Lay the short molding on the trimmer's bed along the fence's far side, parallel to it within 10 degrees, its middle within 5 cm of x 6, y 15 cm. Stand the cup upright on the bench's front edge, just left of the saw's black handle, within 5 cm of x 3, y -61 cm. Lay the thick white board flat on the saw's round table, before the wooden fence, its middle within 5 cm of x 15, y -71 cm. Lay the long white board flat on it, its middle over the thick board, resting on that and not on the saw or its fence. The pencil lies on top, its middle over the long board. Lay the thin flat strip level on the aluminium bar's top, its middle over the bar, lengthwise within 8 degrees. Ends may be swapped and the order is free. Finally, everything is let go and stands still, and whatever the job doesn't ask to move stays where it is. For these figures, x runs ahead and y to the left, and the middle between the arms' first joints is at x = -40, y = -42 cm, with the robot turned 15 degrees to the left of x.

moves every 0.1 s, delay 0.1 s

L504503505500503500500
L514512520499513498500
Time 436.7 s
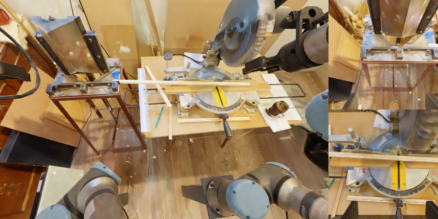C562 R580587338494589546599500513087 L399583317492586550599502513088

L533526541499526496500
L555541558499540494500
L580554566500549493500
L604565564500556492500
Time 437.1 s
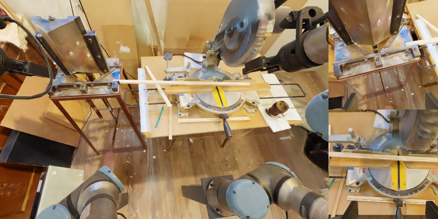C562 R580587338494589546599500513087 L416595334518586547595496471088

L626573553500558491500
L587549529500538494500
L594551515501537493500
L605556503502539491500
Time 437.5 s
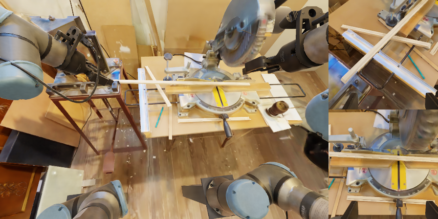C562 R580587338494589546599500513087 L451615348547584529565489425088

L595551501501534492500
L585546489501530492500
L581544481501528492500
L595552473501533491500
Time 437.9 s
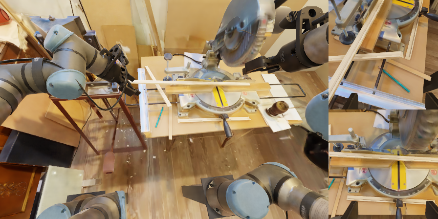C562 R580587338494589546599500513087 L488634345564577504523486404088

L559533479501520494500
L526515490500509497500
L506504497
hold
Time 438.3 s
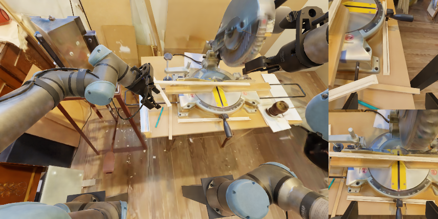C562 R580587338494589546599500513087 L503642339568573493505485401088

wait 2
L505501504500500501500
L520503513500501503500
L543506525501503506500
L570511534501505508500
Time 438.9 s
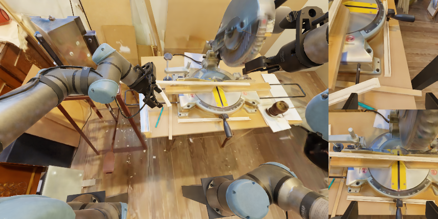C562 R580587338494589546599500513087 L509643344565575492504486401088

L596517537502505509500
L621524532503504509500
L642530519505503508500
L656536502506503506500
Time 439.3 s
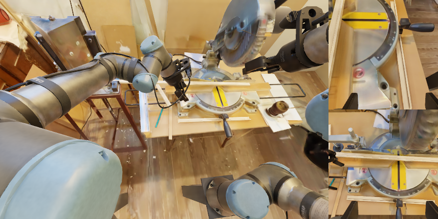C562 R580587338494589546599500513087 L556652355555583493500491400088

L603526494504502503500
L602527483504501501500
L605528471505500500500
L595524472504501500500
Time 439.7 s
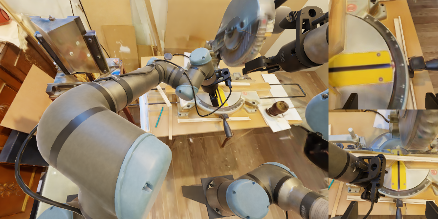C562 R580587338494589546599500513087 L597662348554584497498498400088

L576523468503500499500
L564520470
L566520468502500498500
L529510485
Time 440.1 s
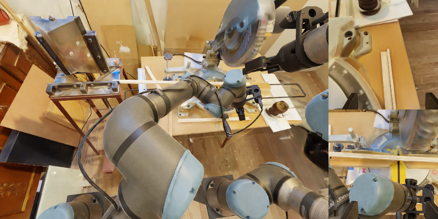C562 R580587338494589546599500513087 L618668338555583499498500400088

L507503495
hold
hold
hold
L504505501500499503460
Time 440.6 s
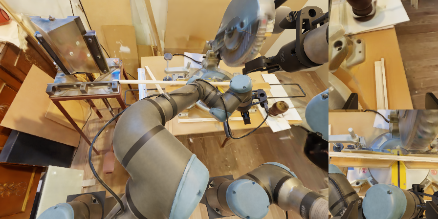C562 R580587338494589546599500513087 L620669337556583499498500400088

L508509502500499506460
L511512504500498509460
L511513503500498509469
L511513503500498508484
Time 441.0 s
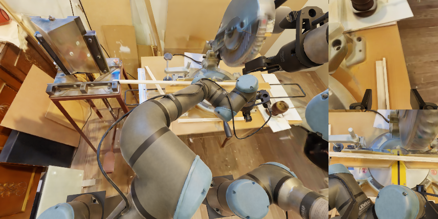C562 R580587338494589546599500513087 L623672338548588500500500400046

L511513503499498508492
L510513504499498508500
L510512504499498508500
L510513503500498508500
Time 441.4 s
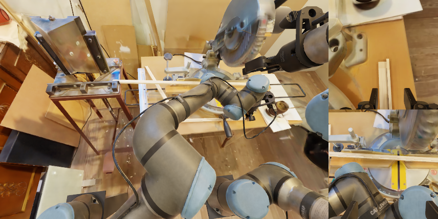C562 R580587338494589546599500513087 L627676340539592501503500400038

L510512503500498508500
L507509502500499506500
L506508502499499505500
L506508502499499505500
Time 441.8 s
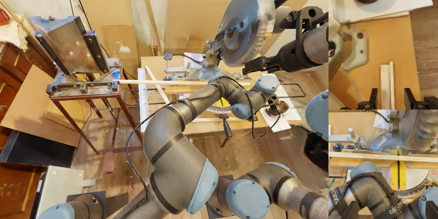C562 R580587338494589546599500513087 L629679341531595501505500400038

L508508502500499505500
L506509501500499504500
L505508501500499504500
L505509501500499503500
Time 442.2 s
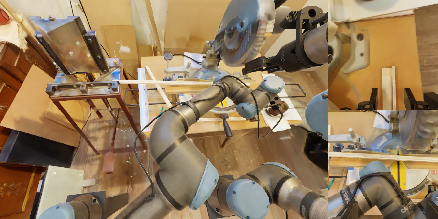C562 R580587338494589546599500513087 L632682341526597501506500400038

L505507501500500503500
L503508500
L502507500
L501508500
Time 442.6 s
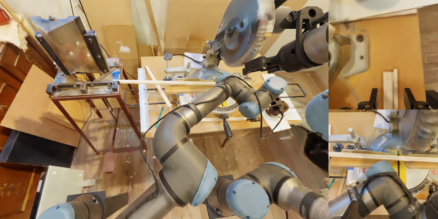C562 R580587338494589546599500513087 L633684342524597501506500400038

L502507500
L502506500
L502505499
L501505499
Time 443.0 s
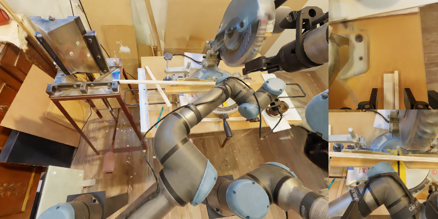C562 R580587338494589546599500513087 L633685342524597501506500400038

L501505499
L501504500
L501505500
L501505500
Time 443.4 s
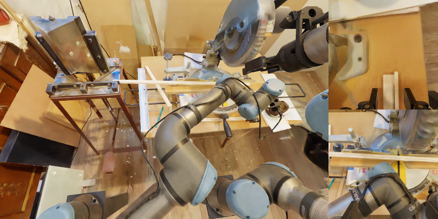C562 R580587338494589546599500513087 L634686342524597501506500400038

L501504499
L501504499
L501504499
L500505500
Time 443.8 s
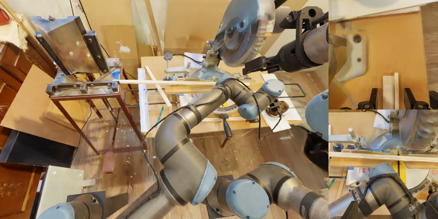C562 R580587338494589546599500513087 L634687342523597501506500400038

L501504500
L501505500
L501505500
L500504499
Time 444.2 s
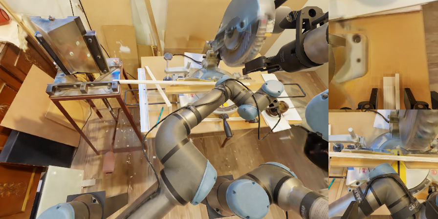C562 R580587338494589546599500513087 L634688342523597501506500400038

L500503499500499501462
L500502499500499501462
L501499500500500500464
L500502500500501500479
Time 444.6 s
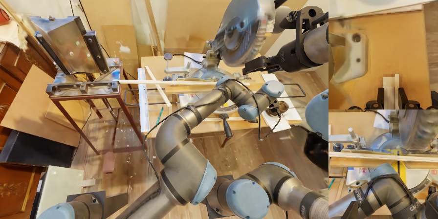C562 R580587338494589546599500513087 L634689342523597502507500400021

L500502500500500500479
L500500500500500500479
hold
hold
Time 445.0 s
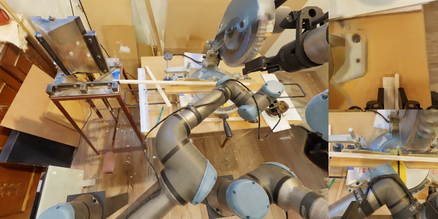C562 R580587338494589546599500513087 L634689342523597502506500400021

hold
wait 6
L498499496499497500490
L496497492499494501490
L494496486499491501490
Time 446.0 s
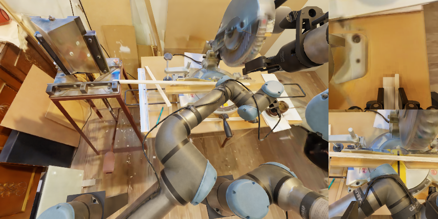C562 R580587338494589546599500513087 L634689341523597502510499400021

L495497484500491501490
L495497483500491500490
L496496485500491500490
L495496484500490500490
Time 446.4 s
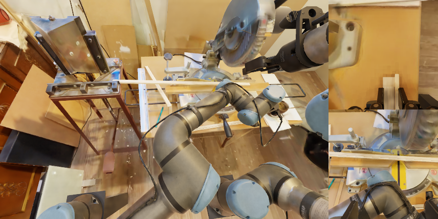C562 R580587338494589546599500513087 L632689336522597504521499402021

L496496484500490500490
L496496484500490499490
L496496484500491499490
L495496484501491500490
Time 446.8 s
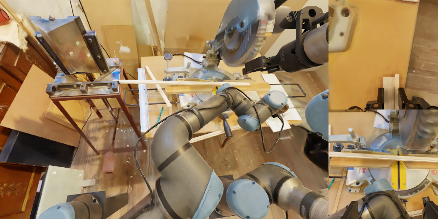C562 R580587338494589546599500513087 L630689330522597506533499406021

L496496484501491500490
L496496485500490500490
L496496485500490500490
L497496489500494500490
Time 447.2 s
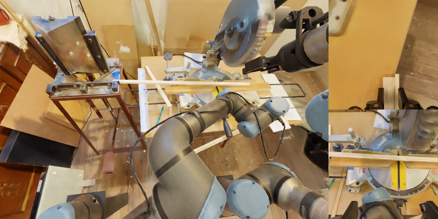C562 R580587338494589546599500513087 L628689325520598509544499410021

L498495490501495500490
L498494491500495499490
L497494490500494500490
L498490491500496499490
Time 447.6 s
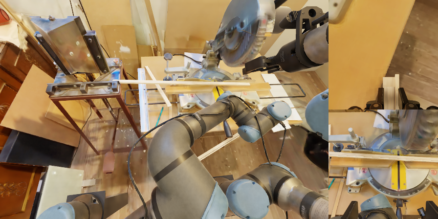C562 R580587338494589546599500513087 L627689322519598510550499414021

L498487490
L498483489
L498482490
L498482490
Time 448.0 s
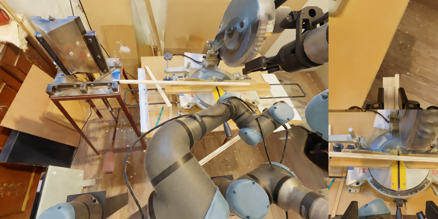C562 R580587338494589546599500513087 L626685318520597511552499414021

L497483490
L498487493
L500491497
L500495500
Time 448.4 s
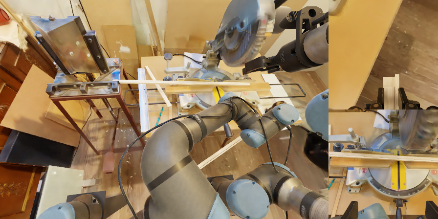C562 R580587338494589546599500513087 L625682316520597511552499414021

L500495500
L500495500
L501495500
L501496500
L500498500
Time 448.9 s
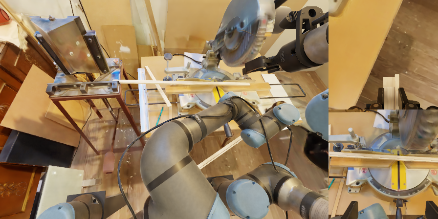C562 R580587338494589546599500513087 L625681316520597511552499414021

hold
hold
hold
hold
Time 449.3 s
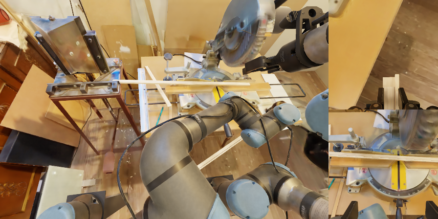C562 R580587338494589546599500513087 L625681316520597511552499414021

L493495501500497501490
L475479502500490502490
L447458503499481504490
L419442502499473505490
L398435496499468505490
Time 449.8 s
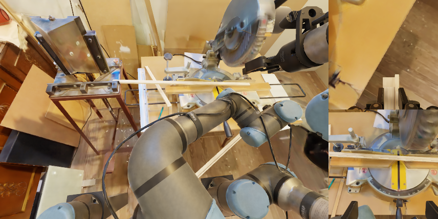C562 R580587338494589546599500513087 L610669316513598513567501426021

L386437488501465505490
L384445481501465505490
L392458477502468505490
L412471478502475504490
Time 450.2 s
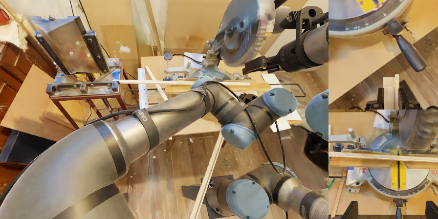C562 R580587338494589546599500513087 L569648310500598518592507461021

L442484484502484503490
L474493493500493501490
L493499498
hold
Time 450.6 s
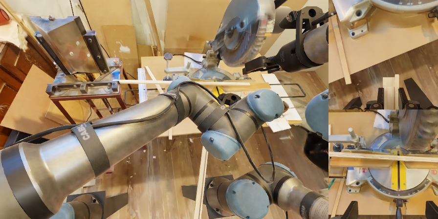C562 R580587338494589546599500513087 L554644306496598519596509474021

hold
hold
L495498505500498500490
L481492517501494500490
L460483534501487500490
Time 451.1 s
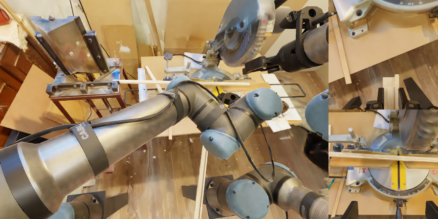C562 R580587338494589546599500513087 L553643308495598519597509477021

L437473550501480501490
L415466559501474501490
L396460561502470501490
L379456556503467501490
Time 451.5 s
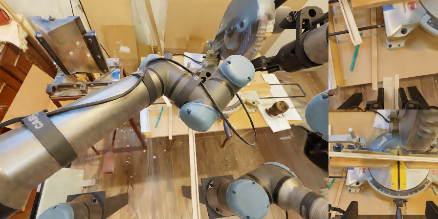C562 R580587338494589546599500513087 L519630330488598518599510511021

L367455545502464501490
L359454531502461502490
L357455515502460502490
L361457499502461502490
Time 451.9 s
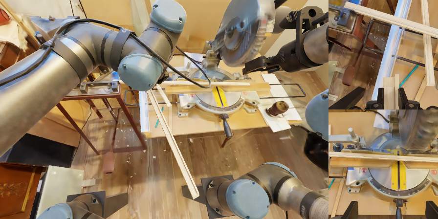C562 R580587338494589546599500513087 L475615341479597513585511551021

L369461484502462502490
L382465472502464502490
L398470464502467503490
L417475461501471502490
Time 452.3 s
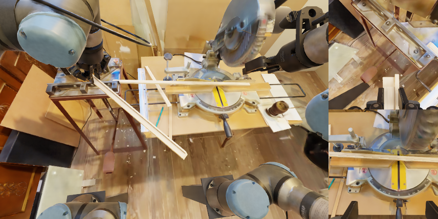C562 R580587338494589546599500513087 L431602333473596505554511584021

L435480463501476502490
L454486469501482501490
L473491480501489501490
L489497491500495500490
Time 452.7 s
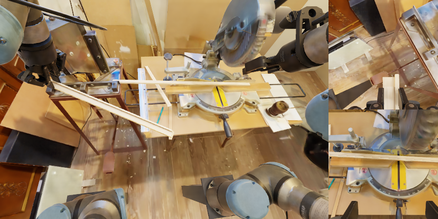C562 R580587338494589546599500513087 L412596322471596499531511594021

L497499498
hold
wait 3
L492504508500498500490
L470514528501494499490
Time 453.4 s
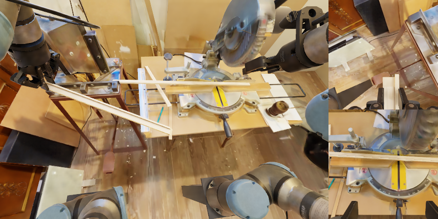C562 R580587338494589546599500513087 L411595322471596498530511595021

L437530552502488498490
L402547567504482497490
L376562566505479497490
L414545541503486498490
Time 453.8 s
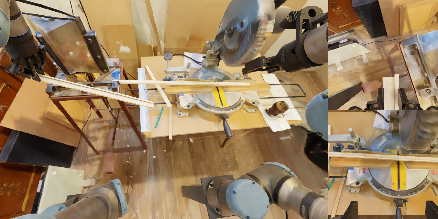C562 R580587338494589546599500513087 L381609343474596497511506599021

L410549529503487498490
L405553521503487498490
L383566518504484498490
L423547507503489498490
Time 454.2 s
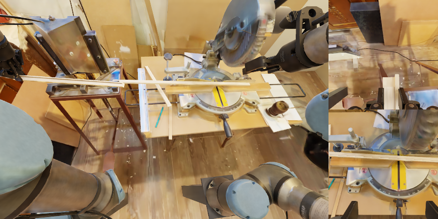C562 R580587338494589546599500513087 L345629352477597497493501600021

L465523501501495499490
L491507500
L500502500
L500503501
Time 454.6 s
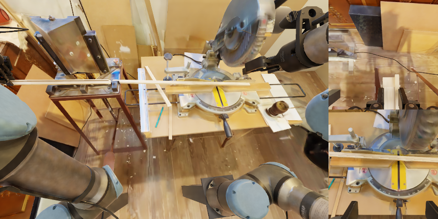C562 R580587338494589546599500513087 L336634352477597497489500599021

L501503501
L501502500
hold
hold
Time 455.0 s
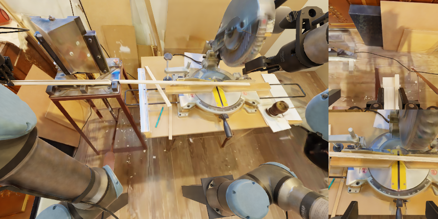C562 R580587338494589546599500513087 L336635352478597497489501599021

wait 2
L495500503501500498490
L490499506501499496490
L487502509501499496490
L488505509
L489509509
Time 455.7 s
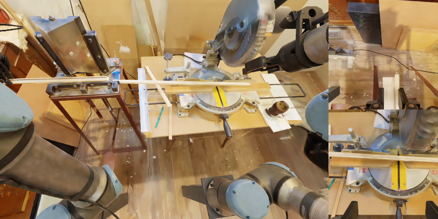C562 R580587338494589546599500513087 L333635355481598498488500599021

L489509510
L490510509
L490509509
L490510509
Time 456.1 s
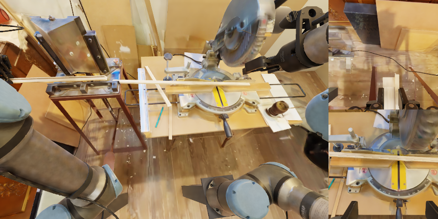C562 R580587338494589546599500513087 L330638358481598498488500599021

L490510509
L493507506
L494506506
L494506506
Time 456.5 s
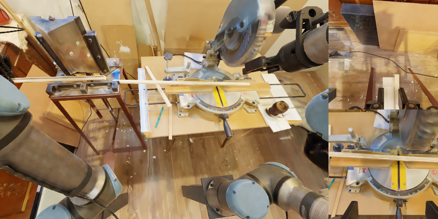C562 R580587338494589546599500513087 L327640361481598498488500599021

L494507506
L496507504
L497508503
L497509503
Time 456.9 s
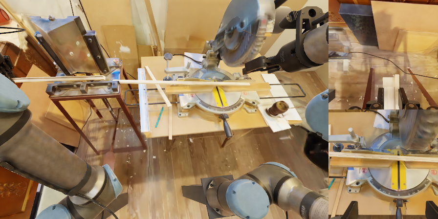C562 R580587338494589546599500513087 L326643362481598498488500599021

L498508502
L499508501
L500508500
L500508500
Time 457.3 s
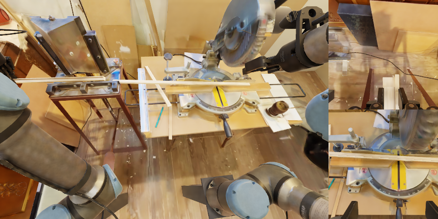C562 R580587338494589546599500513087 L325645363481598498488500599021

L500507500
L500506500
L500506500
L500505500
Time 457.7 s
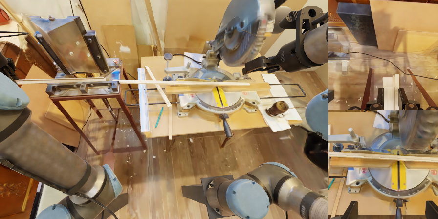C562 R580587338494589546599500513087 L325647363481598498488500599021

L500505500
L500505500
L500505500
L500505500
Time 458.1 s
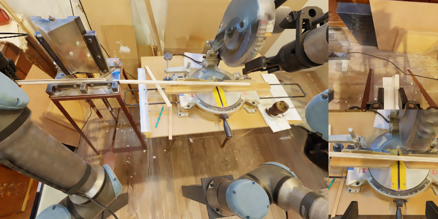C562 R580587338494589546599500513087 L325648363481598498488500599021

L500505500
L500505500
L500505500
L500505499
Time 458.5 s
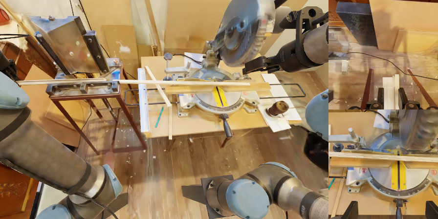C562 R580587338494589546599500513087 L325649363481598498488500599021

L500505499
L500504500
L499504500
L499504500
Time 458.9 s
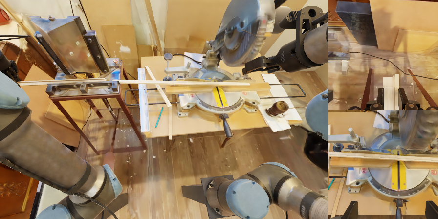C562 R580587338494589546599500513087 L325650363481598498488500599021

L500503500
L500502500
hold
hold
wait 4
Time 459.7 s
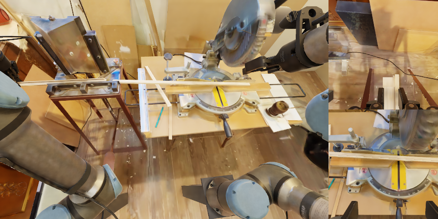C562 R580587338494589546599500513087 L325651363481598498488500599021

L500500500500500499517
L500500500500500499517
L500500500500500499517
L500500499500500500509
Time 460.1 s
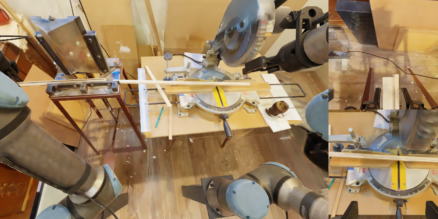C562 R580587338494589546599500513087 L325651363482598498488500599038

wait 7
L500495500
L501492501
L500488501
L500487501
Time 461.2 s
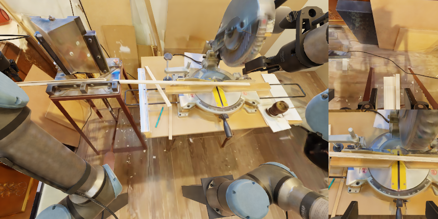C562 R580587338494589546599500513087 L325649363482598497488501599038

L500486501
L500487501
L500491501
L500495501
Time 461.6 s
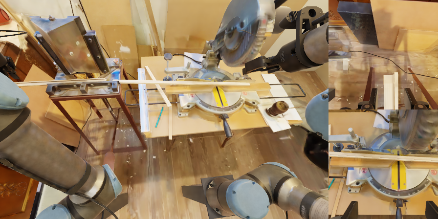C562 R580587338494589546599500513087 L325645363482598497488500599038

L500498501
L500498501
hold
hold
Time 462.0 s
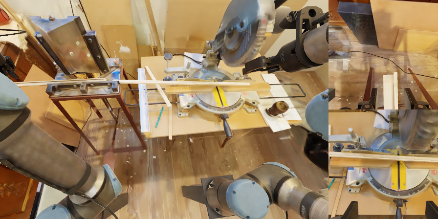C562 R580587338494589546599500513087 L325645363482598498488500599038

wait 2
R506500504499500498500
R523502516495501494500
R549505530490502490500
R575511541484503487500
R596519542480503488500
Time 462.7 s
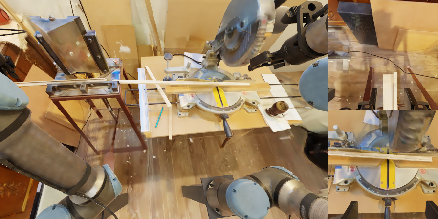C562 R595589346504593536599491511087 L325645363482598498488500599038

R609527537478503491500
R611533526479503495500
R597532514482502498500
R566523505488501500500
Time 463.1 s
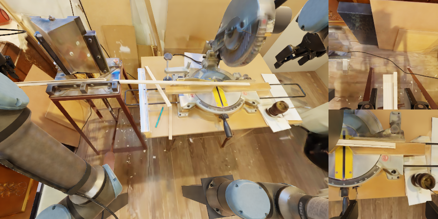C562 R633599357513599510598486511087 L325645363482598498488500599038

R531511500494500500500
R508503500
hold
hold
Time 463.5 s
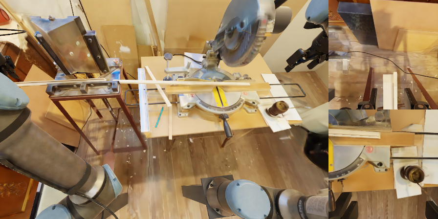C562 R641602357513599505598487511087 L325645363482598498488500599038

hold
R509513504499500500500
R533549514496499502500
R565598519492499504500
R589638512489498506500
R562599502492499504500
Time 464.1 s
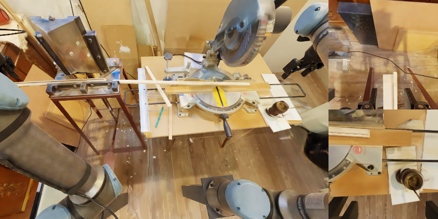C562 R660630362509600498599491514087 L325645363482598498488500599038

R559601489493499505500
R553597480494499505500
R555601476494499506500
R524548486497499503500
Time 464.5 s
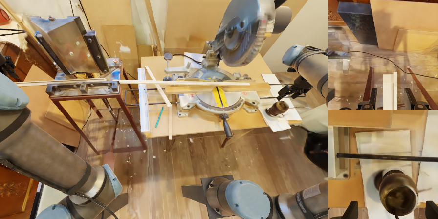C562 R681667356503599489599499516087 L325645363482598498488500599038

R506513496
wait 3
R499503500499501500500
R498506500498502500500
R498507500498503500500
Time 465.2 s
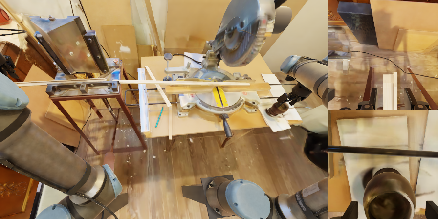C562 R682671355502599487599500515087 L325645363482598498488500599038

R499507500
R500506500
R500506500
R500506499
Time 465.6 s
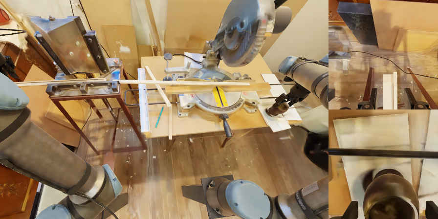C562 R682673355502599486599500513087 L325645363482598498488500599038

R500505499
R500505499
R500504500
R500504499
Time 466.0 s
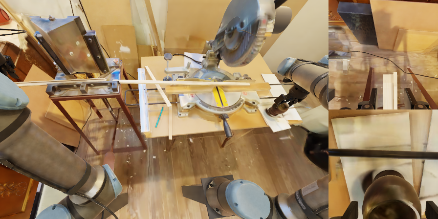C562 R682675355502599486599500513087 L325645363482598498488500599038

R500503499
R500503499
R500503500
R500503500
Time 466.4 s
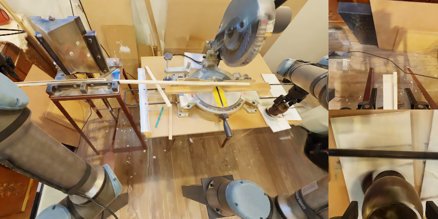C562 R682676355502599486599500513087 L325645363482598498488500599038

R500503499
R500503499
R501504499
R501504499
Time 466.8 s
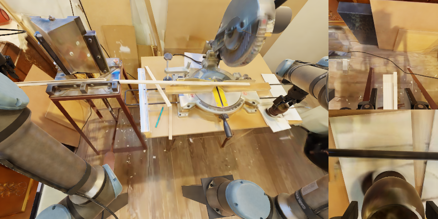C562 R682677355502599487599500513087 L325645363482598498488500599038

R501504499
R500503499
R500502500
R500501499500500500460
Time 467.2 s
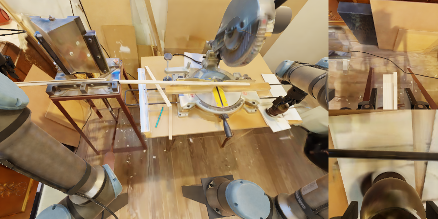C562 R682678354502599486599500513087 L325645363482598498488500599038

R500501500500500500460
R500501500500500500460
R501500500500500500460
R500500500500500500460
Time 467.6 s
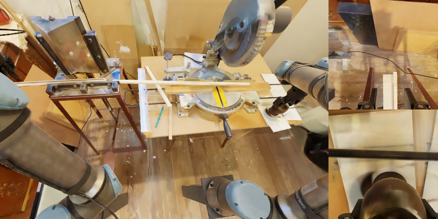C562 R682678354502599486599500513073 L325645363482598498488500599038

R500500500500500500460
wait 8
R500496497500501500490
R500491495500503500490
R499488491500505500490
R499488491500506500490
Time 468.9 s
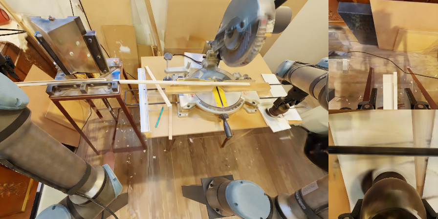C562 R682676353501599486599500511073 L325645363482598498488500599038

R499489489500506500490
R499489489500506500490
R498489489500506500490
R498489489500506500490
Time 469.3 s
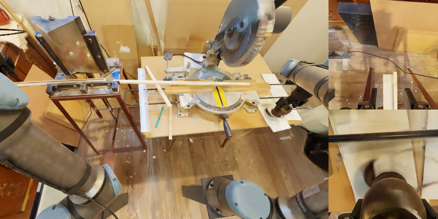C562 R681673349500599486600500503073 L325645363482598498488500599038

R498489489500506500490
R499489489501506500490
R499492493501504500490
R500495497
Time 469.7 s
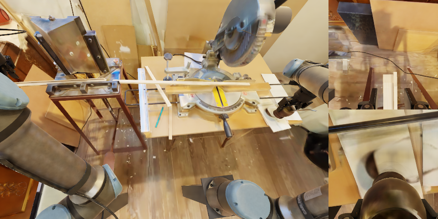C562 R680670345499599486600500496073 L325645363482598498488500599038

R500498500
hold
R501498501
R501498501
R501498501
hold
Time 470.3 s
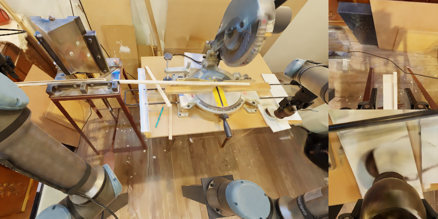C562 R681669345499599486600500496073 L325645363482598498488500599038

hold
R491497501
R466488504
R430477506501498500490
R398469501501497500490
R378467489501496501490
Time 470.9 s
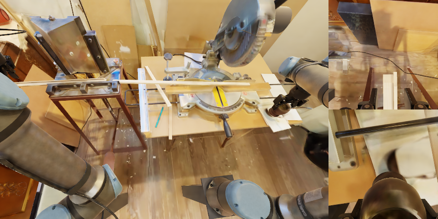C562 R660662346499599487600500498073 L325645363482598498488500599038

R371471474501496501490
R374479458501496501490
R387489446501496501490
R405497440500496502490
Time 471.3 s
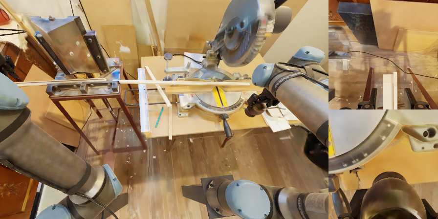C562 R615654334499599488600502502073 L325645363482598498488500599038

R428504442500496502490
R450508452499497501490
R471507468
R487504486
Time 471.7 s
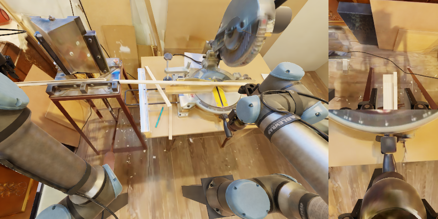C562 R594656316498599488600503506073 L325645363482598498488500599038

R497501497
hold
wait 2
R491506507
R470521522500498499490
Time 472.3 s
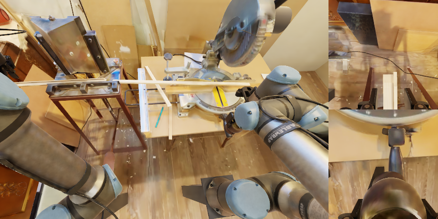C562 R593656315498599487600503506073 L325645363482598498488500599038

R442540536499496498490
R423555537498494498490
R422556527498495498490
R442542514499496498490
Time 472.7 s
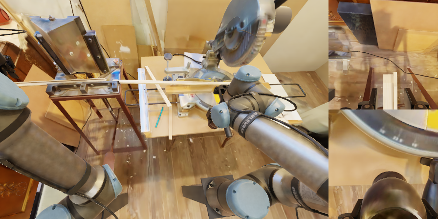C562 R569673328500599486599501512073 L325645363482598498488500599038

R471520505
R493506501
hold
hold
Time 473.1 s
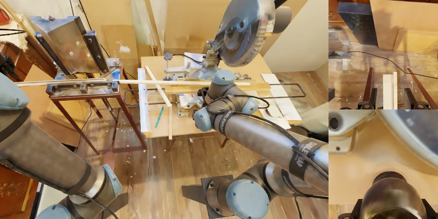C562 R562678329502599486599500514073 L325645363482598498488500599038

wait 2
R500502499
R500503500
R500503500
R499503501
R499503500
R499503500
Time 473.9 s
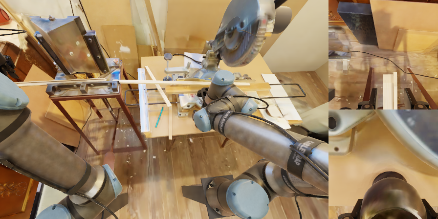C562 R562679329502599486599500513073 L325645363482598498488500599038

R499503500
R499503500
R499502500
hold
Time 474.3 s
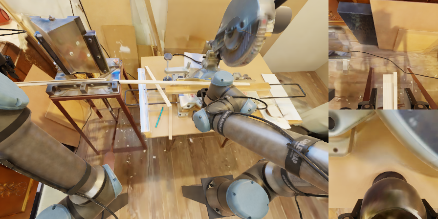C562 R561680329502599486599500513073 L325645363482598498488500599038

hold
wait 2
R500500500500501500515
R500500500500501500515
R500500500500500500515
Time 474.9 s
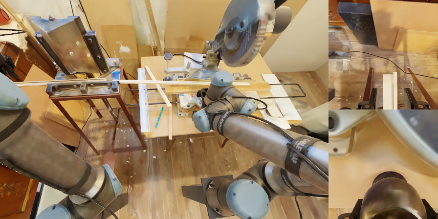C562 R561680329502599486599500513078 L325645363482598498488500599038

R500500500500500500509
hold
hold
hold
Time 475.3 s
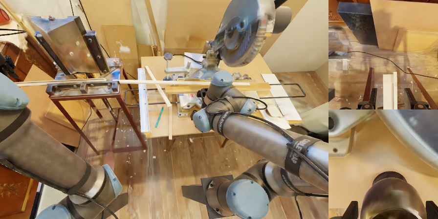C562 R561680329502599486599500513087 L325645363482598498488500599038

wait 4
R500495501
R500489502
R500485502
R500484502
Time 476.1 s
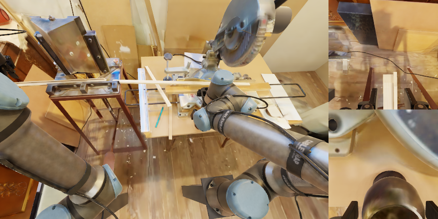C562 R561676330502599486599500513087 L325645363482598498488500599038

R500485502
R500485502
R500485502
R500485502
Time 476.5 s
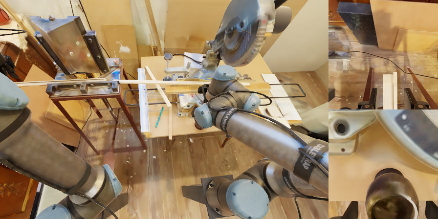C562 R561672330502599486599500513087 L325645363482598498488500599038

R500484502
R501485502
R501484502
R501485502
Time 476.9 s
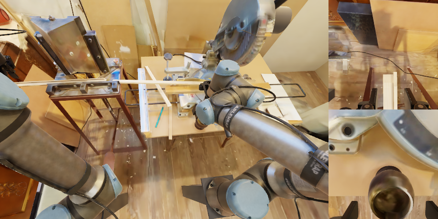C562 R561667331502599486599500513087 L325645363482598498488500599038

R500485502501500500460
R500485502501500500460
R500485502500500500460
R500485502500500500460
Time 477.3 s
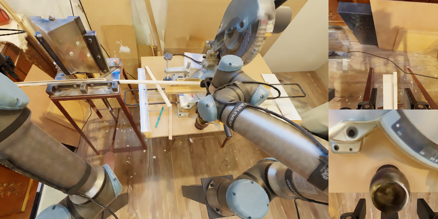C562 R561661332502599486599500513054 L325645363482598498488500599038

R500490502500500500467
R500495501500500501476
R500499500500500500491
hold
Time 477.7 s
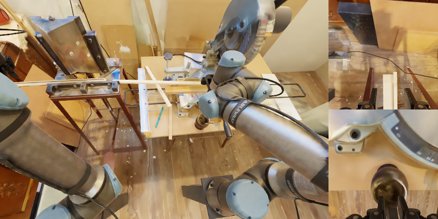C562 R561659332501599486599500513021 L325645363482598498488500599038

hold
hold
hold
R503501498499503502500
R508504495497511507500
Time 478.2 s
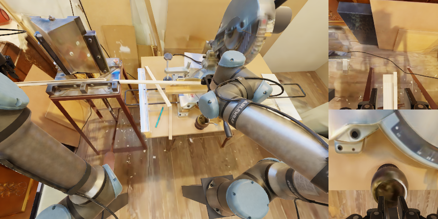C562 R561659332502599486599500512021 L325645363482598498488500599038

R515505491494522514500
R519505488492531520500
R521501489491537523500
R521496492492538525500
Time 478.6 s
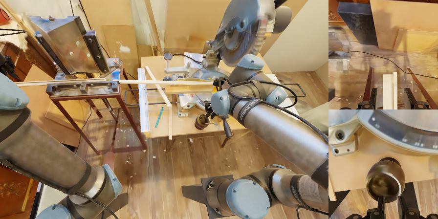C562 R567660328474595482595521478021 L325645363482598498488500599038

R520491497494536524500
R518490499497529520500
R512492501498519513500
R506496500499508506500
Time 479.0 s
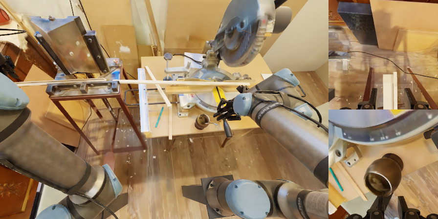C562 R574657327446584492572541444021 L325645363482598498488500599038

R501499501
hold
hold
hold
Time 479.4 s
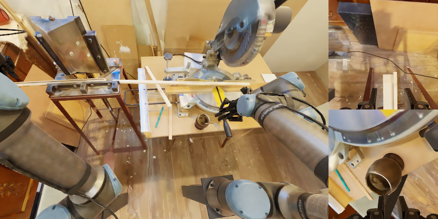C562 R574657327444583493570542442021 L325645363482598498488500599038

R501500500498503501500
R505502497492509505500
R510504493483518510500
R515506491474527516500
R520504492467535521500
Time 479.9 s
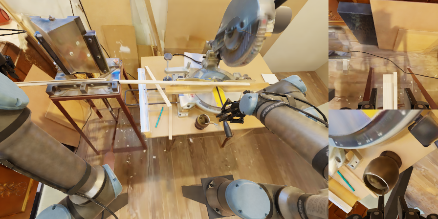C562 R577658325434575490553537424021 L325645363482598498488500599038

R527501497461543526500
R536498504457549531500
R549497511455554536500
R565499517454557541500
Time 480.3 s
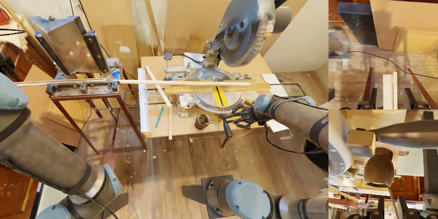C562 R589658326410542507491497400021 L325645363482598498488500599038

R584505519455559545500
R600514515457559548500
R612524505461558549500
R617534491466555549500
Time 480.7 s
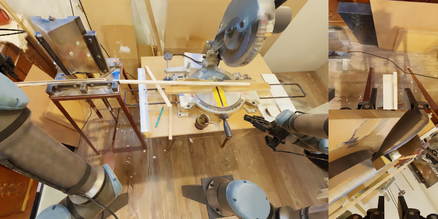C562 R622662331421507561452431446021 L325645363482598498488500599038

R613543478472550547500
R601547467478544542500
R583546463483537535500
R561538465488528527500
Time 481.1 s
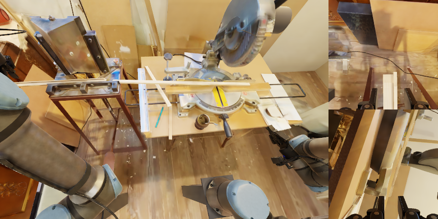C562 R660677321467499594482402493021 L325645363482598498488500599038

R536525476493517517500
R515511488497507508500
R504503497
hold
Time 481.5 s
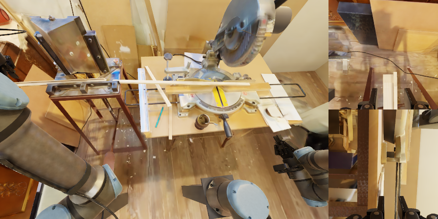C562 R669683315481501598497400501021 L325645363482598498488500599038

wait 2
R501503504500499500500
R503505509500497501500
R504507512500495501500
R504506512500495502500
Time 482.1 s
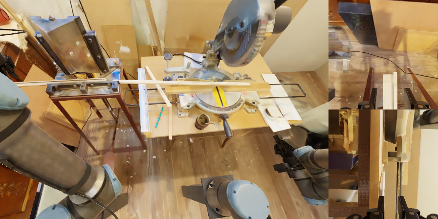C562 R670685317478501598497400501021 L325645363482598498488500599038

R502504508500497501500
R502504508501497501500
R502504507501497501500
R502504508500497501500
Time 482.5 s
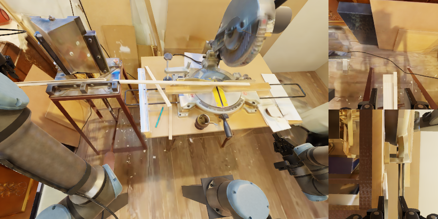C562 R671687320474500597499400500021 L325645363482598498488500599038

R500503508
R499502508500498500500
R499502508
R499501507
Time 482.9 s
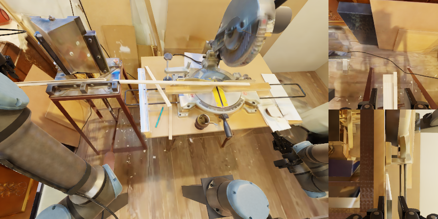C562 R671687323472500596499400500021 L325645363482598498488500599038

R499501507
R499500506
R498500505
R498500505
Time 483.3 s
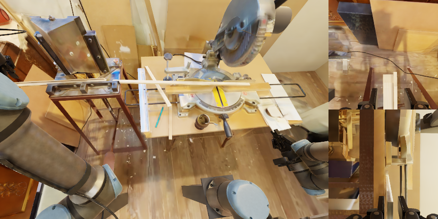C562 R671688325472500596499400500021 L325645363482598498488500599038

R498500505
R499500505
R499499503
R499499503
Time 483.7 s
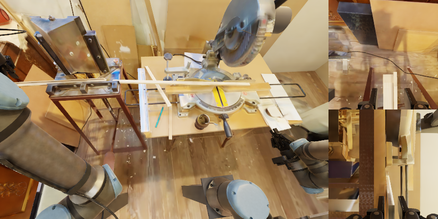C562 R670688326472500596499400500021 L325645363482598498488500599038

R499499503
R499499504
R499499503
R499499503
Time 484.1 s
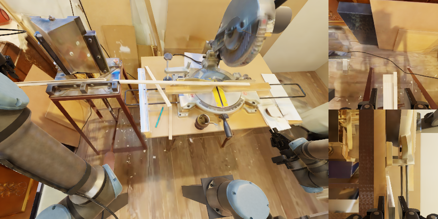C562 R670688327472500596499400500021 L325645363482598498488500599038

R499499503
R499499504
R499499503
R499499503
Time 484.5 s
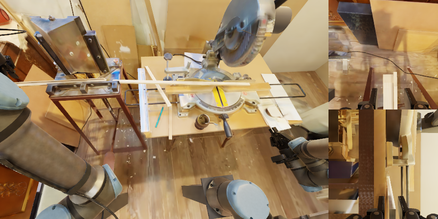C562 R670688328472500596499400500021 L325645363482598498488500599038

R499498503
R499498503
R500498502500500500479
R500499501500500500479
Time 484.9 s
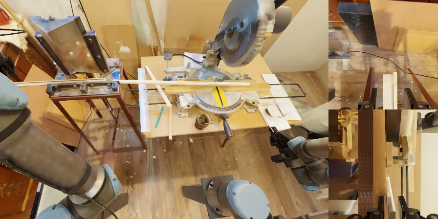C562 R669688329472500596499400500019 L325645363482598498488500599038

R500499501500500500481
R500499501500500500492
R500499501500500500492
R500499500500500500492
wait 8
R501496498
R501491496500501500492
R502489492500503500492
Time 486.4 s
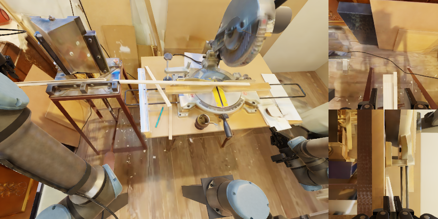C562 R670686328472500596500400500008 L325645363482598498488500599038

R503490490500504500492
R504491489500504500492
R504490489500503500492
R503490489500503500492
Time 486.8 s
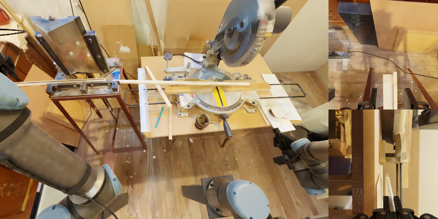C562 R670682324476500597500400500008 L325645363482598498488500599038

R503491489500503500492
R503491489500503500492
R504491489500504500492
R504490489500504500492
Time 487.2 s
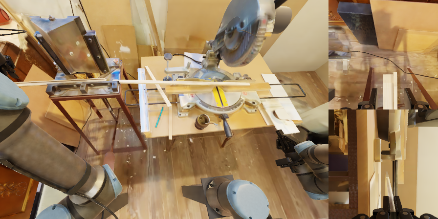C562 R672679320480500598500400500008 L325645363482598498488500599038

R503491489500504500492
R503490490
R503490490500502500492
R503489491
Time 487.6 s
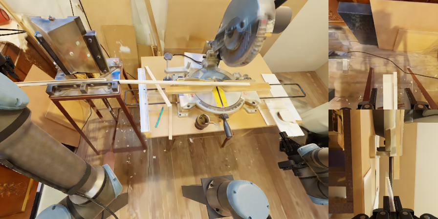C562 R672676317484500599500400500008 L325645363482598498488500599038

R503488491
R502488491
R502488492
R501493495
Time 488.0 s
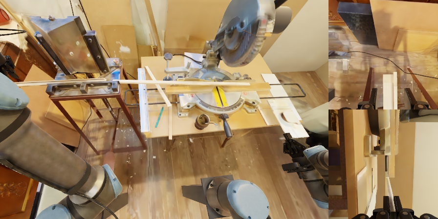C562 R673671313484500599500400500008 L325645363482598498488500599038

R501496498
hold
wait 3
R494494505500496500492
R475477515501485500492
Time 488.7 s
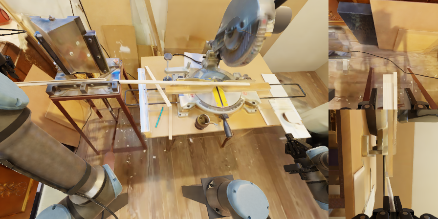C562 R673670313484500599500400500008 L325645363482598498488500599038

R450453524502470499492
R430431524503459499492
R425421515504457499492
R433424504505462500492
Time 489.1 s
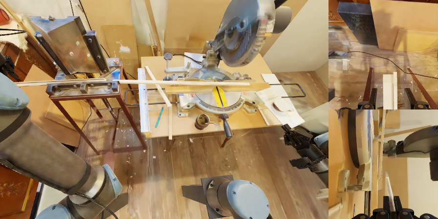C562 R652649321443498582499400497008 L325645363482598498488500599038

R455446498504474501492
R479474497502487501492
R494494499500496500492
hold
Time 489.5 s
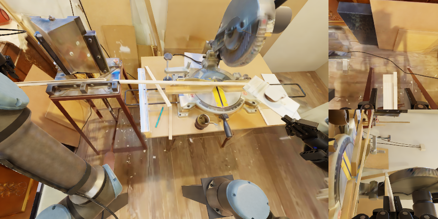C562 R641635320426494567501400493008 L325645363482598498488500599038

hold
hold
R496504507500495500492
R487516522500481501492
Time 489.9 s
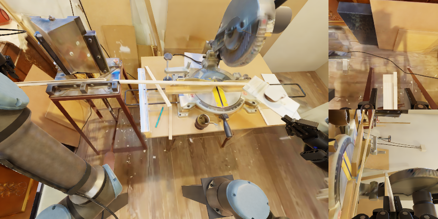C562 R640635320425495566501400493008 L325645363482598498488500599038

R474536541499463500492
R463557551498450499492
R457571550496446497492
R460572541496452496492
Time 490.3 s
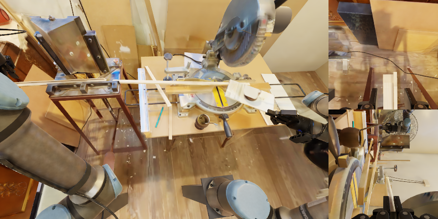C562 R629652336402497518503400496008 L325645363482598498488500599038

R472554527497467496492
R487527512499485498492
R497508503500496500492
hold
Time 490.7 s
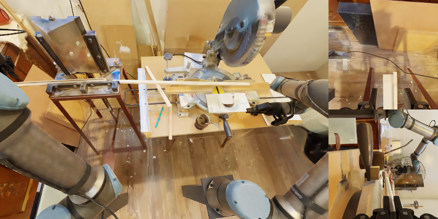C562 R622666343401500489500400499008 L325645363482598498488500599038

hold
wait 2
R500501501499501500492
R500502501
R500503502
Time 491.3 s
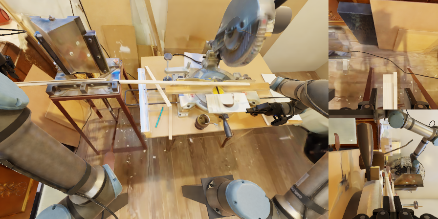C562 R622666344401500490501400499008 L325645363482598498488500599038

R500503501500501500492
R500503501
R500503501500502500492
R501503501
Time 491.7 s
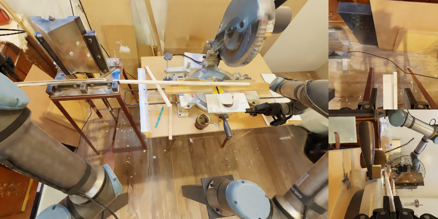C562 R622667344400500490500400499008 L325645363482598498488500599038

R501503501
R500502501500502500492
R500502501
R500502501
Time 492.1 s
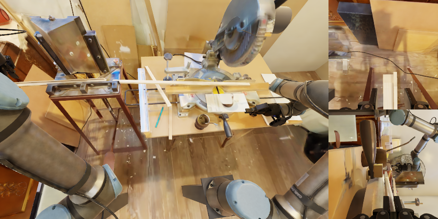C562 R622668344400499493501400500008 L325645363482598498488500599038

hold
hold
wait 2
R501500500500500499514
R501500500500500499513
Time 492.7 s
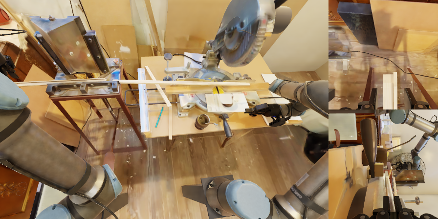C562 R622668344400500493500400499008 L325645363482598498488500599038

R500499500500500500513
hold
hold
hold
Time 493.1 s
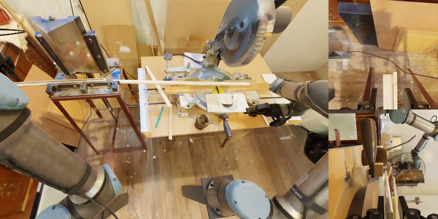C562 R622668344400500493500400499022 L325645363482598498488500599038

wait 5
R505500500
R511500501
R516501501
R515501501
R510501500
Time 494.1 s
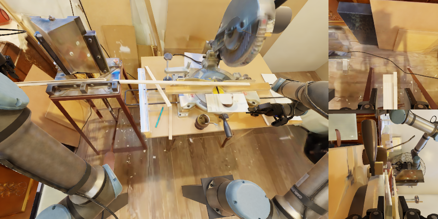C562 R626668345400500493500400499022 L325645363482598498488500599038

R509499499
R509499499
R510498499
R510497499
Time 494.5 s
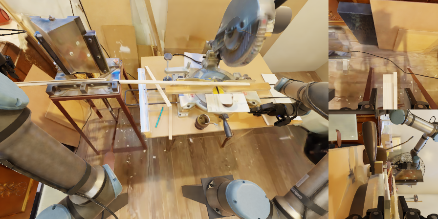C562 R629667345400500493500400499022 L325645363482598498488500599038

R511494498
R513492498
R513492498
R512492498
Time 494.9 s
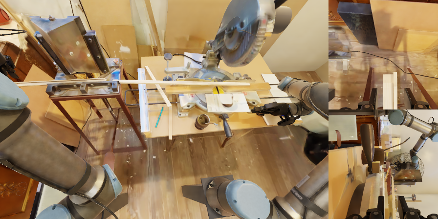C562 R633665345400500493500400499022 L325645363482598498488500599038

R512492497
R508494498
R504498499
hold
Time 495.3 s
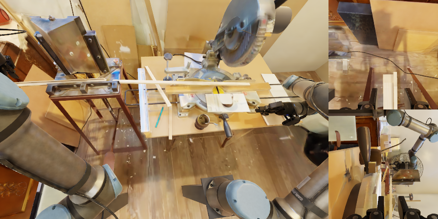C562 R636662344400500493500400499022 L325645363482598498488500599038

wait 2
R501502498500500499500
R503504496501498496500
R506508492502495492500
R510511490503492487500
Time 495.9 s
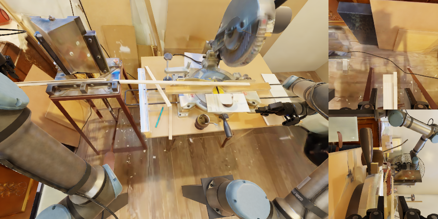C562 R637664343401504491496400498022 L325645363482598498488500599038

R515516488504491483500
R522519489504490479500
R529522492504491475500
R537524496504492471500
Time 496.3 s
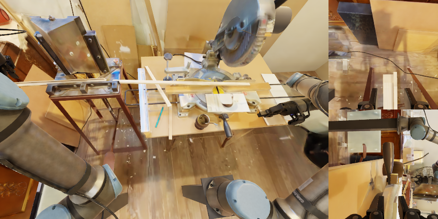C562 R644671339406529479472404492022 L325645363482598498488500599038

R544523501504494468500
R551519507504497466500
R556514512505500465500
R559507517506503465500
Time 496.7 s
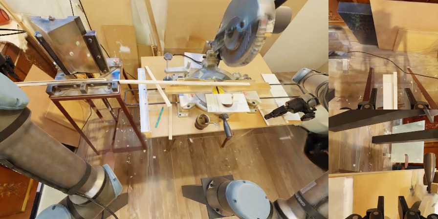C562 R662679341427565478436424485022 L325645363482598498488500599038

R560501519506505466500
R558494520506507469500
R552489519506507473500
R544486517505507478500
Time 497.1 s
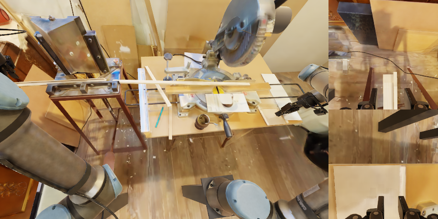C562 R683679348458590488411456487022 L325645363482598498488500599038

R533487513504506484500
R521491508503504490500
R509495503502502495500
R502497500
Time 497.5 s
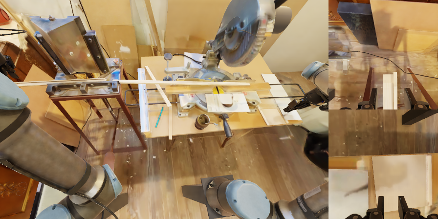C562 R692676351471596493405471490022 L325645363482598498488500599038

R500498500
hold
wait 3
R502503500502500497500
R503508500503501494500
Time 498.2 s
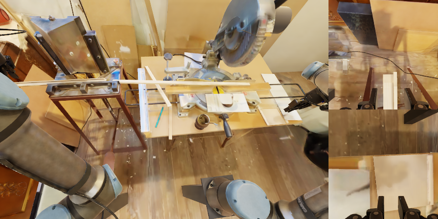C562 R692676351472596494404472491022 L325645363482598498488500599038

R502508499502501495500
R501508499502501496500
R501508499502501496500
R501510499502501495500
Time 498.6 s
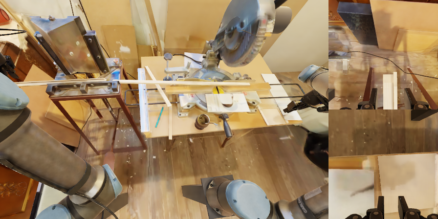C562 R693679351479598498403479491022 L325645363482598498488500599038

R500508500501501497500
R499508500
R499508499
R499508499500500499500
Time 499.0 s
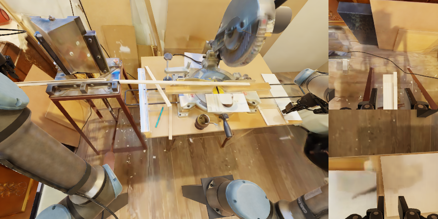C562 R693681351482598499402482492022 L325645363482598498488500599038

R498508499
R498507499
R499506500
R499506499
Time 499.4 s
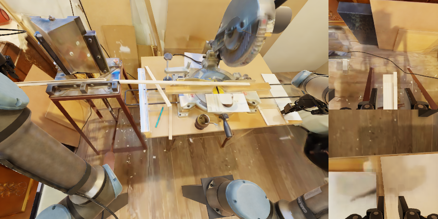C562 R693683351483599499402483491022 L325645363482598498488500599038

R499507499
R498506499
R499505499
R498505499
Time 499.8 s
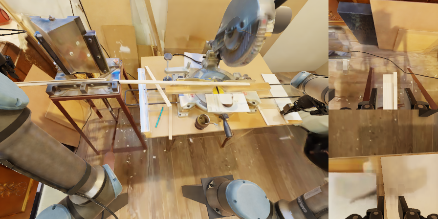C562 R692684351483599499402483491022 L325645363482598498488500599038

R499505499
R499506499
R499505499
R499505499
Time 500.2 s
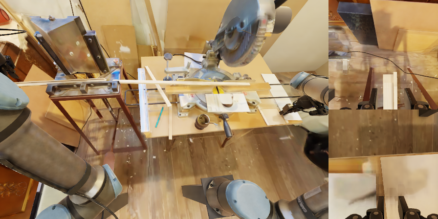C562 R692685351483599499402483491022 L325645363482598498488500599038

R498505499
R498506499
R498506499
R499506499
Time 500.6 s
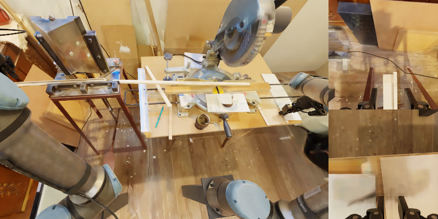C562 R692686351483599499402483491022 L325645363482598498488500599038

R499505499
R499504499
R499503499
R499503500
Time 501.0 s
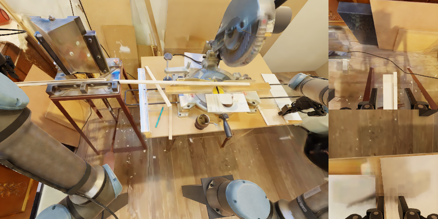C562 R692687351483599499402483491022 L325645363482598498488500599038

R499503500
R499502500
hold
R504500500
R507500500
R511500501
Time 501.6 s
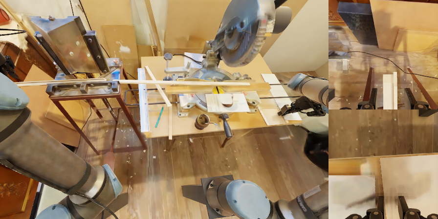C562 R693688351483598499402483491022 L325645363482598498488500599038

R511500500
R511500500
R511500500
R511500500
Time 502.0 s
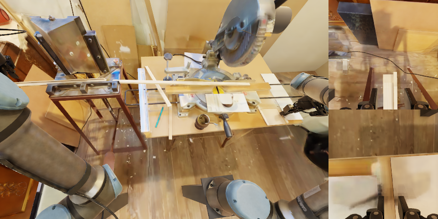C562 R696687351483598499402483491021 L325645363482598498488500599038

R510500500
R507500499
R504501499
R502501499
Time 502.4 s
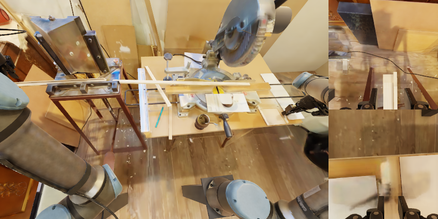C562 R699687352483598499402483491021 L325645363482598498488500599038

R500496499
R499492499
R498488499
R498486500
R498486500
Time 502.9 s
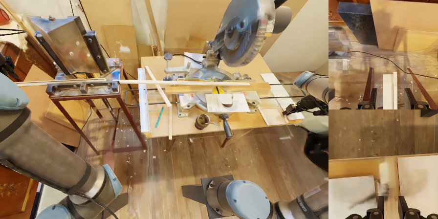C562 R698685351482598498402482492021 L325645363482598498488500599038

R498486500
R499490500
R500494500
R501497501
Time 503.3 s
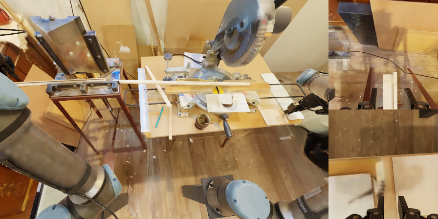C562 R697682351482598498402482492021 L325645363482598498488500599038

R501497501
R500498500
hold
hold
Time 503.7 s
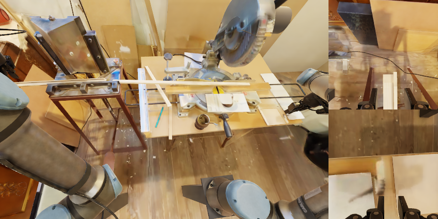C562 R698681351483598499402482492021 L325645363482598498488500599038

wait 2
R500501500500500502500
R500503499501502508500
R500504498502505517500
R501504496504508525500
R504500496506511530500
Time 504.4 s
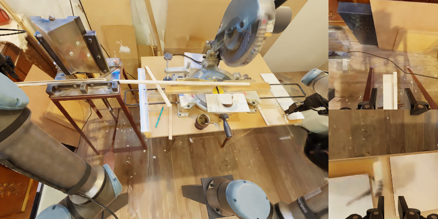C562 R697682351466594502406466496021 L325645363482598498488500599038

R510494497509514533500
R518487498511518534500
R526481499513521534500
R535478498514523532500
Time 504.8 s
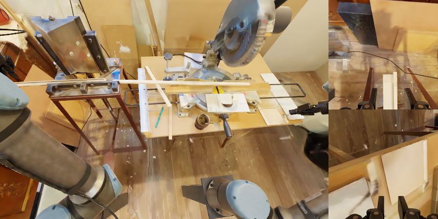C562 R703677350434571525428430506021 L325645363482598498488500599038

R541477498513523528500
R543479496512522523500
R538484495509518517500
R526491496506512511500
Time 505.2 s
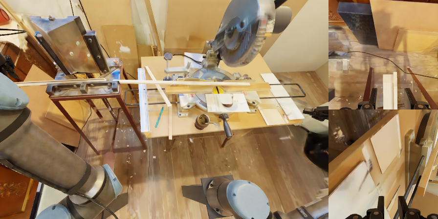C562 R717669349427542553455411509021 L325645363482598498488500599038

R512497498502505505500
R503501499
R500502499
R500502499
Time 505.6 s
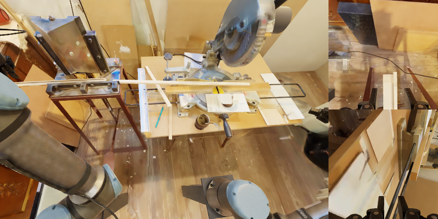C562 R720668349427538557459409509021 L325645363482598498488500599038

R500502499
hold
R499501499501501502500
R496499499505503506500
R493498498509507512500
R495498498513513516500
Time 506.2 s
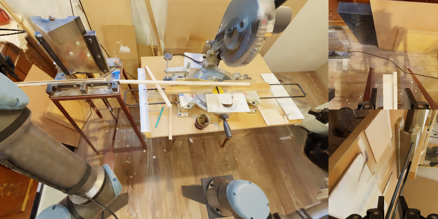C562 R719668348427530561466406506021 L325645363482598498488500599038

R501501497514519518500
R512506496514525517500
R521514494511529516500
R529524490506531513500
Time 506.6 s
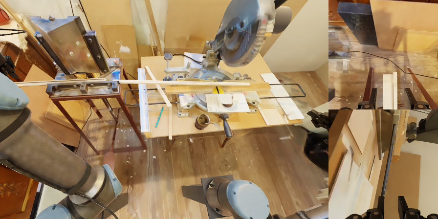C562 R722670347444503583487401496021 L325645363482598498488500599038

R531532486501531510500
R529536483497527507500
R523533484495522504500
R514524489496513503500
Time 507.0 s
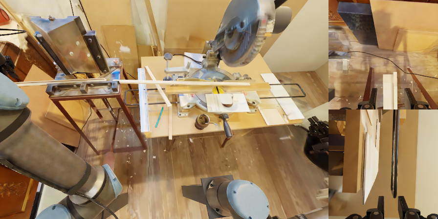C562 R732682341476500597497400500021 L325645363482598498488500599038

R506512494498506501500
R502502499
hold
hold
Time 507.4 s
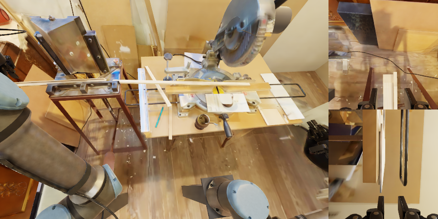C562 R734685340481502598498400501021 L325645363482598498488500599038

hold
R501503505501497501500
R501506508501495501500
R500506508501495501500
R499505508500496500500
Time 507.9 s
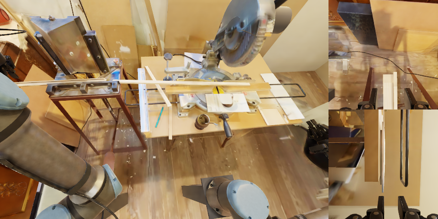C562 R734686342477501597499400501021 L325645363482598498488500599038

R500505508500495501500
R500506509500495501500
R499504508500496501500
R498503508
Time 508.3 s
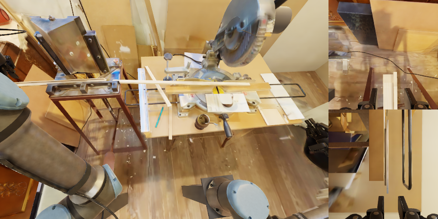C562 R734688344473501596500400501021 L325645363482598498488500599038

R498502509501498500500
R498502507
R498501507
R498497506
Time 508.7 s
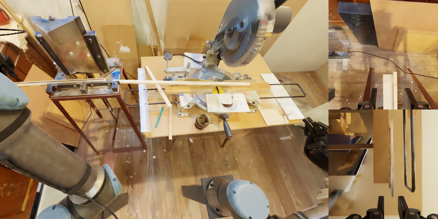C562 R734689347471500596500400500021 L325645363482598498488500599038

R498497507
R498497506
R499497505
R499497504
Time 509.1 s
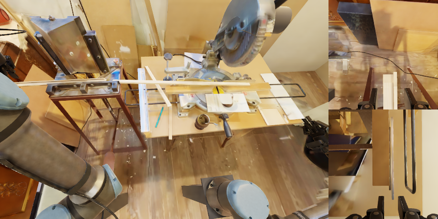C562 R733689348471500596500400500021 L325645363482598498488500599038

R499498504
R499498504
R499498504
R499497503
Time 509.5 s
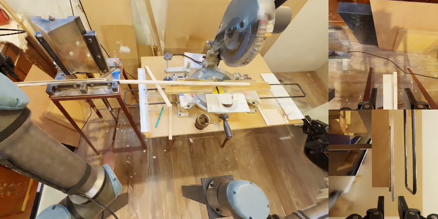C562 R733689349471500596500400500021 L325645363482598498488500599038

R499497504
R499497504
R499498504
R499498503
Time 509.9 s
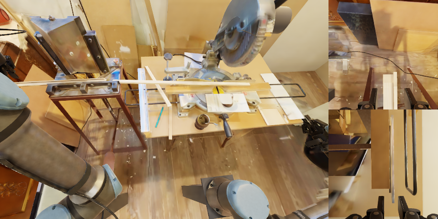C562 R733689350471500596500400500021 L325645363482598498488500599038

R499497504
R499497504
R499497504
R500498503
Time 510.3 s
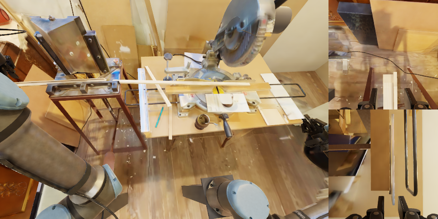C562 R732689351471500596500400500021 L325645363482598498488500599038

R500498503500499499478
R500497502500499499478
R499499501500499500480
hold
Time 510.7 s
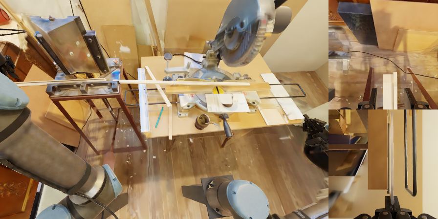C562 R732688352470500596500400500002 L325645363482598498488500599038

hold
hold
hold
hold
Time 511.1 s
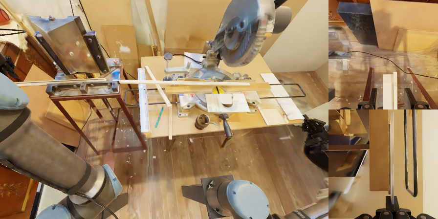C562 R732689352470500595500400500002 L325645363482598498488500599038

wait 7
R500495499500501500498
R501489499499502499498
R502486497499505499498
R503487495499507499498
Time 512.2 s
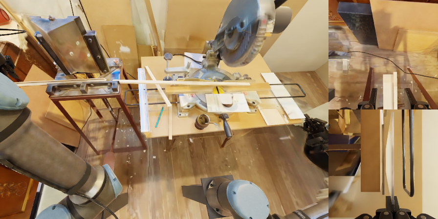C562 R732685352472501596499400501002 L325645363482598498488500599038

R502492495499505500498
R502497497
hold
R499504498
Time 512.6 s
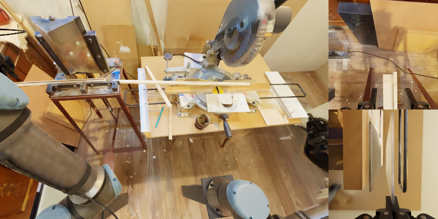C562 R733682351476502597499400501002 L325645363482598498488500599038

R499504498
R500503499
hold
hold
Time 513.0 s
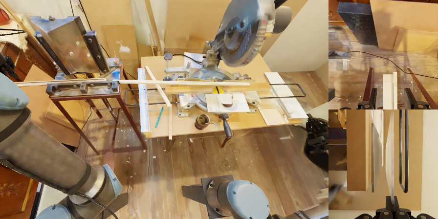C562 R733683351476502597499400502002 L325645363482598498488500599038

hold
hold
R504500481
R513500434502500500498
R519499372503500501498
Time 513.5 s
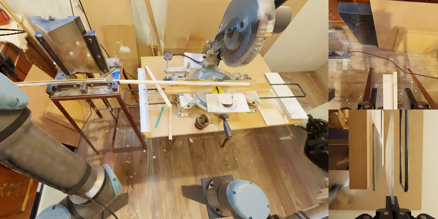C562 R734683343476501597499400501002 L325645363482598498488500599038

R513500398
R505498378503501501498
R494498363504501501498
R495498378503501500498
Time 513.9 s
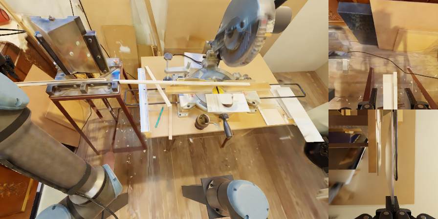C562 R737683295477497597500400497002 L325645363482598498488500599038

R486498403503500500498
R487499436
R490497445
R497500487
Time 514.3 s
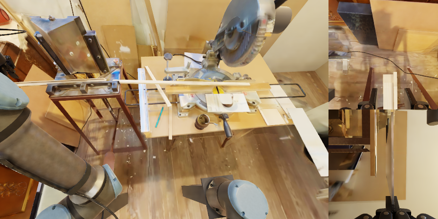C562 R733683266478494597501400494002 L325645363482598498488500599038

hold
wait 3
R494494511500496500498
R478481537501485501498
R454464569500470501498
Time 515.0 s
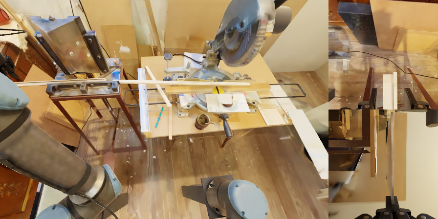C562 R728679274467493594502400494002 L325645363482598498488500599038

R430450591499456502498
R413443594497449501498
R407445583497447500498
R412450564496451499498
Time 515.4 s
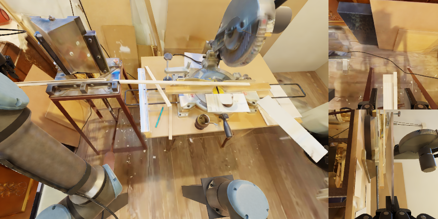C562 R702661303423495564505400498002 L325645363482598498488500599038

R428461544496459499498
R453475526496473499498
R479489511498488499498
R495497502
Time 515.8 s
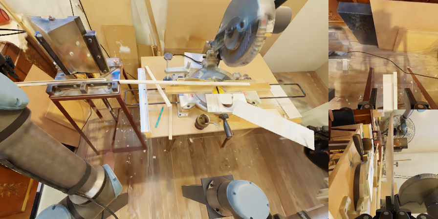C562 R683651316405498530504400505002 L325645363482598498488500599038

hold
hold
hold
R494504514501497500498
R479514548502491499498
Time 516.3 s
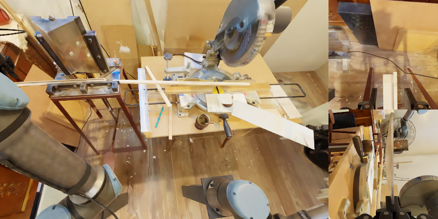C562 R682651318404498528503400504002 L325645363482598498488500599038

R455527589503483498498
R434536611503479498498
R425536605503479499498
R441527573503485499498
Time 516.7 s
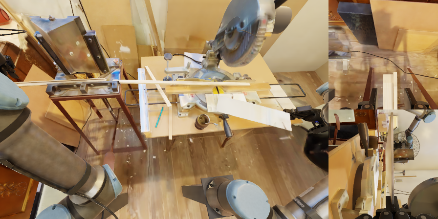C562 R663661350400500507500400501002 L325645363482598498488500599038

R469514534501493500498
R492505508
R500502500
R500502500
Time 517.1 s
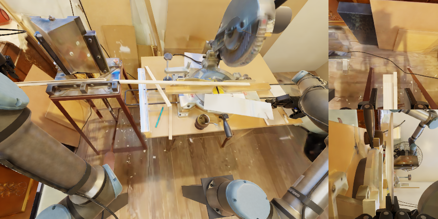C562 R655664359400500501500400500002 L325645363482598498488500599038

R500502500
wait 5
R500501500
R499502500
R499503500
R499503500
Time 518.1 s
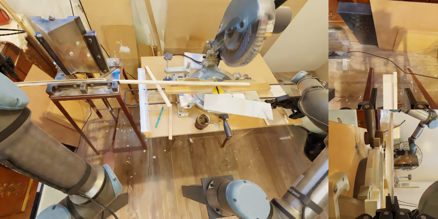C562 R655665359400500501500400500002 L325645363482598498488500599038

R499503500
R498503500
R498503500
R498503501
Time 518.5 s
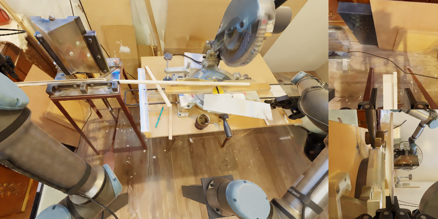C562 R655666359400500501500400500002 L325645363482598498488500599038

R499503501
R499503501
R499502500
hold
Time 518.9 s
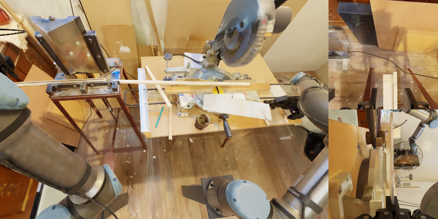C562 R655667359400500501500400500002 L325645363482598498488500599038

hold
hold
hold
R499500501500501500517
R500500501500501500517
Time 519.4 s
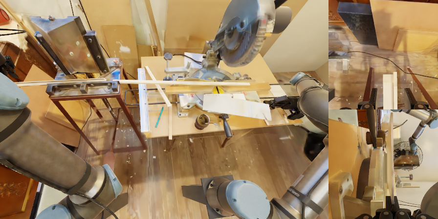C562 R654667359400500501500400500002 L325645363482598498488500599038

R500499500500501500516
hold
hold
hold
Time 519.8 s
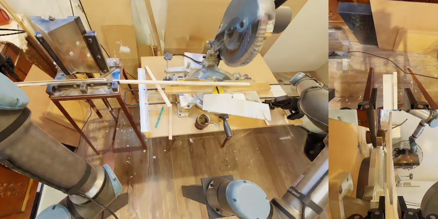C562 R654667359400500502500400500019 L325645363482598498488500599038

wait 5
R506500500
R511500500
R510501500
R508502500
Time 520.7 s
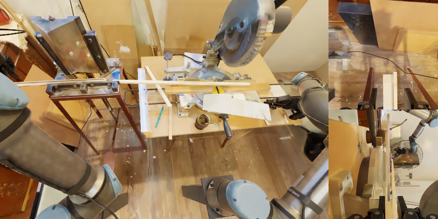C562 R657667359400500502500400500019 L325645363482598498488500599038

R508501499
R510500499
R510498498
R511496498
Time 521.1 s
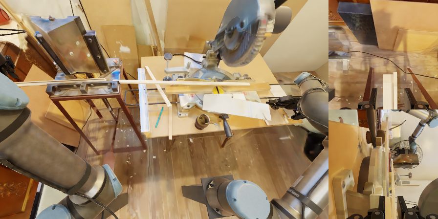C562 R661666359400500502500400500019 L325645363482598498488500599038

R512493497
R512492497
R512492497
R512492497
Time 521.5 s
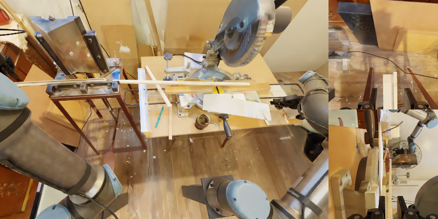C562 R665663358400500502500400500019 L325645363482598498488500599038

R507496497
R503499498
R500502499
hold
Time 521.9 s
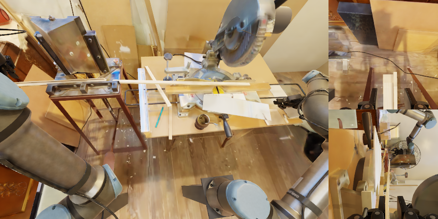C562 R667661358400500502500400500019 L325645363482598498488500599038

hold
R500502500
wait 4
L509491499499502500500
L534467495497506501500
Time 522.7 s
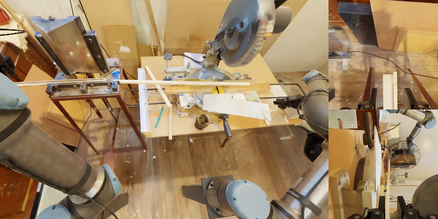C562 R667661357400500502500400500019 L325645363482598497488500599038

L569435486495512502500
L600408471493516504500
L572434476496512503500
L580430463495513504500
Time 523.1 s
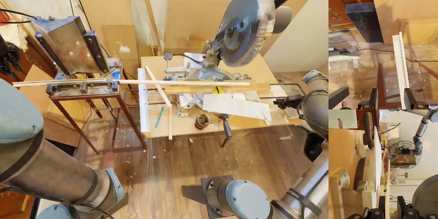C562 R667662358400500502500400500019 L354618355478597494505507600038

L591427446494516504500
L581435451494514503500
L572445444495514503500
L567451437494514503500
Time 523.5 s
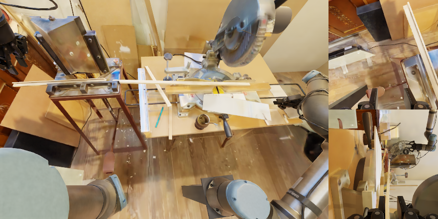C562 R667662358400500502500400500019 L378599339474596491519514597038

L577444422494516505500
L546466446496510503500
L520486475499505502500
L505496494
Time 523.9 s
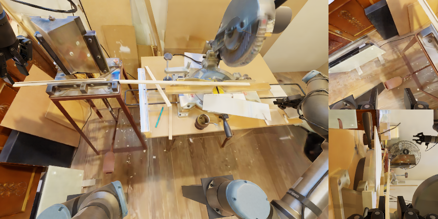C562 R667662358400500502500400500019 L399584318468594490533521592038

hold
hold
hold
L506506506500502499500
L522524524499509496500
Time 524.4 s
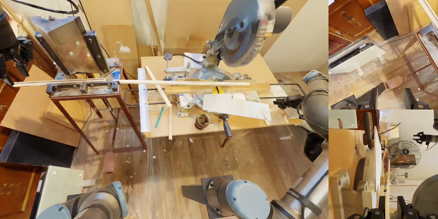C562 R667662358400500502500400500019 L400584318468594491534521592038

L549551547498518493500
L581581563496528490500
L613603563495534487500
L582573538496524491500
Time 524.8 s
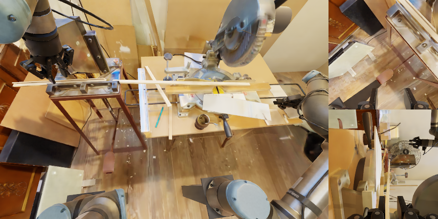C562 R667662358400500502500400500019 L425608337477597496562518577038

L597581524495526490500
L620597508494531490500
L608587504494528491500
L607586482493527491500
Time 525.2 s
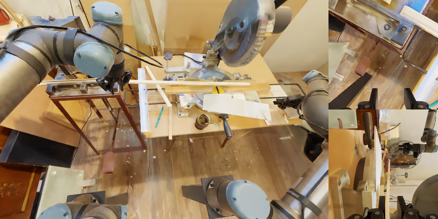C562 R667662358400500502500400500019 L465640342487599496587513548038

L612591461493530490500
L600581463493526492500
L582570452494523494500
L572565444494521494500
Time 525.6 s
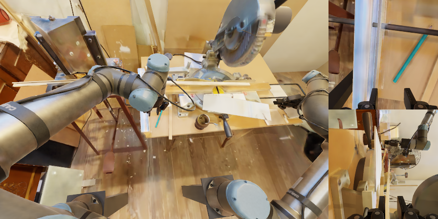C562 R667662358400500502500400500019 L496664332495600492597507521038

L581576428493526493500
L547546451495516496500
L520522477497507498500
L504507493
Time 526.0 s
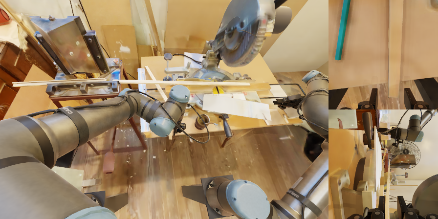C562 R667662358400500502500400500019 L518684312499599486600501497038

L499503499
L499502500
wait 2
L500503499500500500494
L500504498500500500494
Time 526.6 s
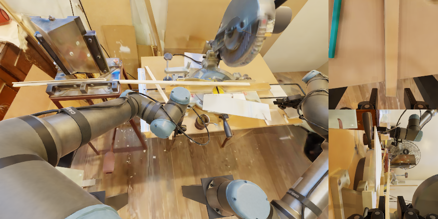C562 R667662358400500502500400500019 L518685311499599486600500497035

L500505497500499500494
L501504497
L501504497
L501504497
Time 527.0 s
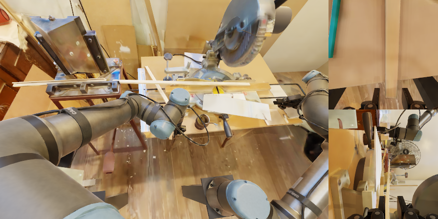C562 R667662358400500502500400500019 L518686311499599486600500498032

L500504498
L500504498
L500503498
L500504498
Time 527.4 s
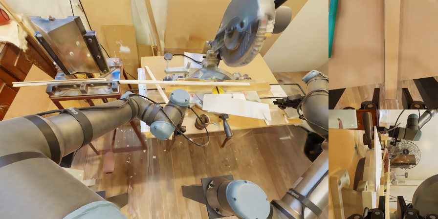C562 R667662358400500502500400500019 L518687311499599486600500498032

L500504498
L500504498
L500503498
L501504498
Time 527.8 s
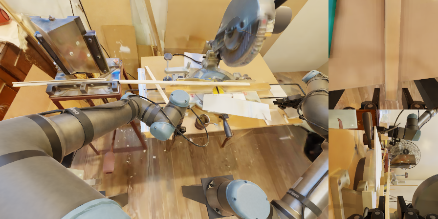C562 R667662358400500502500400500019 L518688310499599486600500498032

L501504498
L500504498
L500503499
L500502499499500500468
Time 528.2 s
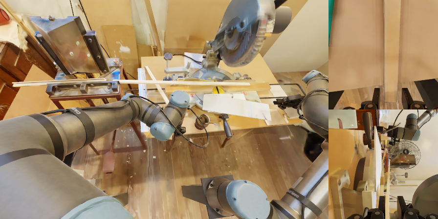C562 R667662358400500502500400500019 L518689310499599486600500498032

L500501499499500500468
L500500499499500500470
L500501500500500500484
L500501500500500500485
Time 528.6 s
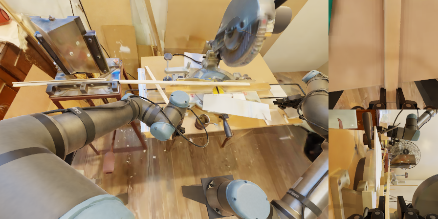C562 R667662358400500502500400500019 L518689310499599485600500498016

L500500500500500500485
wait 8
L499497499
L499494499500498500490
L499492499500496500490
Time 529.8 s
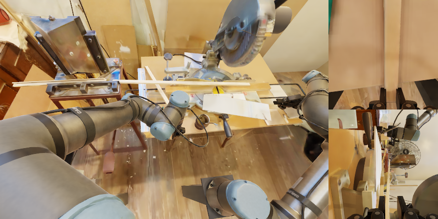C562 R667662358400500502500400500019 L518689310499599484600501498016

L499490500501494499490
L500493500501496499490
L500495500
L501497501
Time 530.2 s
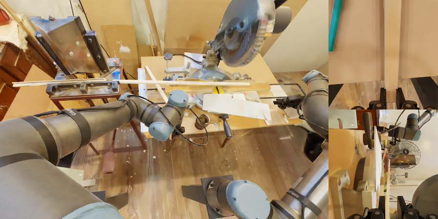C562 R667662358400500502500400500019 L517687309500599485600500503016

L501498501
L501498501
L501498500
L500498500
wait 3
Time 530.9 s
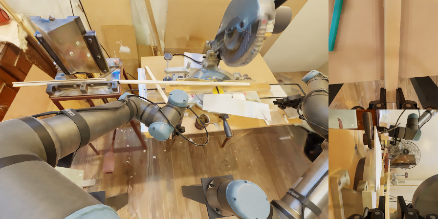C562 R667662358400500502500400500019 L517687310501599485600500503016

hold
L503495484
L508484441498500501490
L509472387497499501490
L499468347496499502490
L495480395
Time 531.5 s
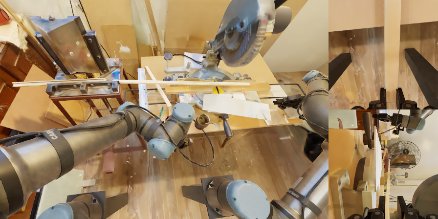C562 R667662358400500502500400500019 L519679276500598482600501504016

L483487399497500502490
L476493408497499502490
L471495405498499502490
L485499458
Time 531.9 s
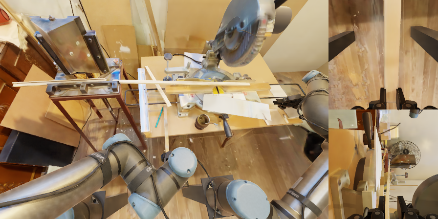C562 R667662358400500502500400500019 L511675241498598479600503505016

L495500490
hold
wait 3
L494488514502498499490
L480465536505494498490
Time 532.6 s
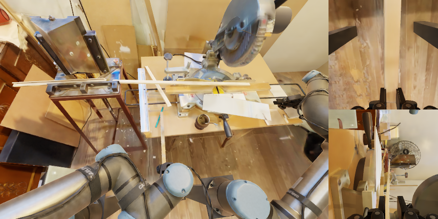C562 R667662358400500502500400500019 L510674239497598480600504505016

L473455543507492498490
L481470528505494499490
L494491508
hold
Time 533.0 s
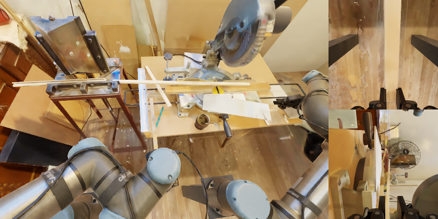C562 R667662358400500502500400500019 L503663250501599486599501513016

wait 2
L500501508
L500501532
L496502566
L488505596
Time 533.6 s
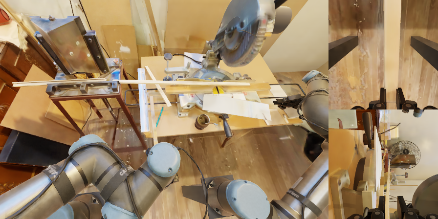C562 R667662358400500502500400500019 L503663260501599486599501513016

L475509613
L461513616500500499490
L451515607
L451515585
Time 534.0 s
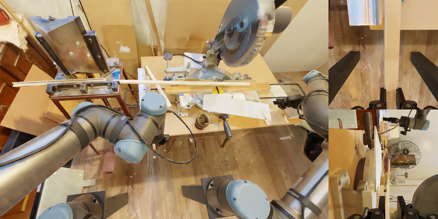C562 R667662358400500502500400500019 L491667300502599486599500513016

L464511555
L482506524
L495502506
hold
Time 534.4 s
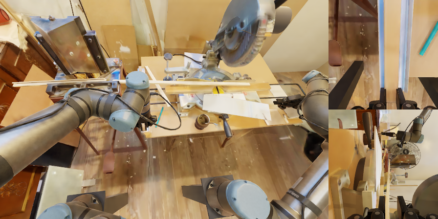C562 R667662358400500502500400500019 L482669314502599486599500513016

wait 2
L500502500
L500503500
L500503500499500500490
L500503499
L500503499
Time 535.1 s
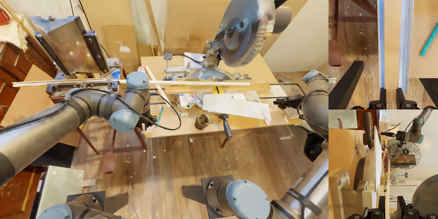C562 R667662358400500502500400500019 L482670314501599485599500513016

L500503500
L499503500
L499503500
L499503499
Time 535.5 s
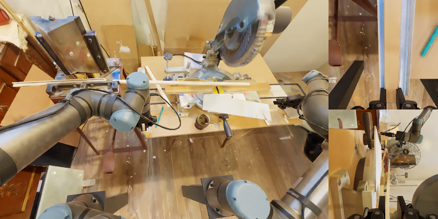C562 R667662358400500502500400500019 L482671314502599485599500513016

L500503499
L500502499
hold
hold
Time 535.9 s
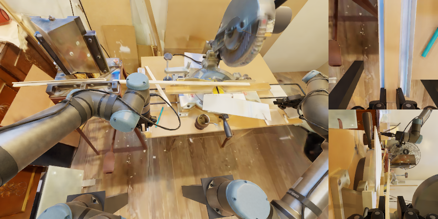C562 R667662358400500502500400500019 L482672314502599485599500513016

hold
L500500500500500500517
L500500500500500500517
L500500500500500500517
L500500500500500500507
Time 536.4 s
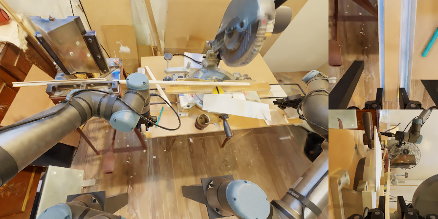C562 R667662358400500502500400500019 L482672314502599485599500513033

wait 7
L500495501
L500489501
L500484501
L499482502
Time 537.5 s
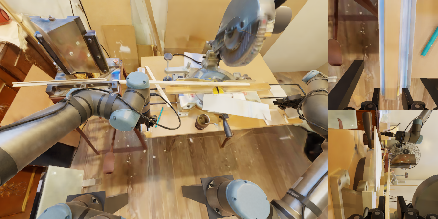C562 R667662358400500502500400500019 L482669314501599485599501513032

L499488502
L500494502
L500498501
L500498501
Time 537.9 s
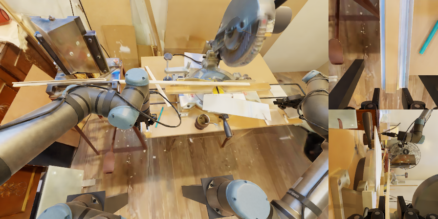C562 R667662358400500502500400500019 L482667315502599485599500513032

L500498500
L500498500
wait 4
L516501521505510501500
L550503559514529502500
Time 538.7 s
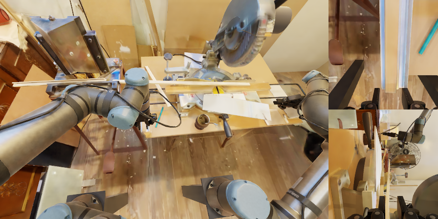C562 R667662358400500502500400500019 L483666316501599486599500511032

L569506573518537503500
L548506547511525502500
L516504513503508501500
hold
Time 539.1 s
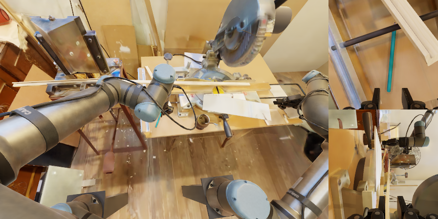C562 R667662358400500502500400500019 L500668334497600502598504479032

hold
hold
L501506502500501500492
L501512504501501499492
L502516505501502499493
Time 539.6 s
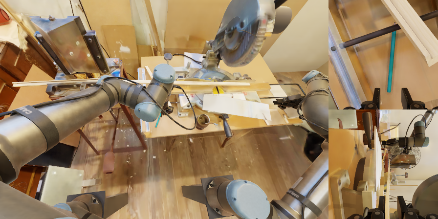C562 R667662358400500502500400500019 L500669335497600503597503478024

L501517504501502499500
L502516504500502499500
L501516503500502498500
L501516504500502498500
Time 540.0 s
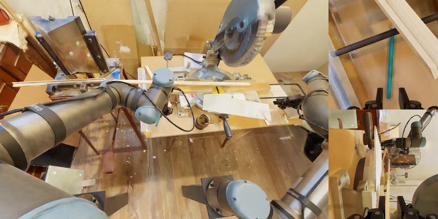C562 R667662358400500502500400500019 L501674336499600504597502475024

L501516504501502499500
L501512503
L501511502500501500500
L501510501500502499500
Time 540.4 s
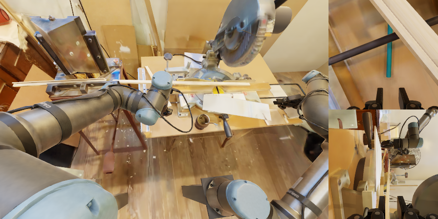C562 R667662358400500502500400500019 L501678338500600505596501474024

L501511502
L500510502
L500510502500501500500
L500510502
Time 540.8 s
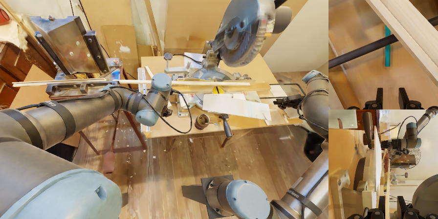C562 R667662358400500502500400500019 L502682339501600506596500472024

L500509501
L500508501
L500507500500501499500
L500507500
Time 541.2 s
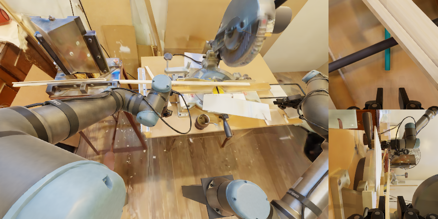C562 R667662358400500502500400500019 L502684339502600506596500471024

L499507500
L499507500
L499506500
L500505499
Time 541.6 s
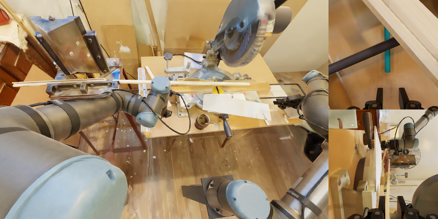C562 R667662358400500502500400500019 L502686339503600506595499470024

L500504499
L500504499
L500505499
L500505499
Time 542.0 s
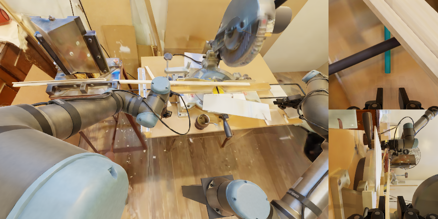C562 R667662358400500502500400500019 L502687340503600506595499470024

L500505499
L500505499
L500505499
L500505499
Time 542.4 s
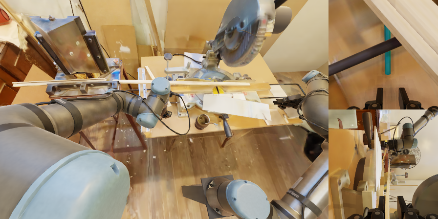C562 R667662358400500502500400500019 L502688340503600506595499470024

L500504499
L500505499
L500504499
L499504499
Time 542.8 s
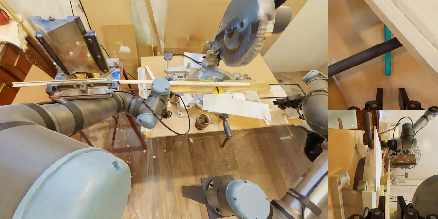C562 R667662358400500502500400500019 L502689340503600506595499470024

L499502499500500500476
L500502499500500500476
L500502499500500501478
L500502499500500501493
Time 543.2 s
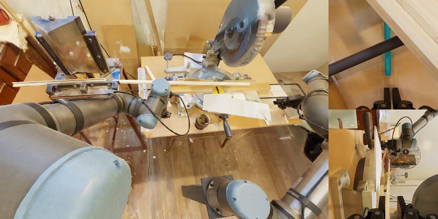C562 R667662358400500502500400500019 L502689340503600506595500470000

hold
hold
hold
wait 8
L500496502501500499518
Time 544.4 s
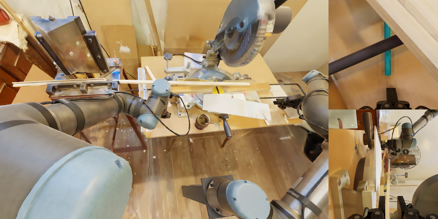C562 R667662358400500502500400500019 L502689339502600507595500470000

L501492504503499499518
L501492508507499497516
L502492512510499497500
L502495510509500497500
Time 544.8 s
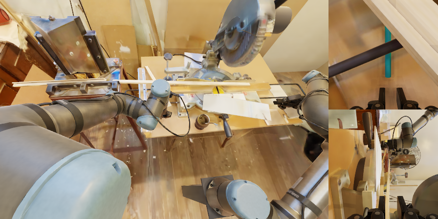C562 R667662358400500502500400500019 L502688341504599513596500471018

L502495510508500498500
L502496509508500498500
L502496510508500498500
L501497507506500498500
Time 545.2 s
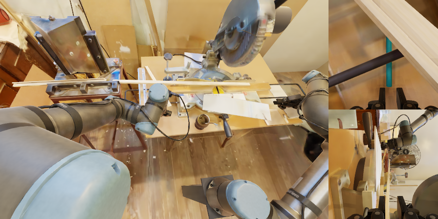C562 R667662358400500502500400500019 L503687345507597523596500471018

L501498506505500498500
L501499505505500498500
L501499506505500498500
L500500506505500499500
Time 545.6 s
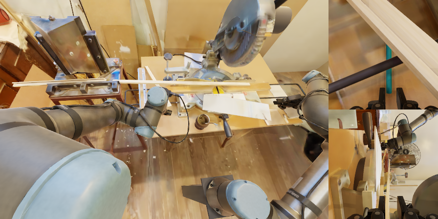C562 R667662358400500502500400500019 L504686347509595529596500471018

L500500506504500499500
L500500504
L500501502
L500502501501500500500
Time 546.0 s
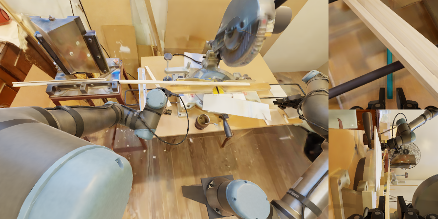C562 R667662358400500502500400500019 L504687348510594532596500471018

L500502502
L500502502
L500502502
L501502502
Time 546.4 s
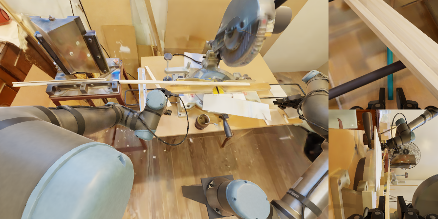C562 R667662358400500502500400500019 L504688348510594533596500471018

L501502502
L501502503501500499500
L500501503
L500502502
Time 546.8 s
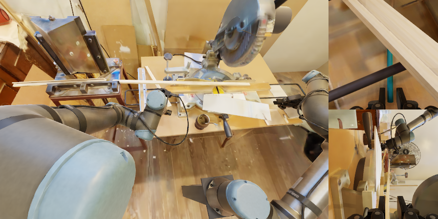C562 R667662358400500502500400500019 L504688349511593534596500471018

hold
L500502501
L500501501
hold
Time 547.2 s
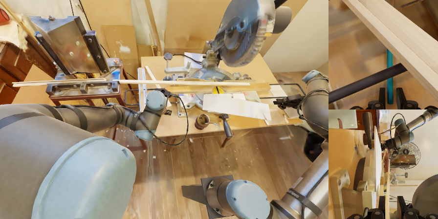C562 R667662358400500502500400500019 L504689350511593534596500471018

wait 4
L500501501
L500502500
hold
hold
L499501499499500500485
L499501499499500500485
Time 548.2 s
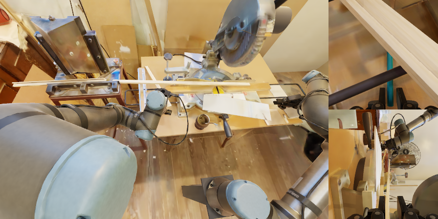C562 R667662358400500502500400500019 L504689350511593534596500471017

L499501498499500500486
L500500500500500500495
L500500500500500500495
L499500500500500500495
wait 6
L500495497500503500493
L499491495500506500493
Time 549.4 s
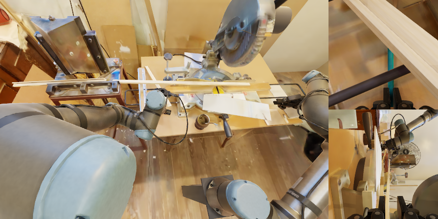C562 R667662358400500502500400500019 L504689350511594534596500470008

L498488490500512500493
L498487490501515500493
L498487488501517500493
L498487488501516500493
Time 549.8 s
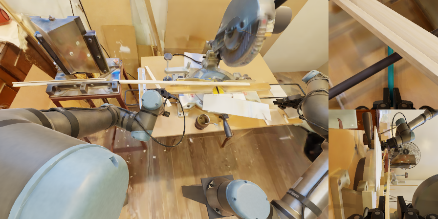C562 R667662358400500502500400500019 L503686346516594531589500455008

L497488488500516500493
L497488488500517500493
L498488488500517499493
L498487488501517499493
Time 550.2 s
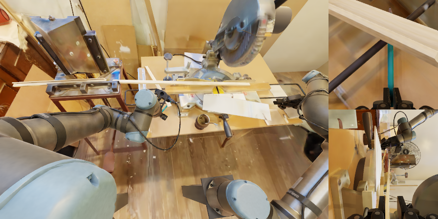C562 R667662358400500502500400500019 L502682340523594526576499435008

L498488488501516499493
L497488488501516500493
L497487488501513500493
L498486489501509500493
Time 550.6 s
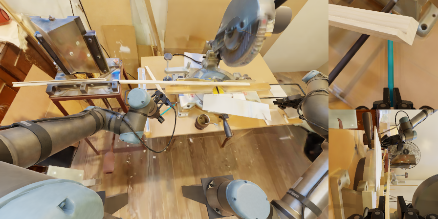C562 R667662358400500502500400500019 L501679336527594522564499423008

L498485491501504500493
L498484492
L498484492
L498484491
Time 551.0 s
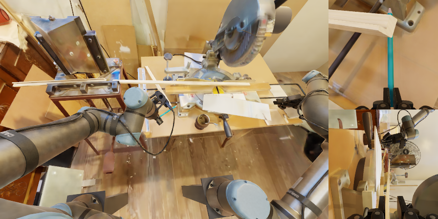C562 R667662358400500502500400500019 L500674332528594521561500421008

L498485491
L498484491
L499489495
L499494498
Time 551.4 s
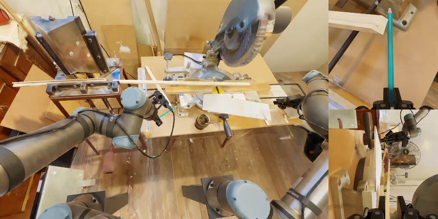C562 R667662358400500502500400500019 L499670329528594521561500421008

L500498501
L500498501
L500497501
L500497501
L500498501
hold
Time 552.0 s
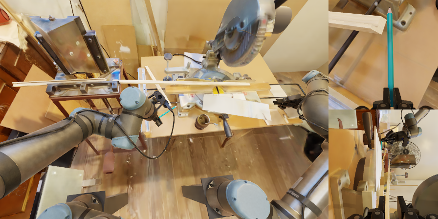C562 R667662358400500502500400500019 L499669329528594521561500421008

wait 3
L510493501500502500493
L533476501500505500493
L563454497500510500493
L582438488500513500493
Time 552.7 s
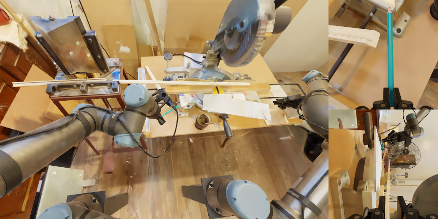C562 R667662358400500502500400500019 L509662330529593520557500418008

L581437480501513499493
L558453480501509499492
L527477488500504500492
L507494496
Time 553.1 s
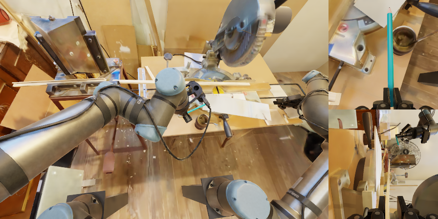C562 R667662358400500502500400500019 L531644324532593517546500411008

hold
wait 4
L504501503500501500493
L516501511500504500493
L533501522500508500493
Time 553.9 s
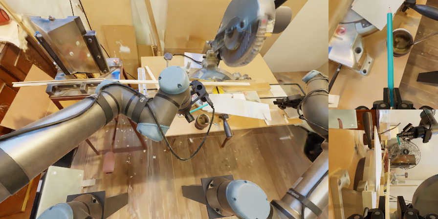C562 R667662358400500502500400500019 L533643325532593517545501411008

L550503532499512500493
L563508538499515501493
L573514540499518501493
L580522538500519500493
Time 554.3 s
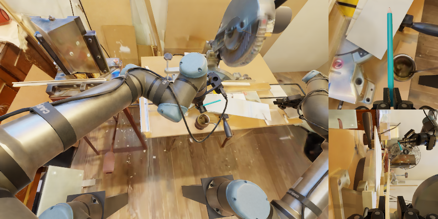C562 R667662358400500502500400500019 L554645338534594510528500404008

L581529534499519500493
L579535527499518500493
L572537520499517500493
L561536513500515500493
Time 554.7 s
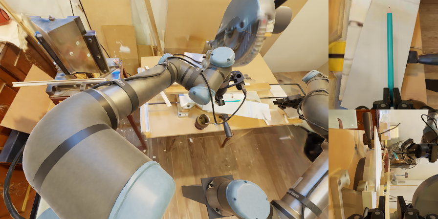C562 R667662358400500502500400500019 L583656349536593502506500400008

L547531508500512500493
L529521503500508500493
L513511500499503500493
L503504499
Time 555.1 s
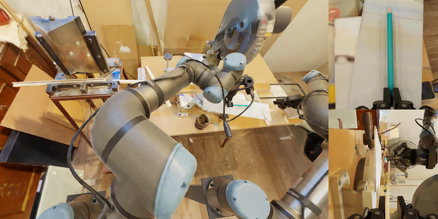C562 R667662358400500502500400500019 L596664351536593498494500400008

L500502500
L500502500
L500502500
hold
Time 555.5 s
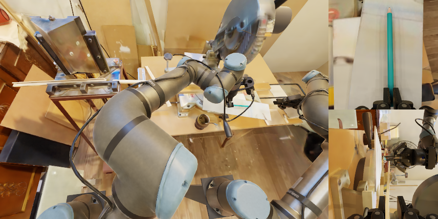C562 R667662358400500502500400500019 L596664350536593497495499400008

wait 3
L500501500
L500502500
L500503500
L500503500
L500504500
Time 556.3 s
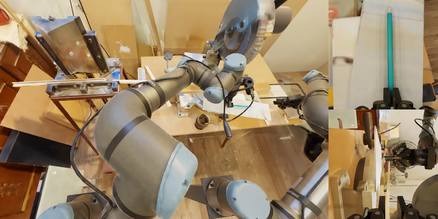C562 R667662358400500502500400500019 L596665351536593497495499400008

L500504500
L500504501
L500503500
L500502500
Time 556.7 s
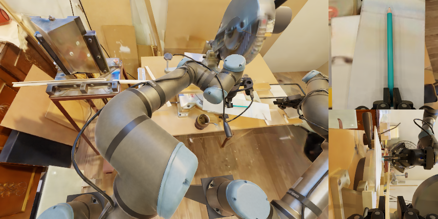C562 R667662358400500502500400500019 L596666351535593497495499400008

hold
hold
hold
L500500500500500500517
L500500500500500500517
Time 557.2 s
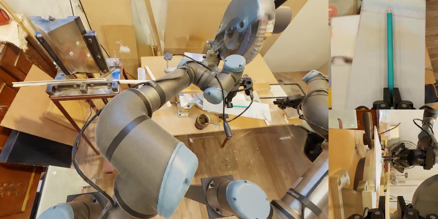C562 R667662358400500502500400500019 L596666351536593497495499400008

L500500500500500500517
L500500500500500500505
hold
hold
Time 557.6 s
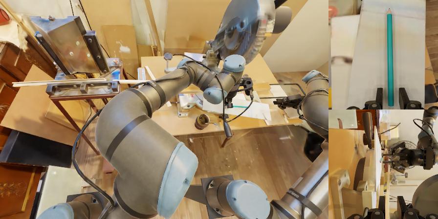C562 R667662358400500502500400500019 L596666351535594497495499400024

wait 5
L498495500
L496489500
L495484498
L497479497
L498479496501500499540
L498479496501500499540
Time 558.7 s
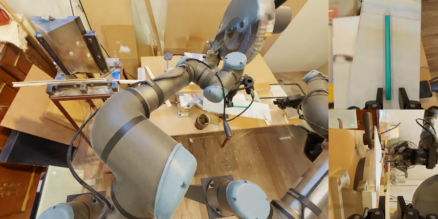C562 R667662358400500502500400500019 L594662350535594497495499400025

L498479495501500500540
L498480495500500500532
L499480495500500500519
L499478495501500499507
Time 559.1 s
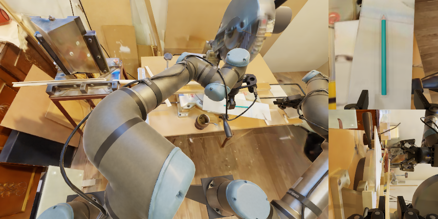C562 R667662358400500502500400500019 L594657348535594497495499400070

L499478495
L499478495
L499485497
L500490499
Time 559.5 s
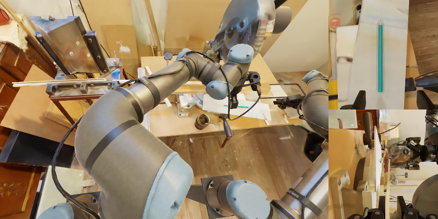C562 R667662358400500502500400500019 L593651346535593497495499400070

L500494499
L500495499
L500495499
L501497500
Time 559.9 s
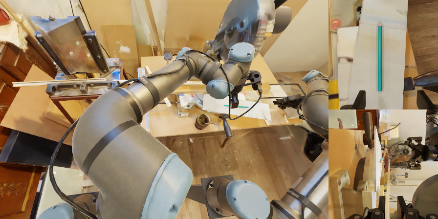C562 R667662358400500502500400500019 L593650346536593498495500400070

hold
hold
hold
hold
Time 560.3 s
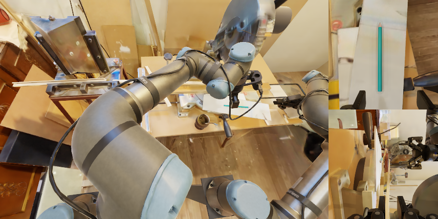C562 R667662358400500502500400500019 L593650346536593498495500400070

hold
hold
hold
hold
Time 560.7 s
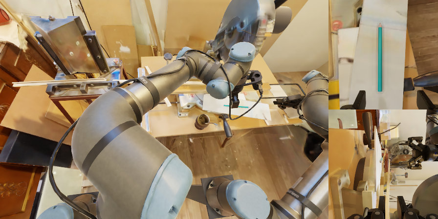C562 R667662358400500502500400500019 L593650346536593498495500400070

hold
hold
hold
hold
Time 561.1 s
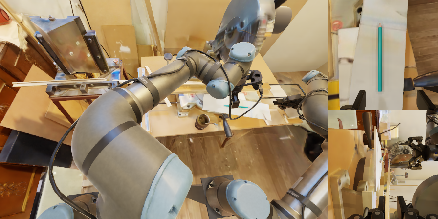C562 R667662358400500502500400500019 L593650346536593498495500400070

done
